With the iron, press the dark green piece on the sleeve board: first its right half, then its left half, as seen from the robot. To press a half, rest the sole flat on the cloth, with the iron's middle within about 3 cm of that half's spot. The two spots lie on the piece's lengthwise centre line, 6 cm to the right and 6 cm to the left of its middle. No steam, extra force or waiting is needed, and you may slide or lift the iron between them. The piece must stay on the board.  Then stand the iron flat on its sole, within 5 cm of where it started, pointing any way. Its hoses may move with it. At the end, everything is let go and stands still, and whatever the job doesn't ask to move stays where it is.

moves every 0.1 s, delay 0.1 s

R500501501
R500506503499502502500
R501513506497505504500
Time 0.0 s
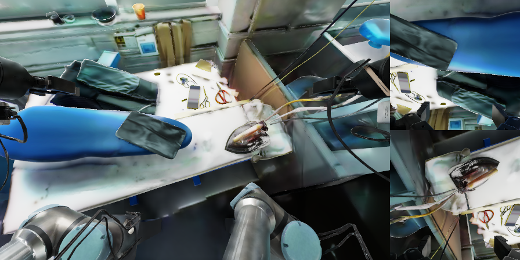C562 R592588327498587549400498499087 L411588323501586550400501499087

R501522509495509507500
R501531513492513510500
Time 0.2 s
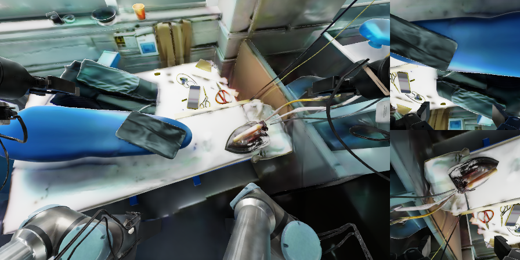C562 R592589328498588548400497501087 L411588323501586550400501499087

R500540517490517512500
R498548520488520513500
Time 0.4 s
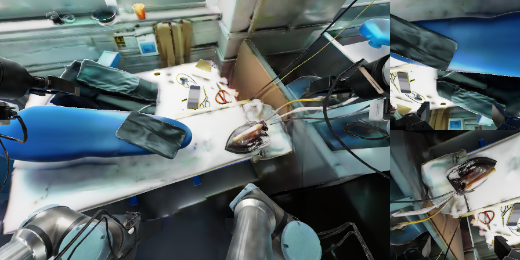C562 R592592329497589546400493506087 L411588323501586550400501499087

R496556522486523514500
R493563523485526514500
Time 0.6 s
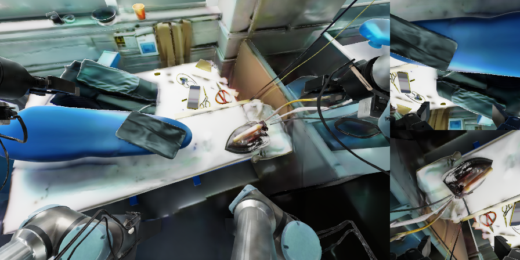C562 R592598331495591542402488514087 L411588323501586550400501499087

R489569523483528513500
R485574522482530512500
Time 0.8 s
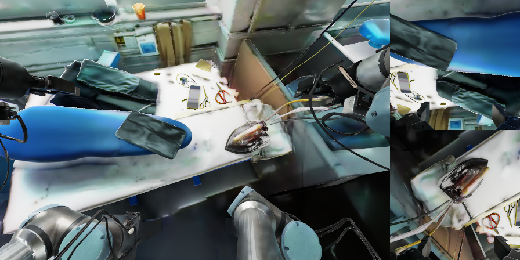C562 R592605334494593537405484525087 L411588323501586550400501499087

R482578521481531510500
R478580519481532508500
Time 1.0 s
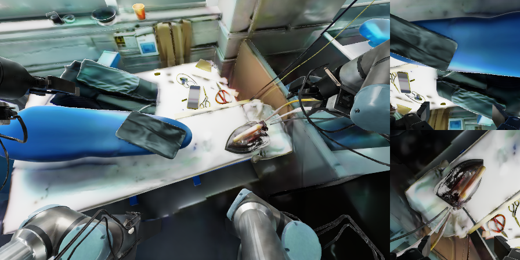C562 R590614337493595530409481538087 L411588323501586550400501499087

R476580516482532506500
R474579512482531503500
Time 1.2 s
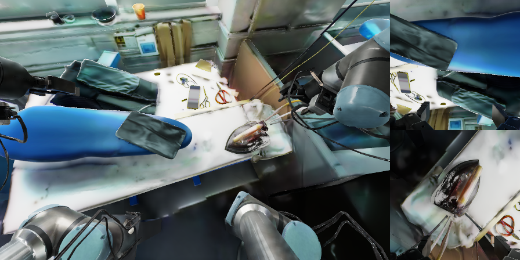C562 R588623339493597523416481551087 L411588323501586550400501499087

R473576509483530501500
R472572505485528500500
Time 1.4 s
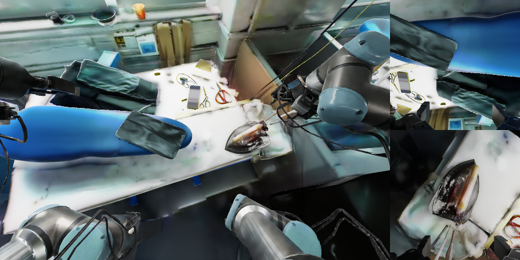C562 R585633341494598517424484563087 L411588323501586550400501499087

R473566503486526498500
R475559500488523498500
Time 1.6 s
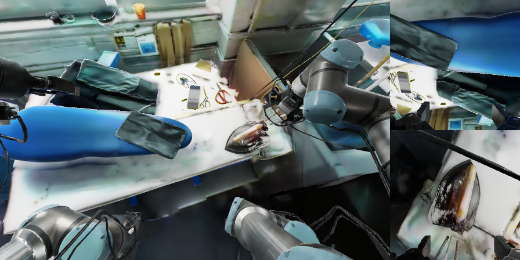C562 R581641342495599511432489573087 L411588323501586550400501499087

R478550499490519497500
R482540498492515497500
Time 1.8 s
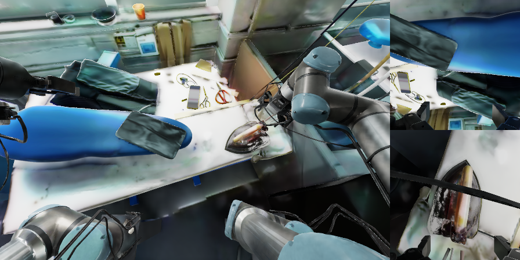C562 R578649342497600506440494580087 L411588323501586550400501499087

R487529498494511498500
R492519499496507498500
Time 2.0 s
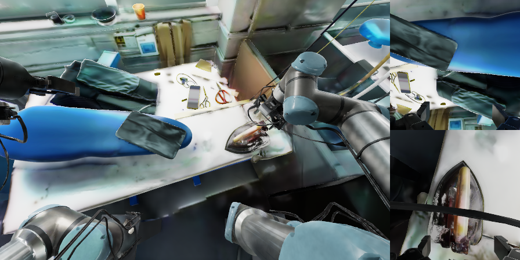C562 R576654342499600502446497584087 L411588323501586550400501499087

R495511499498504499500
R497506499
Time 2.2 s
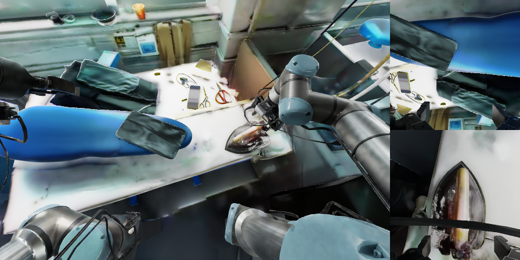C562 R575656342500600501448499586087 L411588323501586550400501499087

R499504499
R499502500
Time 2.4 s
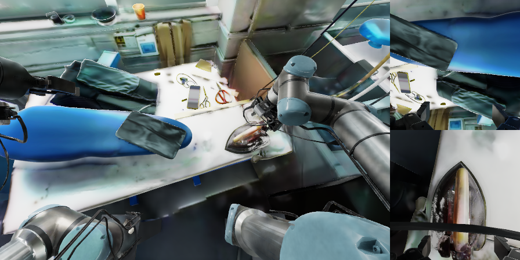C562 R575657341500600500449500586087 L411588323501586550400501499087

hold
hold
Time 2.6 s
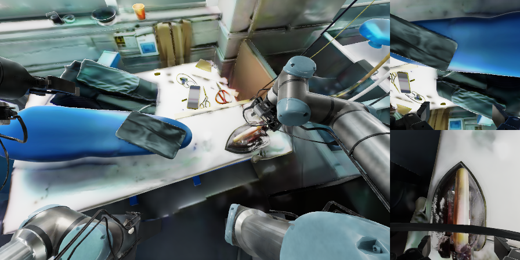C562 R574658341500600500450500586087 L411588323501586550400501499087

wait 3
R500506500 L499500500
R500512500 L498500500
R500513500
R500516500500501500500 L496500500
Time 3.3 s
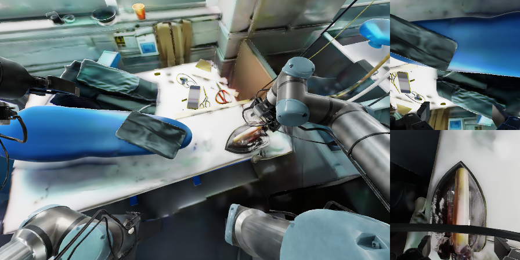C562 R574659342500600500450500586087 L410588323501586550400501499087

R499518500 L495500500
R499516500 L496500500
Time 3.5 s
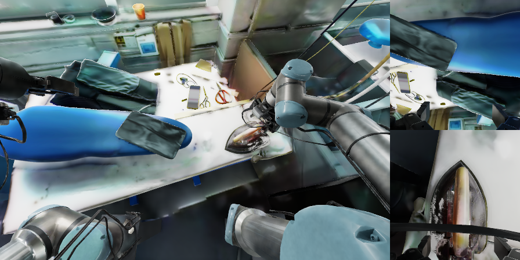C562 R574661342500600500450500586087 L410588323501586550400501499087

R499518500 L495500500
R499519500500502500500 L494500500
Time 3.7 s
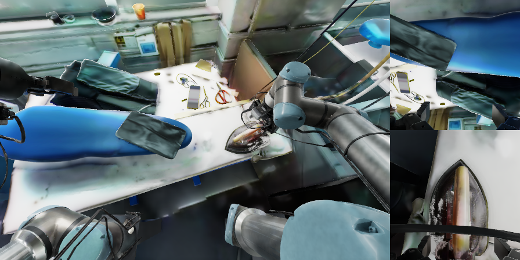C562 R574663342500600500450500587087 L409588323501586550400501499087

R500516500 L495500501
R500518500 L494500501
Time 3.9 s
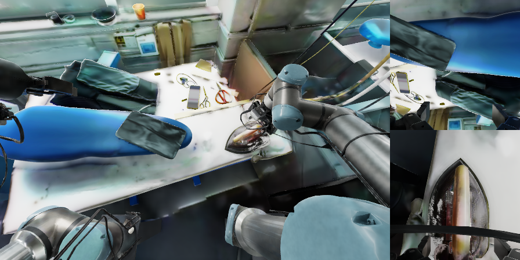C562 R574665342500600500451500587087 L409588323501586550400501499087

R500519500 L494500501
R500516500 L495499501
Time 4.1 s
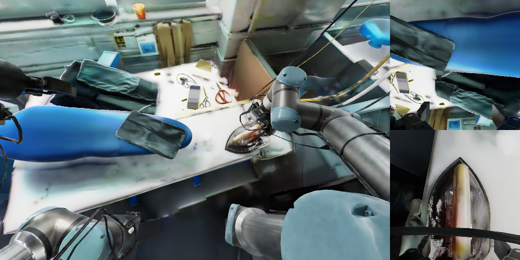C562 R574667342500600500451500587087 L408588323501586550400501499087

R500517500 L495499500
R500517500 L495499500
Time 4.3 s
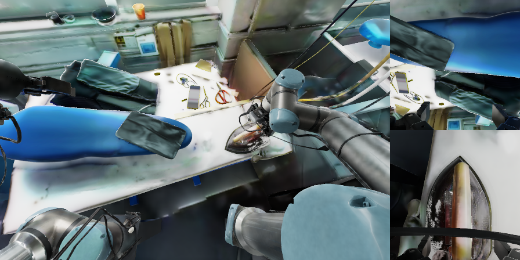C562 R574669342500600500452500587087 L407588323501587550400501499087

R500516500 L494499500
R500515500 L494499500
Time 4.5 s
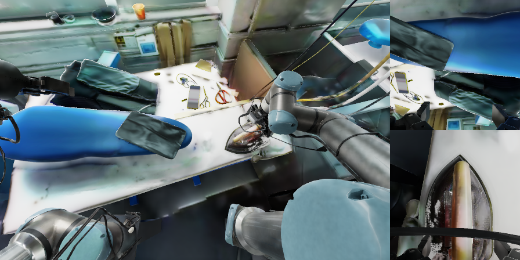C562 R574671342500600500452500587087 L407588323501587550400501499087

R500511500500500500460 L494499501
R500507500500500500460 L494499501
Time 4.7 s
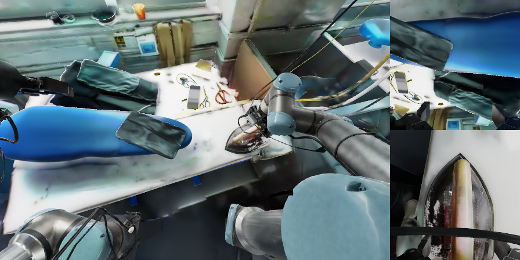C562 R574673342500600500452500587087 L406588323501587550400501499087

R500504500500500500460 L494498501
L494498501
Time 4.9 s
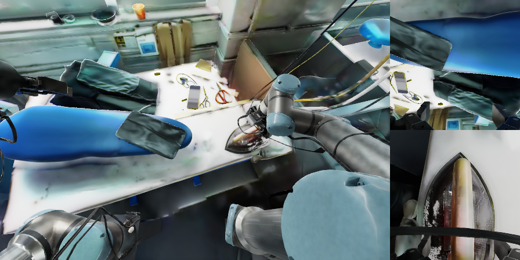C562 R574674342500600500452500587081 L405588323501587550400501499087

R500501500500500500460 L494498500
R500500500500500500460 L494498500
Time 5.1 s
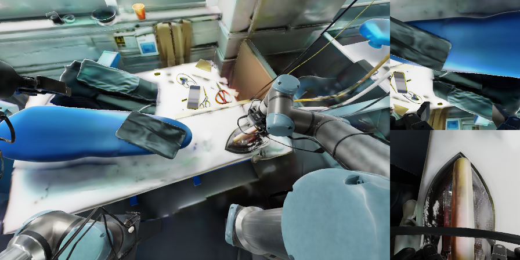C562 R574675342500600500452500587053 L405588323501587550400501499087

R500500500500500500460 L493498500
R500499500500500500460 L493498500
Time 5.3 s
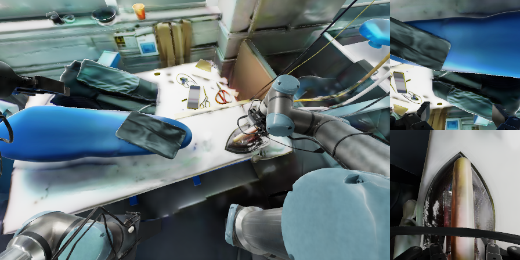C562 R574675342500600500452500587042 L404588323501587550400501499087

R500498500500500500464 L493497501
R500496500500500500471 L494497501
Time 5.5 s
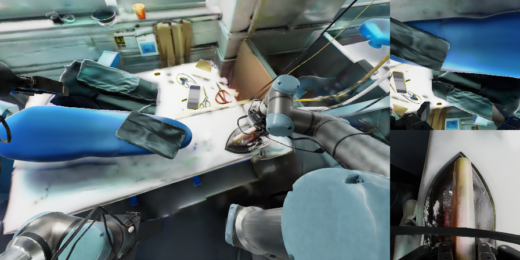C562 R574675342500600500452500587029 L403587323501587550400501499087

R500491500500500500471 L494497501
R500487500500500500471 L494497501
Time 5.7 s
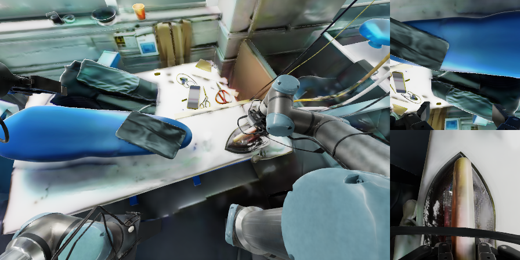C562 R574675341500600500452500587029 L402587323501587550400501499087

R500481501 L494497500
R501476502 L494496500
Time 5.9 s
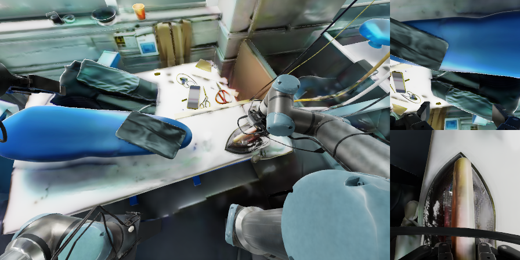C562 R574674341500600499452501587029 L402587323501587550400501499087

R501474502 L494496500
R501473502 L493495500
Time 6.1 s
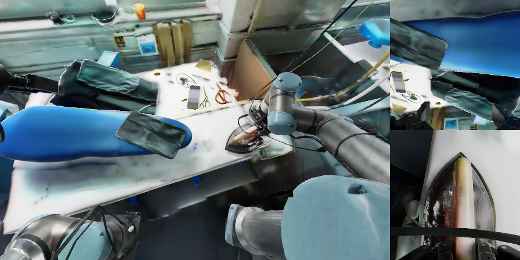C562 R574672341500600499452501587029 L401586323501586550400501499087

R501472502 L493496500
R501472502 L493496500
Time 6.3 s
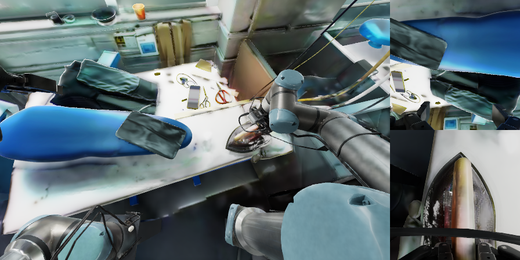C562 R574669341500600499452501587029 L400586323501586550400501499087

R501471503 L493496500
R501472503 L494496500
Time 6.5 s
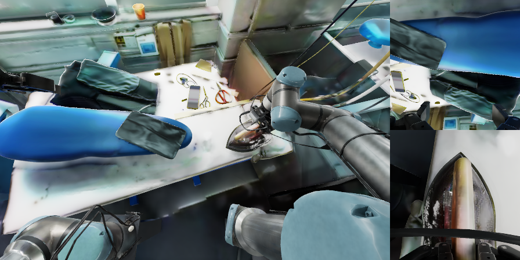C562 R574666341500600499452501587029 L399586323501586550400501499087

R501472502 L494495500
R501472502 L494495500
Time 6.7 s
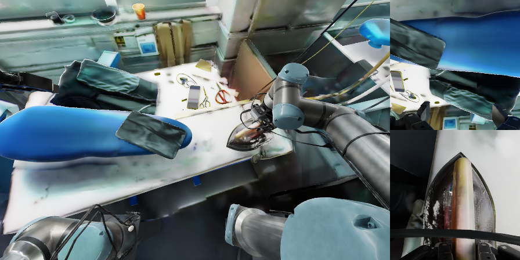C562 R574663341500600499452501587029 L399585323501586550400501499087

R501472502 L494495500
R501471502 L494495501
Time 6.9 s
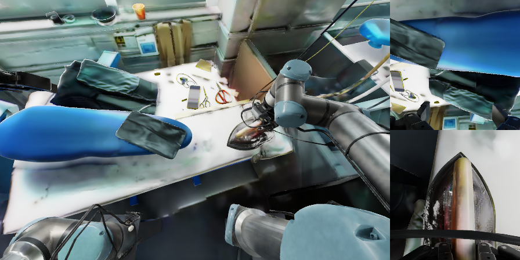C562 R574660341500600499452501587029 L398585323501586550400501499087

R501471502 L494495501
R500471502 L494495500
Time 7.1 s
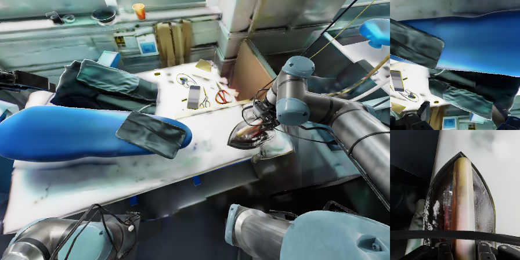C562 R574657341500600499452501587029 L397584323501586550400501499087

R500471502 L494495500
R500472502 L494495500
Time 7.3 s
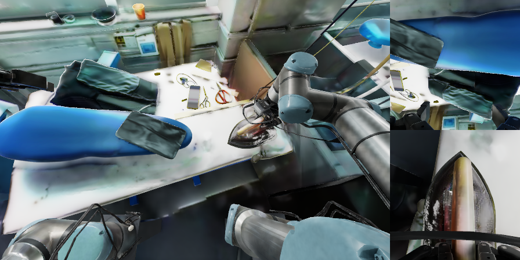C562 R574654341500600499452501587029 L396583323501586550400501499087

R501478502 L496496500
R501479502 L496496500
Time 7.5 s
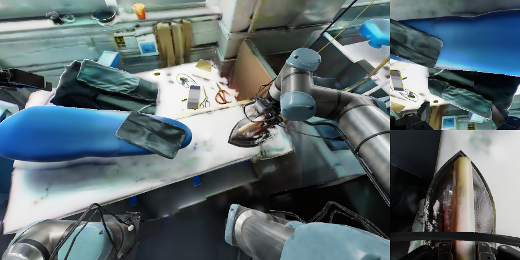C562 R574651341500600499452501587029 L396583323501586550400501499087

R501480502 L496496500
R501480502 L496496500
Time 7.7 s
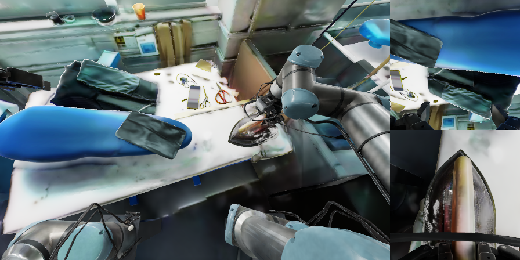C562 R574649341500600499452501587029 L395582323501586550400501499087

R501480502 L496496500
R501481501 L496496500
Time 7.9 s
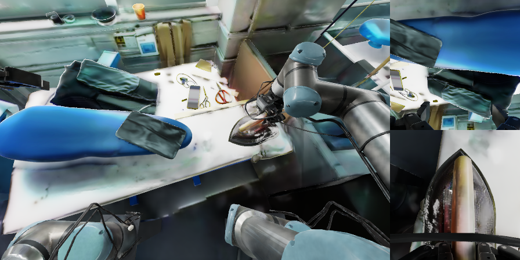C562 R574647341500600499452501587029 L395582323501586550400501499087

R501482501 L497497500
R501484501 L497497500
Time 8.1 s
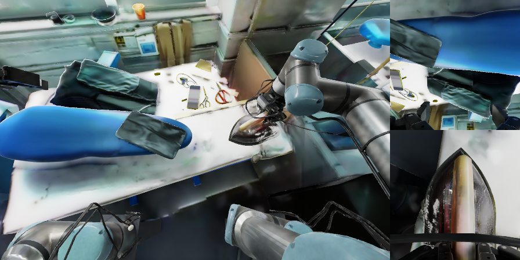C562 R574645341500600499452501587029 L394582323501586550400501499087

R501485502 L497497500
R501486502 L498497500
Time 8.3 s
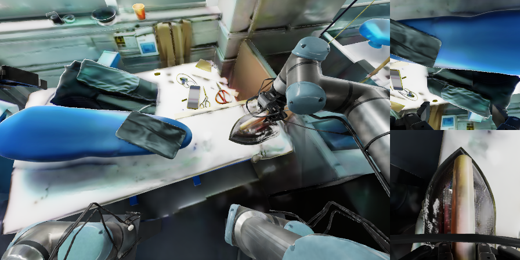C562 R574644341500600499452501587029 L394581322501586550400501499087

R501487502 L498498500
R501487502 L498498500
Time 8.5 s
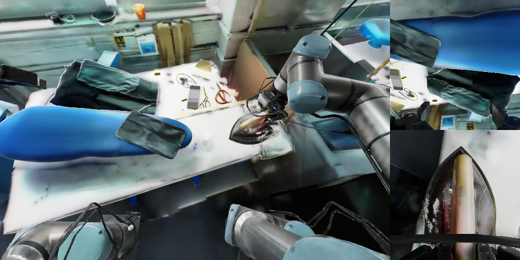C562 R574643341500600499452501587029 L394581322501586550400501499087

R501488501 L498498500
R501489501 L498498500
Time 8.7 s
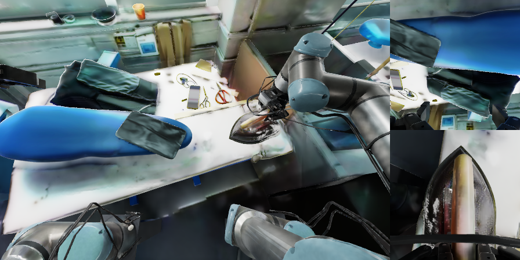C562 R574641341500600499452501587029 L394581322501586550400501499087

R501490501 L498498501
R501491501
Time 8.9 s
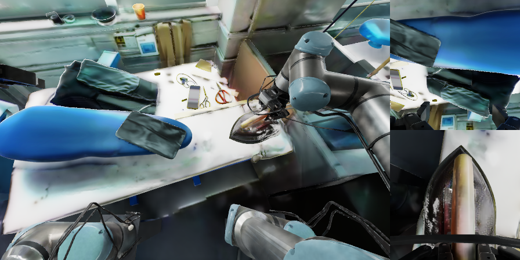C562 R574641341500600499452501587029 L393580322501586550400501499087

R501491502
R501491502
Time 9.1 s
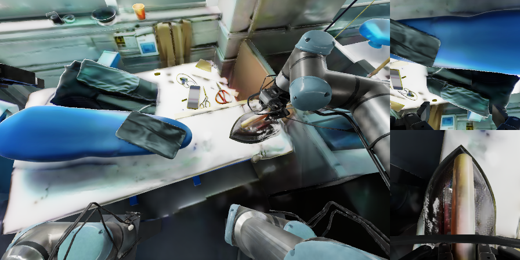C562 R574640341500600499452501587029 L393580323501586550400501499087

R501491502 L499499500
R501492502
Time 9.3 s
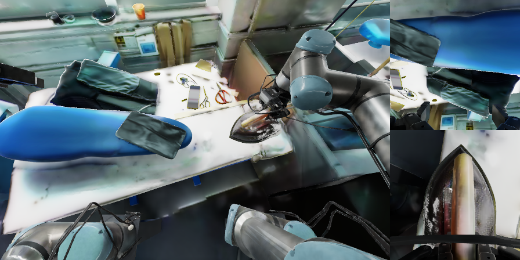C562 R574639341500600499452501587029 L393580323501586550400501499087

R501492501
R501492501
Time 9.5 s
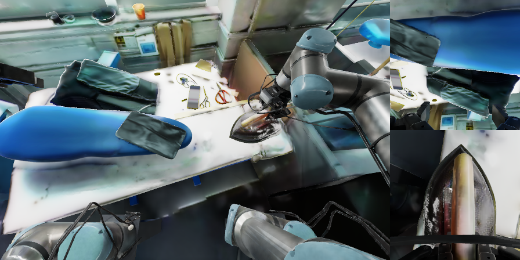C562 R574639341500600499452501587029 L393580323501586550400501499087

R501492501 L499499500
R501492501
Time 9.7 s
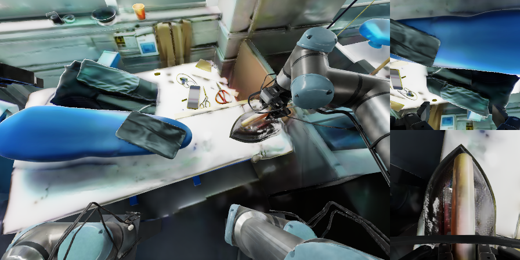C562 R574638341500600499452501587029 L393580323501586550400501499087

R501492502
R501492502
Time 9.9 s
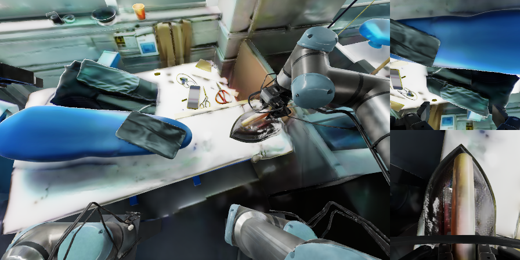C562 R574638341500600499452501587029 L393580323501586550400501499087

R501493502
R501494501
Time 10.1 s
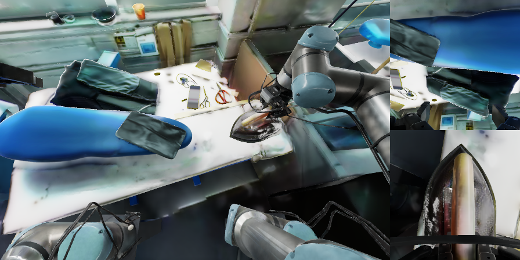C562 R574637341500600499452501587029 L393580323501586550400501499087

R501495501
R501495501
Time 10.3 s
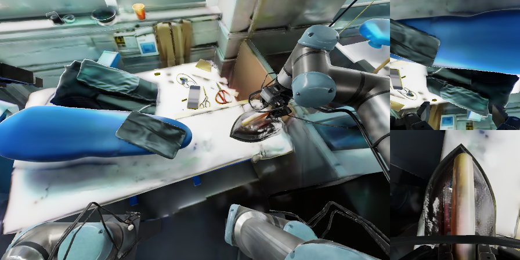C562 R574637341500600499452501587029 L393580323501586550400501499087

R501496501
R500497501
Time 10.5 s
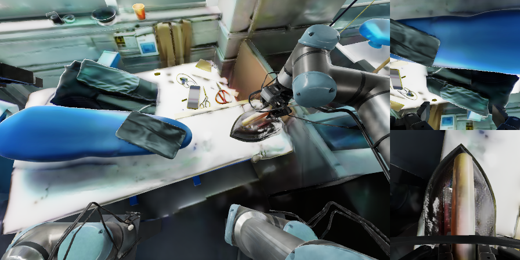C562 R574637341500600499452500587029 L393580323501586550400501499087

R500498501
hold
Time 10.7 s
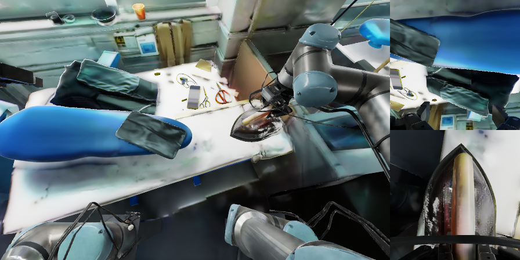C562 R574636341500600500452500587029 L393580323501586550400501499087

hold
hold
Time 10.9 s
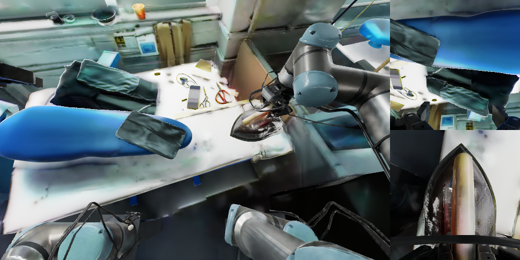C562 R574636342500600500452500587029 L393580323501586550400501499087

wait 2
R498501500
R494501501500501500490
R488500503500503500490
R480500505500506500490
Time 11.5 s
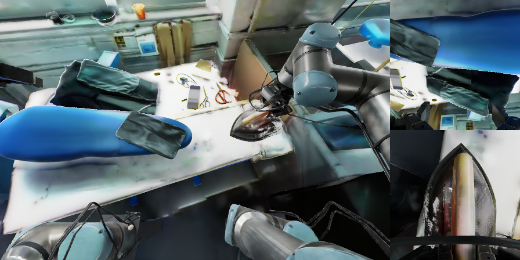C562 R574636342500600500452500588029 L393580323501586550400501499087

R472499508500508500490
R463498509500511500490
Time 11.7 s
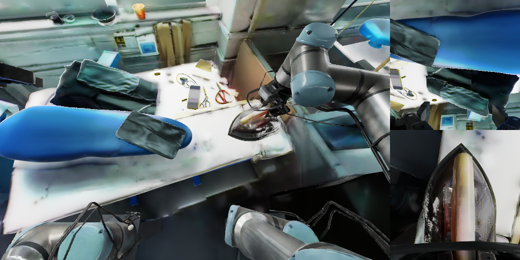C562 R571636342500600500454500589029 L393580323501586550400501499087

R454497510500513500490
R445497510500515500490
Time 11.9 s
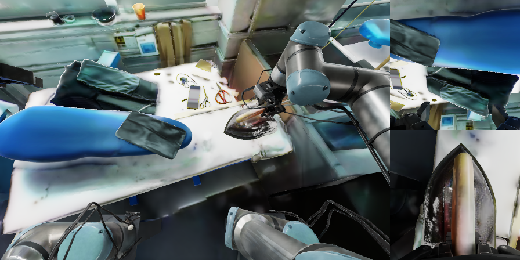C562 R567636343500600500457500590029 L393580323501586550400501499087

R437497509500517500490
R430497508500518500490
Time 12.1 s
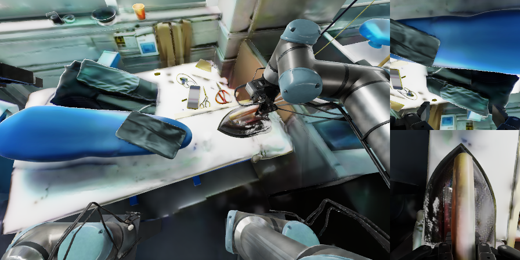C562 R561635344500600500463500593029 L393580323501586550400501499087

R423497505500519500490
R418497502500521500490
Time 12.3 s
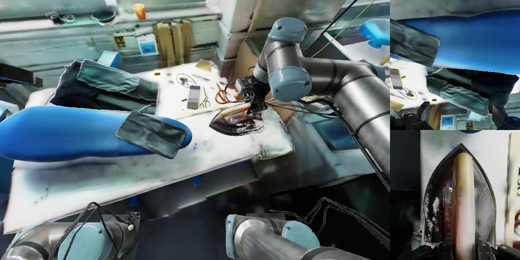C562 R553635345500600500470500595029 L393580323501586550400501499087

R413498498500522500490
R409498494500523500490
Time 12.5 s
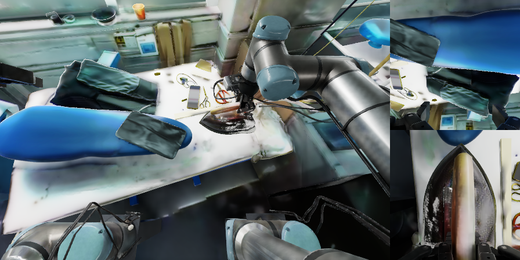C562 R543634346500600500478500598029 L393580323501586550400501499087

R407499489500523500490
R405499485500523500490
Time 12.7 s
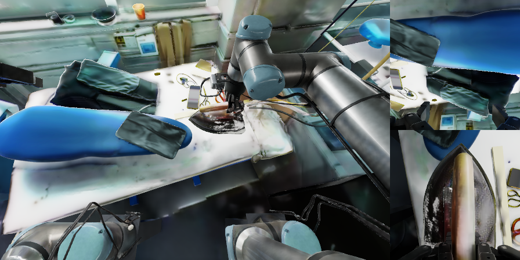C562 R532634345500600500488500599029 L393580323501586550400501499087

R405499480500523500490
R406500476500523500490
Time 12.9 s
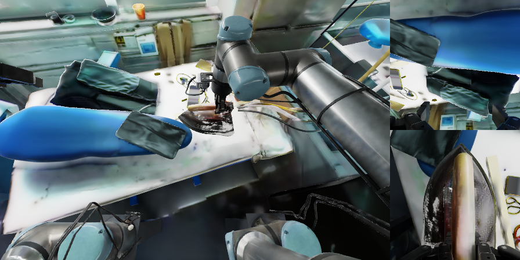C562 R521634343500600500497500600029 L393580323501586550400501499087

R408500471500522500490
R412500468500521500490
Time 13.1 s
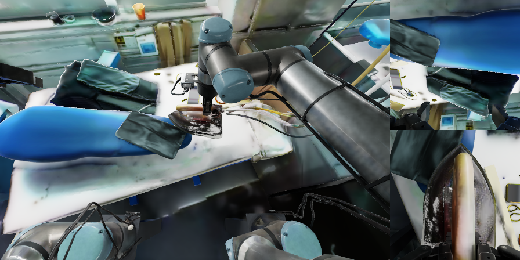C562 R510634341500600500507500600029 L393580323501586550400501499087

R416501465500520500490
R422501464500519500490
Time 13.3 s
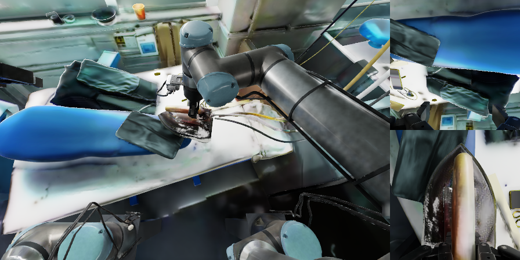C562 R499634337500600500516500599029 L393580323501586550400501499087

R429501464500518500490
R436501465500516500490
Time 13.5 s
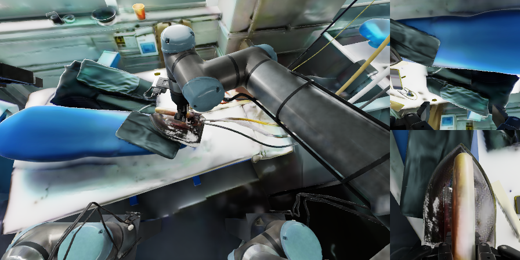C562 R489634332500600500524500597029 L393580323501586550400501499087

R444501467500514500490
R453502471500512500490
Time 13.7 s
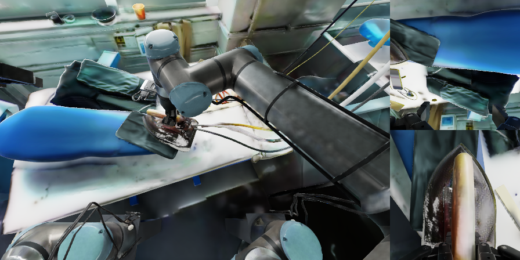C562 R481634328500600500531499595029 L393580323501586550400501499087

R463502476500510500490
R474501483500507500490
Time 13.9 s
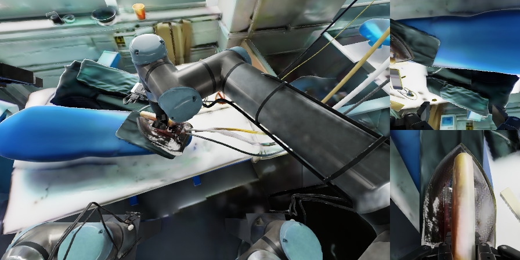C562 R475634324500600500536499593029 L393580323501586550400501499087

R483501489500505500490
R491500494
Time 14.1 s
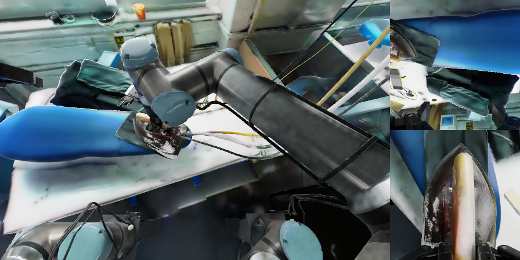C562 R472634322500600500539499592029 L393580323501586550400501499087

R495500497
R498500499
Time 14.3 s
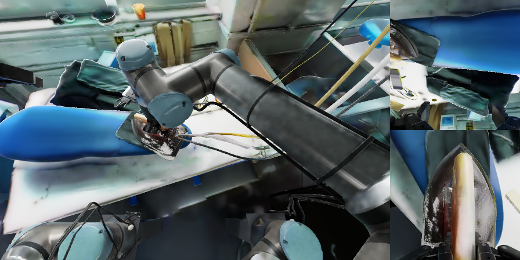C562 R470634321500600500540499592029 L393580323501586550400501499087

hold
hold
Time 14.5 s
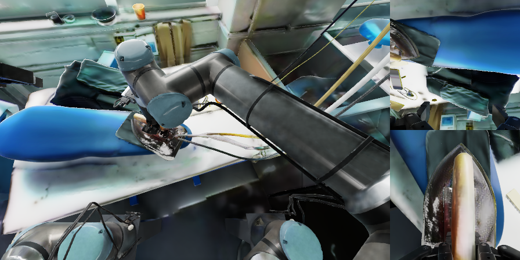C562 R470634321500600500541499591029 L393580323501586550400501499087

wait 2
R500504500
R500507501
R500509501
R500511501
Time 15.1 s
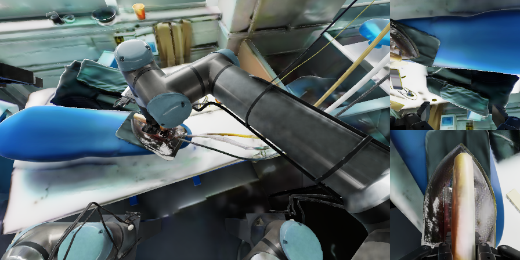C562 R470635321500600500541499591029 L393580323501586550400501499087

R500511501
R501510501
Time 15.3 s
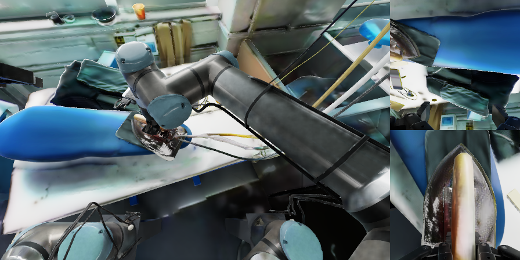C562 R470636321500600500541499591029 L393580323501586550400501499087

R501509501
R501509501
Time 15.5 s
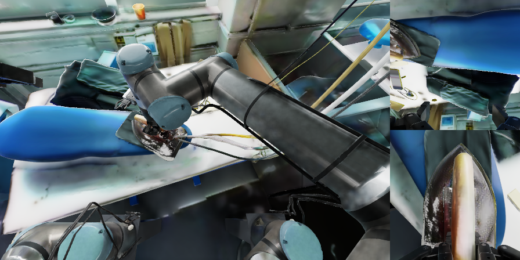C562 R470637321500600500541499591029 L393580323501586550400501499087

R501508501
R501507501
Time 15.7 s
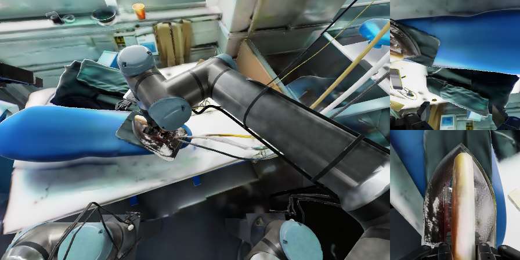C562 R470638321500600500541499591029 L393580323501586550400501499087

R501507501
R501506501
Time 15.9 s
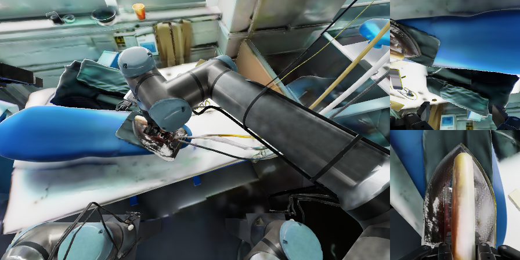C562 R470639321500600500541499591029 L393580323501586550400501499087

R501506501
R501505501
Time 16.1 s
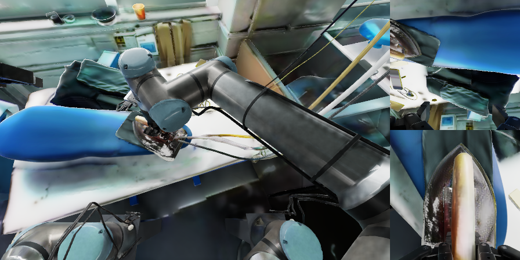C562 R470639321500600500541499591029 L393580323501586550400501499087

R501504501
R501504500
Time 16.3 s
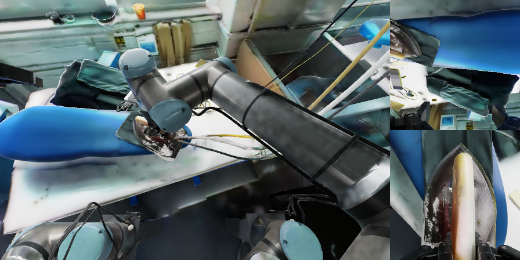C562 R470640321500600500541499591029 L393580323501586550400501499087

R501505500
R501505500
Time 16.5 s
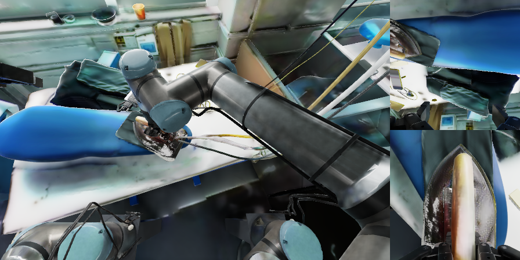C562 R470640321500600501541499591029 L393580323501586550400501499087

R501505500
R500505500
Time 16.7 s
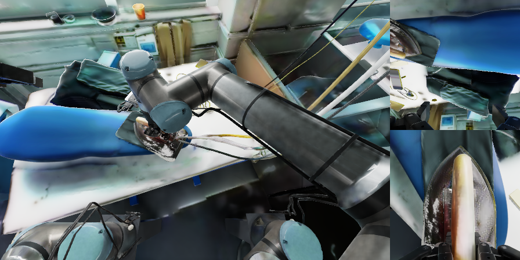C562 R470641321500600501541499591029 L393580323501586550400501499087

R500505500
R500505499
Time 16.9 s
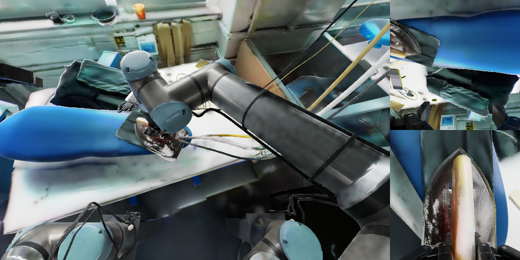C562 R470641322500600501541499591029 L393580323501586550400501499087

R501504499
R501504499
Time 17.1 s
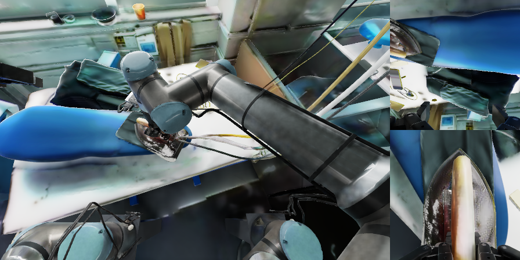C562 R470641322500600501541499591029 L393580323501586550400501499087

R501503499
R501503498
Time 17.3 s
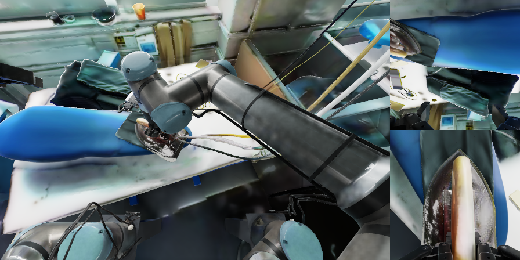C562 R470641322500600501541499591029 L393580323501586550400501499087

R501503498
R501503498
R501503498
R501503498
R502503498
R502503498
R502503498
R502503498
R502503498
R502503498
R501497498
R501492498
R500488499
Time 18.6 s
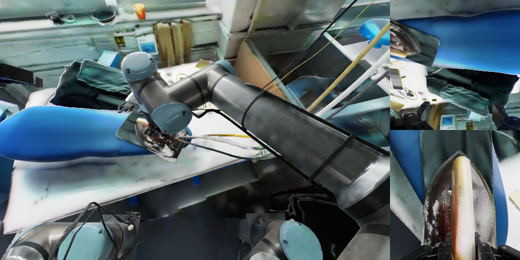C562 R470642322500600501541499591029 L393580323501586550400501499087

R497484500
R491484504
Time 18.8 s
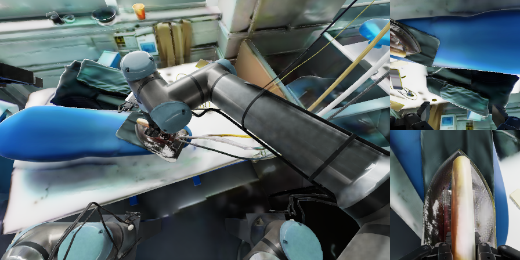C562 R470641321501600500541499591029 L393580323501586550400501499087

R486486506
R482490508
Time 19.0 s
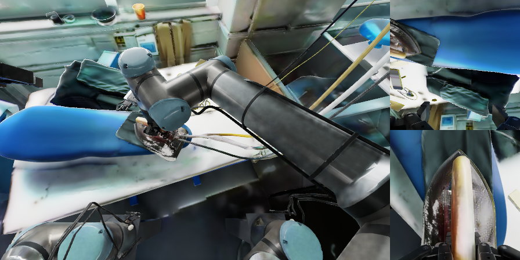C562 R469639322501600500541499591029 L393580323501586550400501499087

R479492509
R478493509
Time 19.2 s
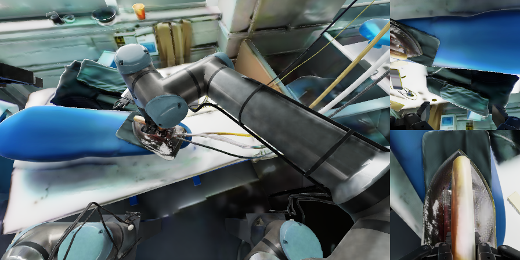C562 R467638323501600500541499591029 L393580323501586550400501499087

R479494509
R479495509
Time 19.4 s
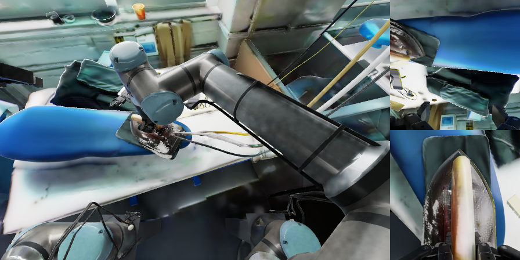C562 R465637324501600500541499591029 L393580323501586550400501499087

R478496509
R478497509
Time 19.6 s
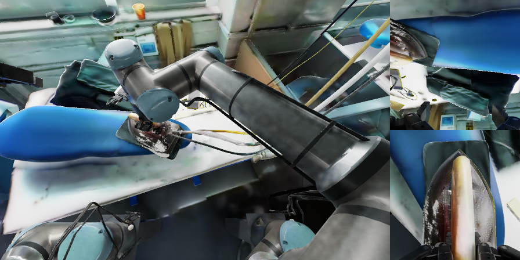C562 R462637325501600500541499591029 L393580323501586550400501499087

R477498509
R477498510
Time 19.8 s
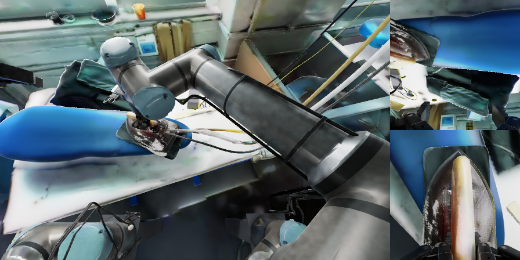C562 R460636326501600500541499591029 L393580323501586550400501499087

R477498509
R477498510
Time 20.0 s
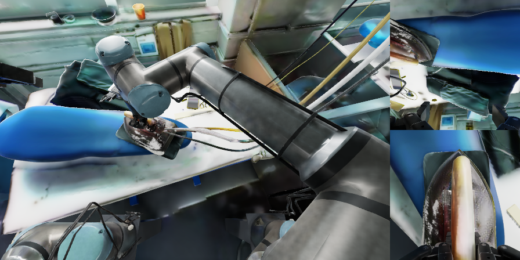C562 R457636327501600500541499591029 L393580323501586550400501499087

R477499509
R477499510
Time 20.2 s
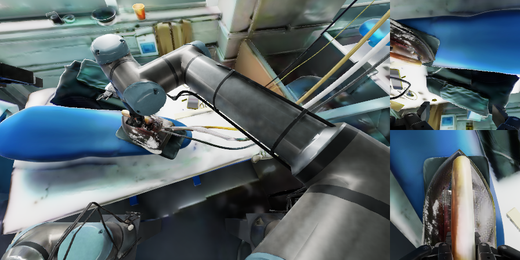C562 R454636329501600500541499591029 L393580323501586550400501499087

R477499510
R477499510
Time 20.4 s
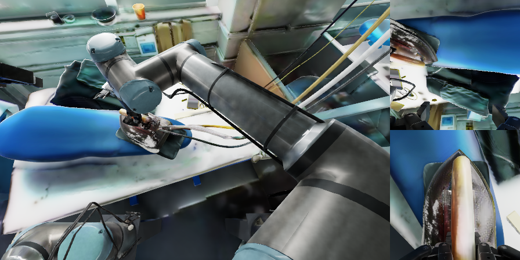C562 R451637330501600500541499591029 L393580323501586550400501499087

R478499509
R479502508
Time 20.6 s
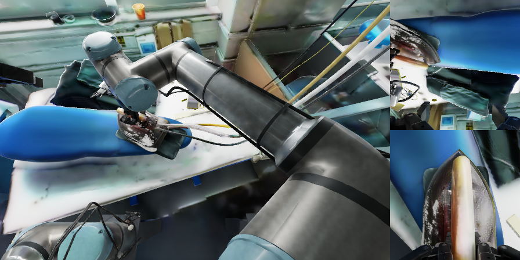C562 R449637331501600500541499591029 L393580323501586550400501499087

R481504507
R484509506
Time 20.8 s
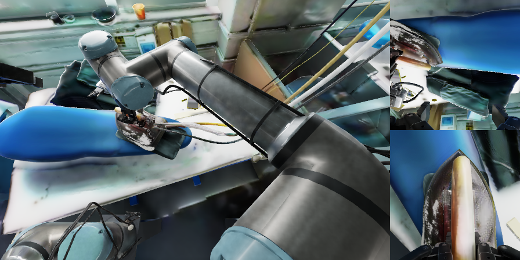C562 R446637332501600500541499591029 L393580323501586550400501499087

R488512505
R491510503
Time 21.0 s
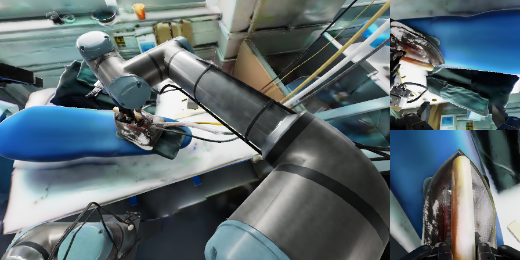C562 R444638333501600500541500591029 L393580323501586550400501499087

R494509502
R496509501
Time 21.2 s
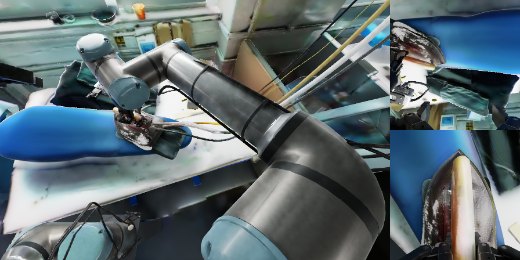C562 R443640333501600500541500591029 L393580323501586550400501499087

R497508500
R499508500
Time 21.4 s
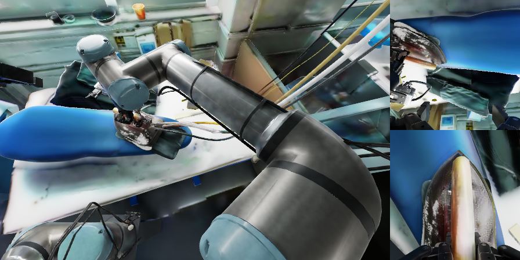C562 R443640334500600500541499591029 L393580323501586550400501499087

R499507499
R500506499
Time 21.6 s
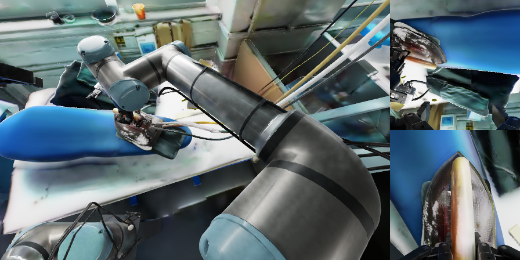C562 R443641334500600501541499591029 L393580323501586550400501499087

R500505498
R500504498
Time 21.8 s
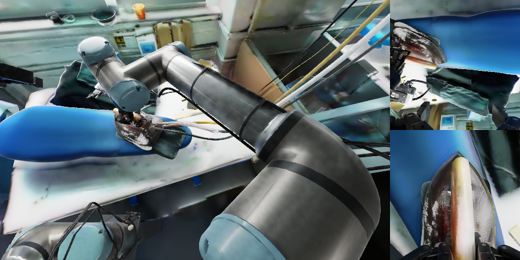C562 R442641334500600501541499591029 L393580323501586550400501499087

R500504498
R500503498
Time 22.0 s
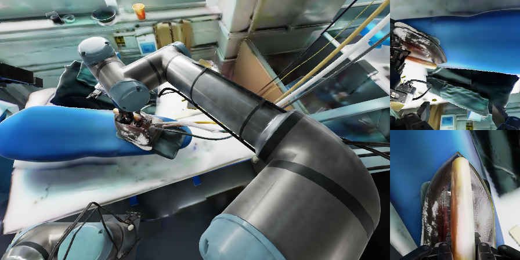C562 R442641334500600501541499591029 L393580323501586550400501499087

R500500498
R500497498
R500492498
R500488498
R500484498
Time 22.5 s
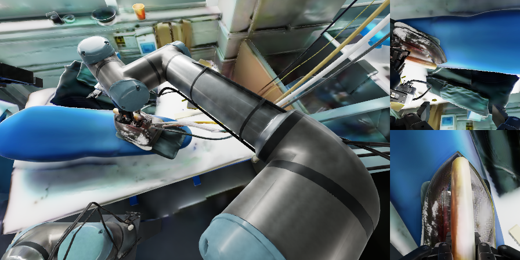C562 R443641334500600501541499591029 L393580323501586550400501499087

R499480499
R499478499
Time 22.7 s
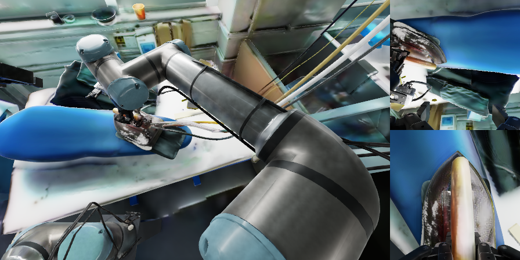C562 R443640334501600500541499591029 L393580323501586550400501499087

R499477499
R499481499
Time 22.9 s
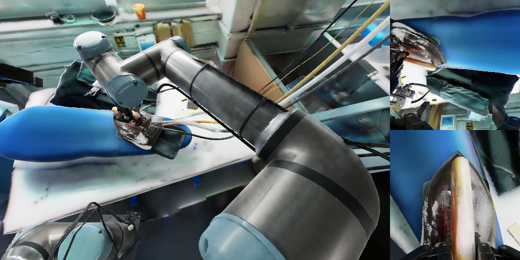C562 R443638334501600500541500591029 L393580323501586550400501499087

R499485499
R499490499
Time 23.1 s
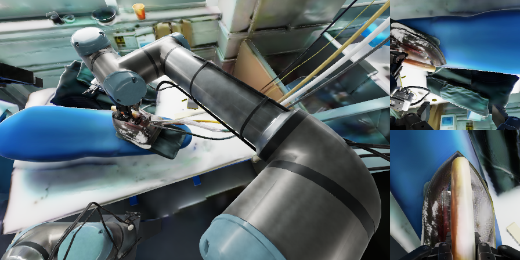C562 R443636334501600500541500591029 L393580323501586550400501499087

R499492499
R499494499
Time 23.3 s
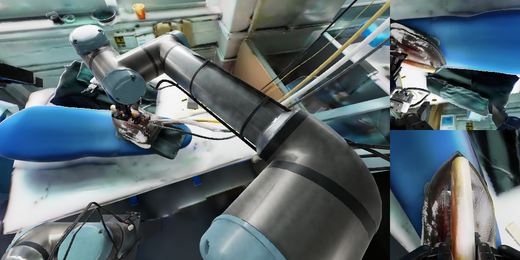C562 R443635334501600500541500591029 L393580323501586550400501499087

R500496499
hold
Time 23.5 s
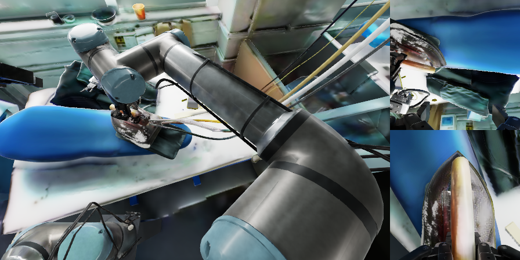C562 R442634334501600500541499591029 L393580323501586550400501499087

hold
hold
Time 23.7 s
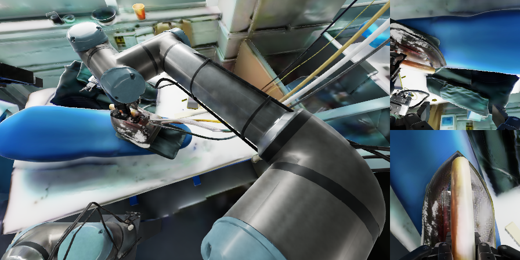C562 R442633333500600500541499591029 L393580323501586550400501499087

R500502500
R500503500
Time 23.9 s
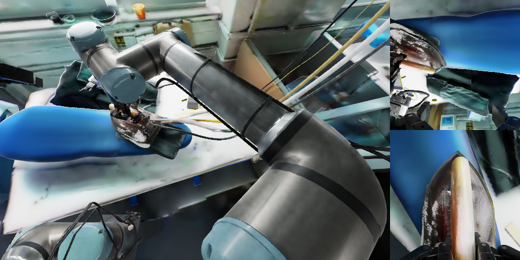C562 R442633333500600501541499591029 L393580323501586550400501499087

R500503500
R500502500
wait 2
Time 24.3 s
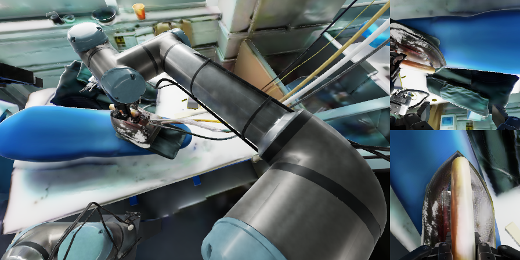C562 R443633333500600500541499591029 L393580323501586550400501499087

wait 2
R502501502500499500490
R507500505500498500490
R516499510500496500490
R527498517500495500490
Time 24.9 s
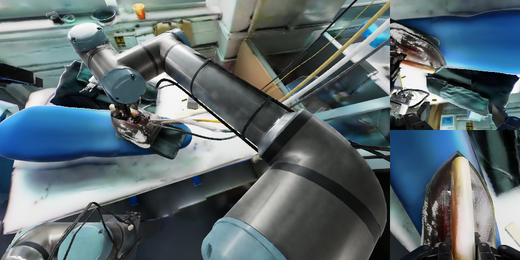C562 R443634334501600500540499592029 L393580323501586550400501499087

R539496523500493500490
R551494529500491501490
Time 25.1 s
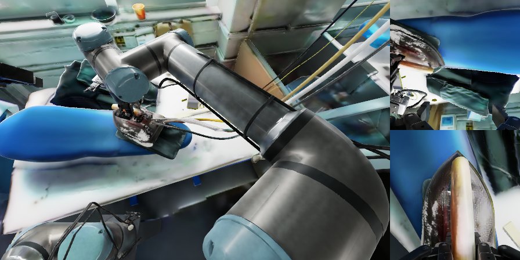C562 R446634335501600500538500592029 L393580323501586550400501499087

R563494533500489501490
R573494536500487501490
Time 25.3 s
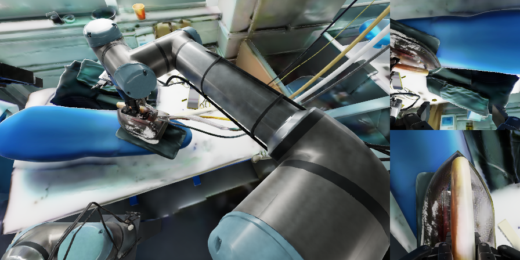C562 R451634339501600500535500594029 L393580323501586550400501499087

R583494537500485500490
R592494536500483500490
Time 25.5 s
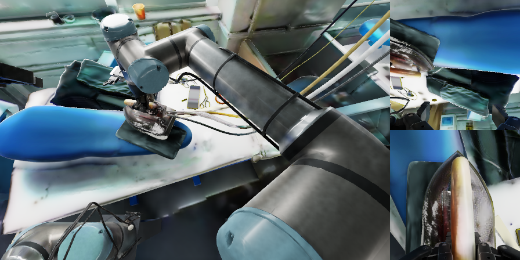C562 R459633343500600500530500595029 L393580323501586550400501499087

R600494534500482500490
R606495530500481500490
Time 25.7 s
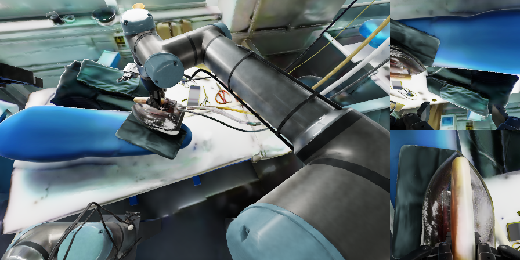C562 R470633348500600500523500597029 L393580323501586550400501499087

R611496526501480500490
R614498520501480500490
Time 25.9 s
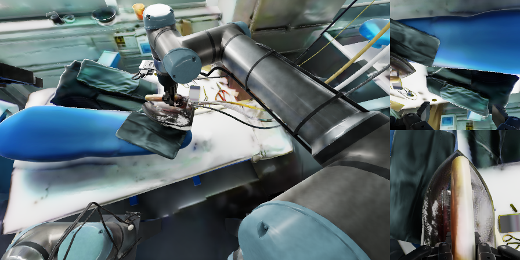C562 R482632352500600500516500599029 L393580323501586550400501499087

R616499515501479500490
R617501508500479500490
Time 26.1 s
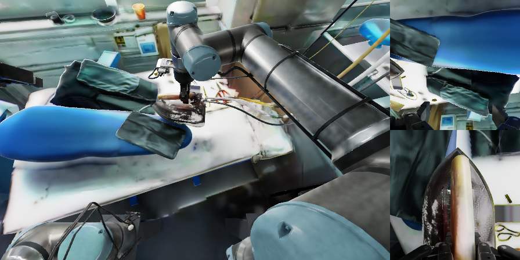C562 R496632355500600500507500600029 L393580323501586550400501499087

R616502502500478500490
R613503496500478500490
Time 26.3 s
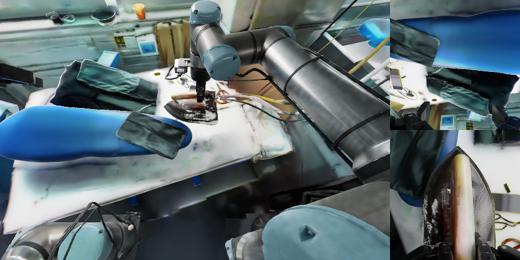C562 R510632357500600500498500600029 L393580323501586550400501499087

R609505490500478500490
R603506485500479500490
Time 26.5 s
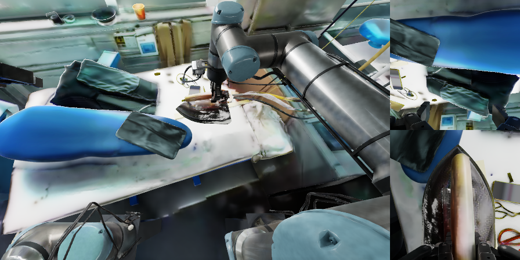C562 R524633357500600500489500599029 L393580323501586550400501499087

R597507480500480500490
R591508477500481500490
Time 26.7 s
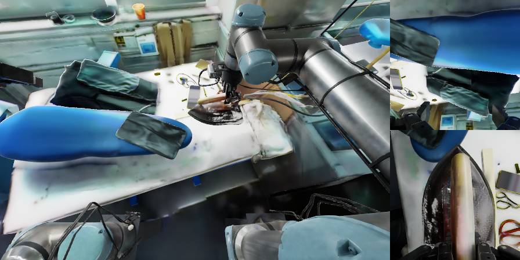C562 R536633355500600500480500598029 L393580323501586550400501499087

R583508474501482500490
R576509473501483500490
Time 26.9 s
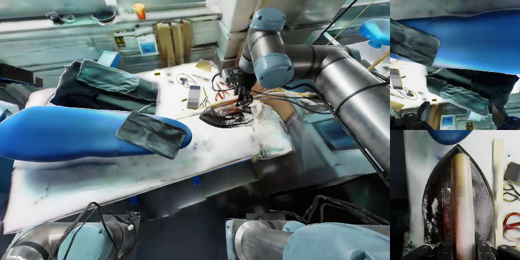C562 R547634353500600500472500596029 L393580323501586550400501499087

R567509473501484500490
R559509474500485500490
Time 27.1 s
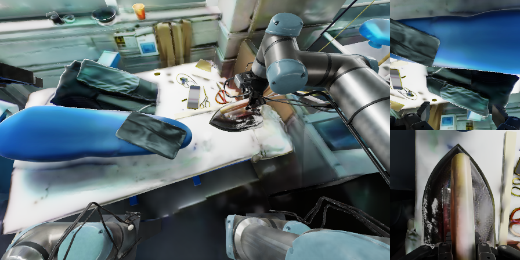C562 R557636350500600500465500594029 L393580323501586550400501499087

R550508476500487500490
R541507479500489500490
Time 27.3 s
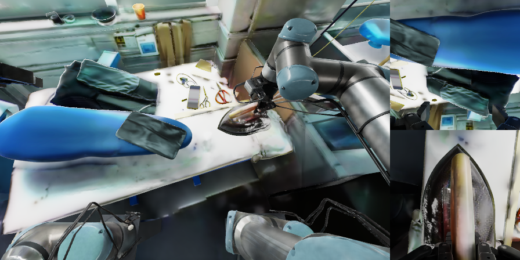C562 R564637347500600500459500591029 L393580323501586550400501499087

R532505482500492500490
R523503487500494500490
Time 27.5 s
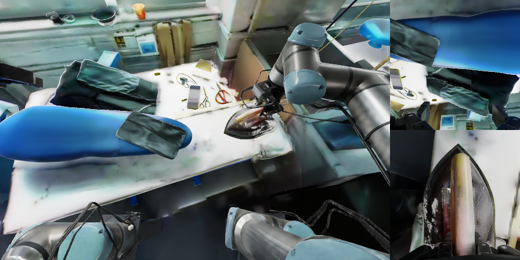C562 R569638344500600500455500589029 L393580323501586550400501499087

R514502492500496500490
R508501495
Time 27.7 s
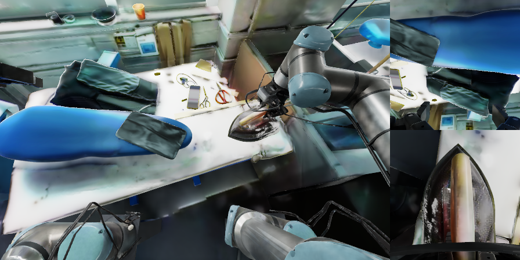C562 R572638342500600500453500588029 L393580323501586550400501499087

R505500498
R503499499
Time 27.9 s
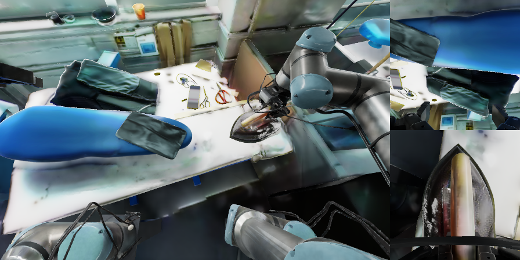C562 R573639342500600500452500587029 L393580323501586550400501499087

R502499499
hold
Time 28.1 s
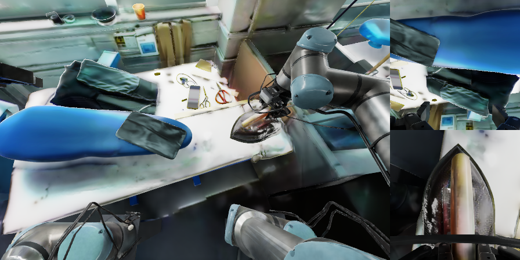C562 R574639342500600500451500587029 L393580323501586550400501499087

hold
hold
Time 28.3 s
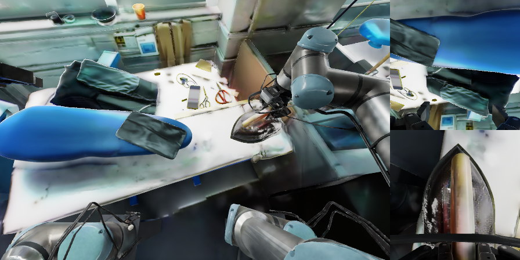C562 R574639342500600500451500587029 L393580323501586550400501499087

hold
R500510502
R501534505
R501564506
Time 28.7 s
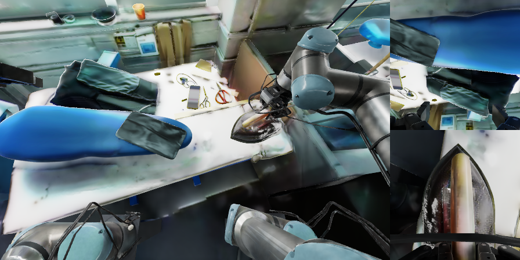C562 R574639342500600500451500587029 L393580323501586550400501499087

R501590504
R499600499
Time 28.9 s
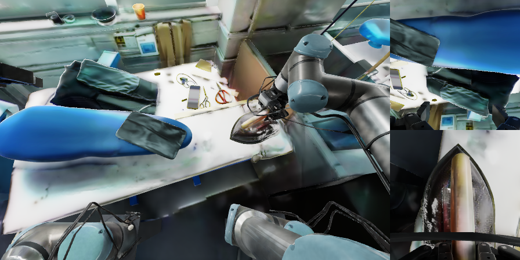C562 R574645342500600500451500587029 L393580323501586550400501499087

R498588496
R498563495
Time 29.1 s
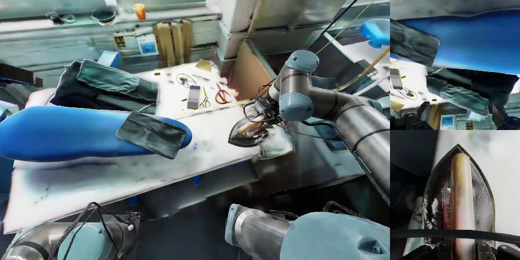C562 R575657343500600500451500587029 L393580323501586550400501499087

R498539495
R498521497
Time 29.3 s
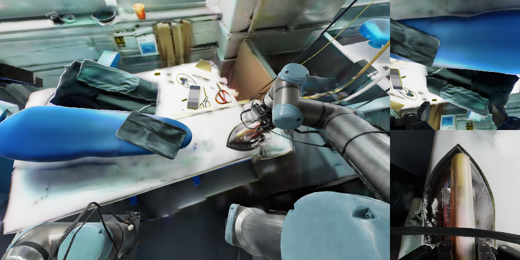C562 R574666342500600500451500587029 L393580323501586550400501499087

R499511498
R499506499
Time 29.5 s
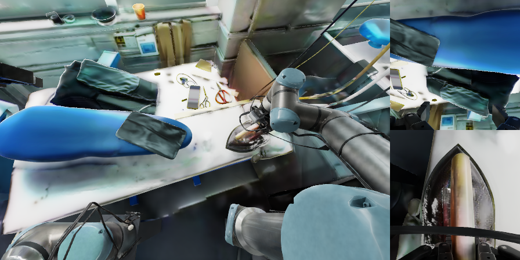C562 R574669342500600500451500587029 L393580323501586550400501499087

R499503499
R499502500
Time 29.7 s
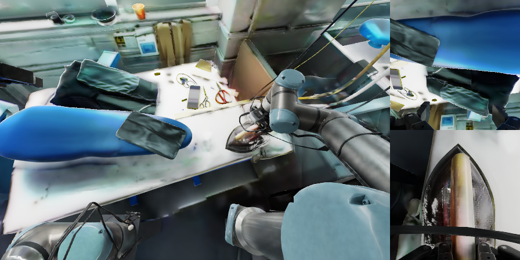C562 R574669342500600500451500587029 L393580323501586550400501499087

hold
hold
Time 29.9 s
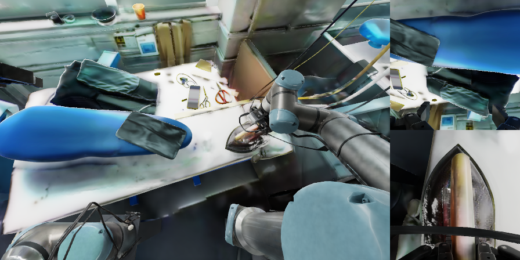C562 R574670342500600500451500587029 L393580323501586550400501499087

hold
R500502500
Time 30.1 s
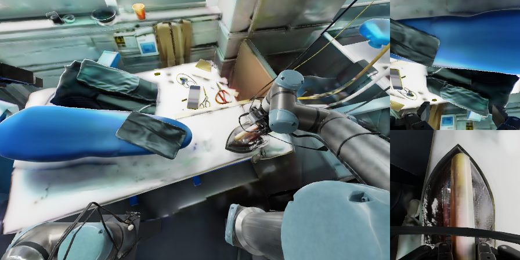C562 R574670342500600500451500587029 L393580323501586550400501499087

R500505500
R500508500
R500510500
R500510500
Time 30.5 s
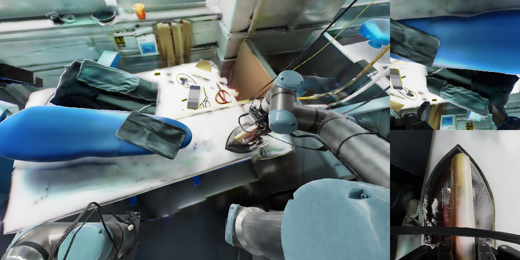C562 R574671342500600500451500587029 L393580323501586550400501499087

R500510500
R500508500
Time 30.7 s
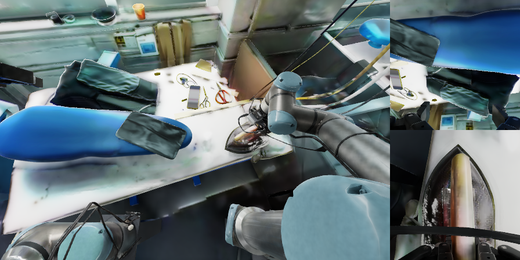C562 R574672342500600500451500587029 L393580323501586550400501499087

R501507500
R501505500
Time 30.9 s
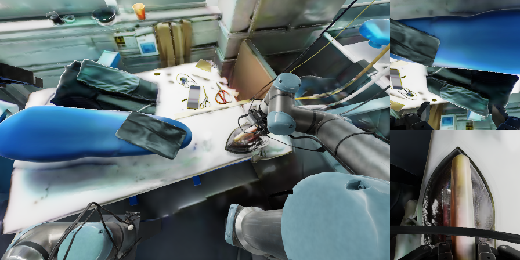C562 R574673342500600500451500587030 L393580323501586550400501499087

R501503500
R501502500500500500540
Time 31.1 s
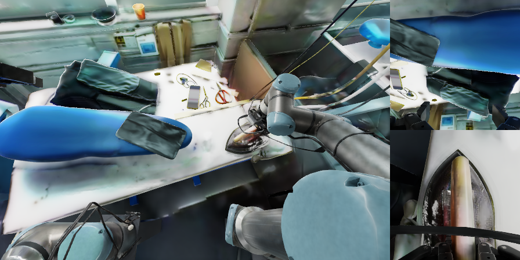C562 R574674342500600500451500587030 L393580323501586550400501499087

R501501500500500500540
R500498500500500500540
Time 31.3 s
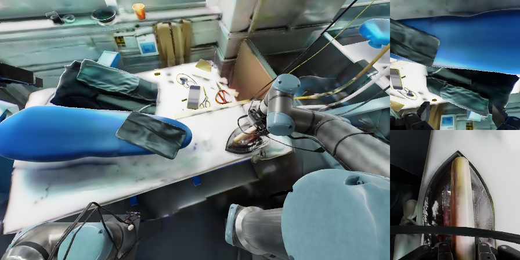C562 R574674342500600500451500587029 L393580323501586550400501499087

R500496499500500500540
R500490499500500500540
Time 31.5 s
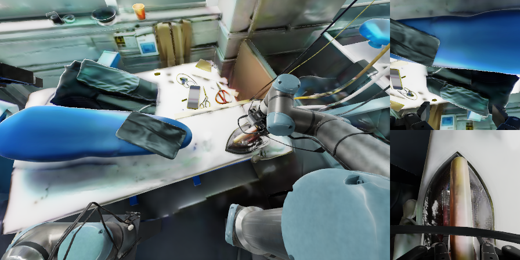C562 R574674342500600500451500587045 L393580323501586550400501499087

R500484499500500500536
R500480499500500500521
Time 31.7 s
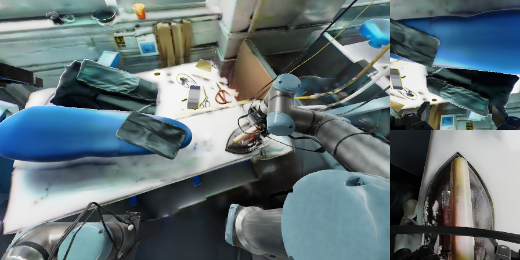C562 R574673342500600500451500587068 L393580323501586550400501499087

R500477500500500500518
R500475500500500500511
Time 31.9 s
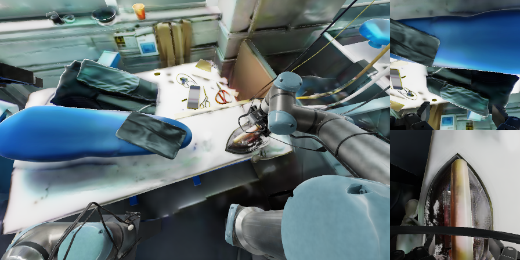C562 R574671342500600500451500587081 L393580323501586550400501499087

R500480500
R500479499
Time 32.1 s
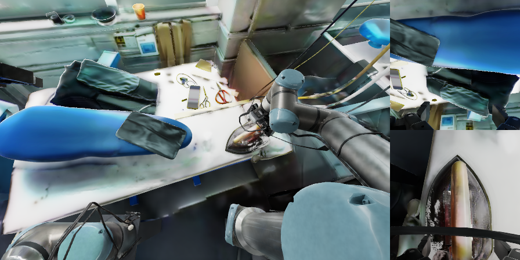C562 R574669342500600500451500587088 L393580323501586550400501499087

R500479499
R500477499
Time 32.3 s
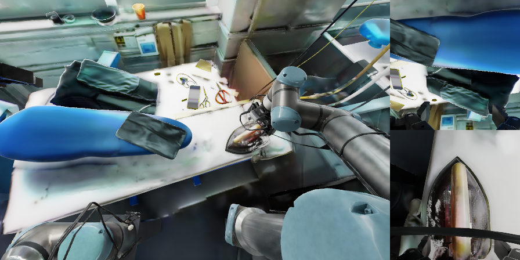C562 R574666342500600500451500587088 L393580323501586550400501499087

R500476499
R499475500
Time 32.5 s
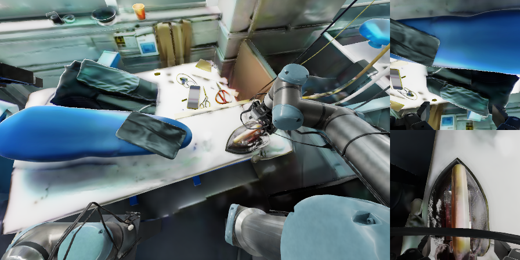C562 R574664342500600500451500587088 L393580323501586550400501499087

R499475500
R499481500
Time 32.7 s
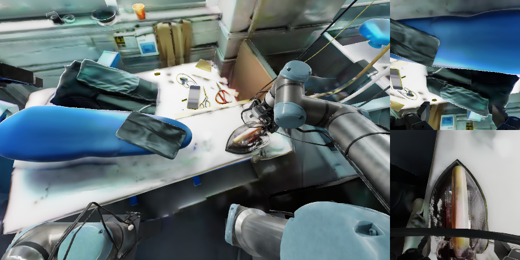C562 R574661342500600500451500587088 L393580323501586550400501499087

R499487499
R499492499
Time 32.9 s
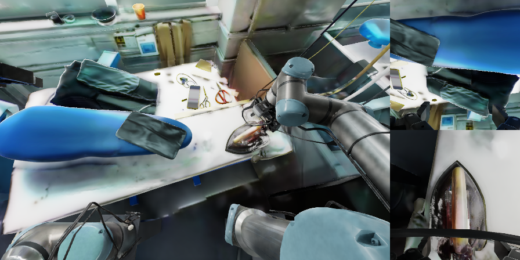C562 R574658342500600500451500587088 L393580323501586550400501499087

R499496499
R499497499
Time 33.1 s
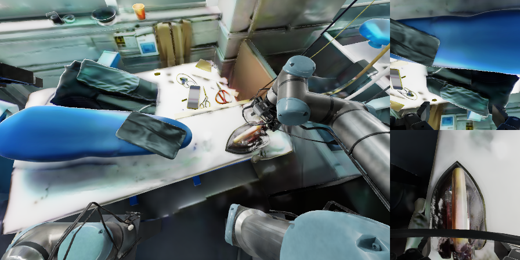C562 R574657342500600500451500587088 L393580323501586550400501499087

R499498499
hold
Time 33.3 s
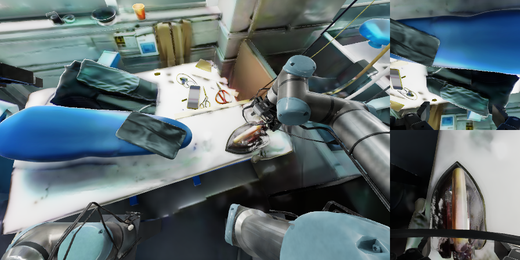C562 R574657342500600500451500587088 L393580323501586550400501499087

hold
hold
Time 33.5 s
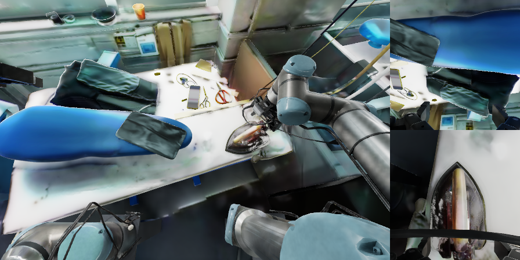C562 R574657341500600500451500587088 L393580323501586550400501499087

hold
hold
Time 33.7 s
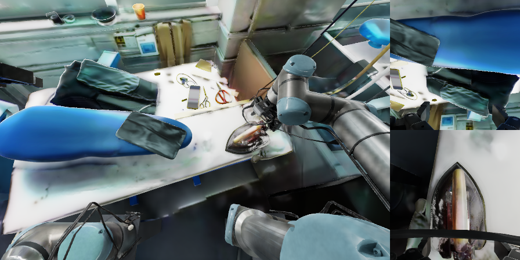C562 R574657341500600500451500587088 L393580323501586550400501499087

hold
hold
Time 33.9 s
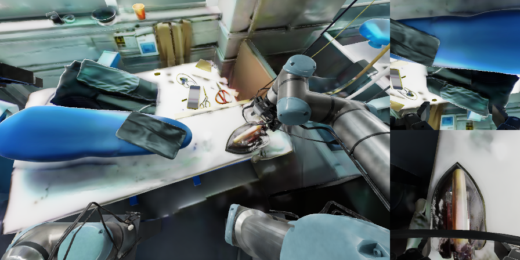C562 R574657341500600500451500587088 L393580323501586550400501499087

hold
hold
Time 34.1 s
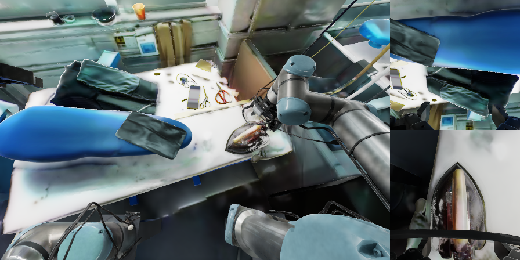C562 R574657341500600500451500587088 L393580323501586550400501499087

hold
hold
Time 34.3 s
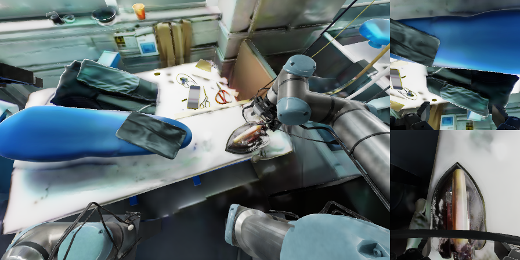C562 R574657341500600500451500587088 L393580323501586550400501499087

hold
hold
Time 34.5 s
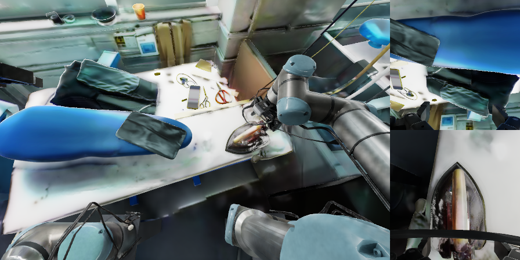C562 R574657341500600500451500587088 L393580323501586550400501499087

hold
hold
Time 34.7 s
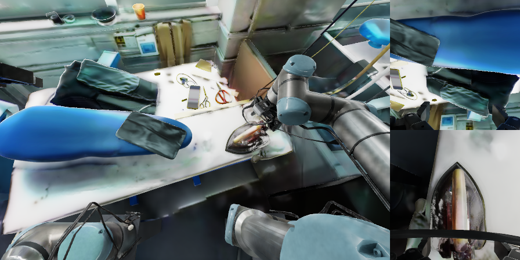C562 R574657342500600500451500587088 L393580323501586550400501499087

done
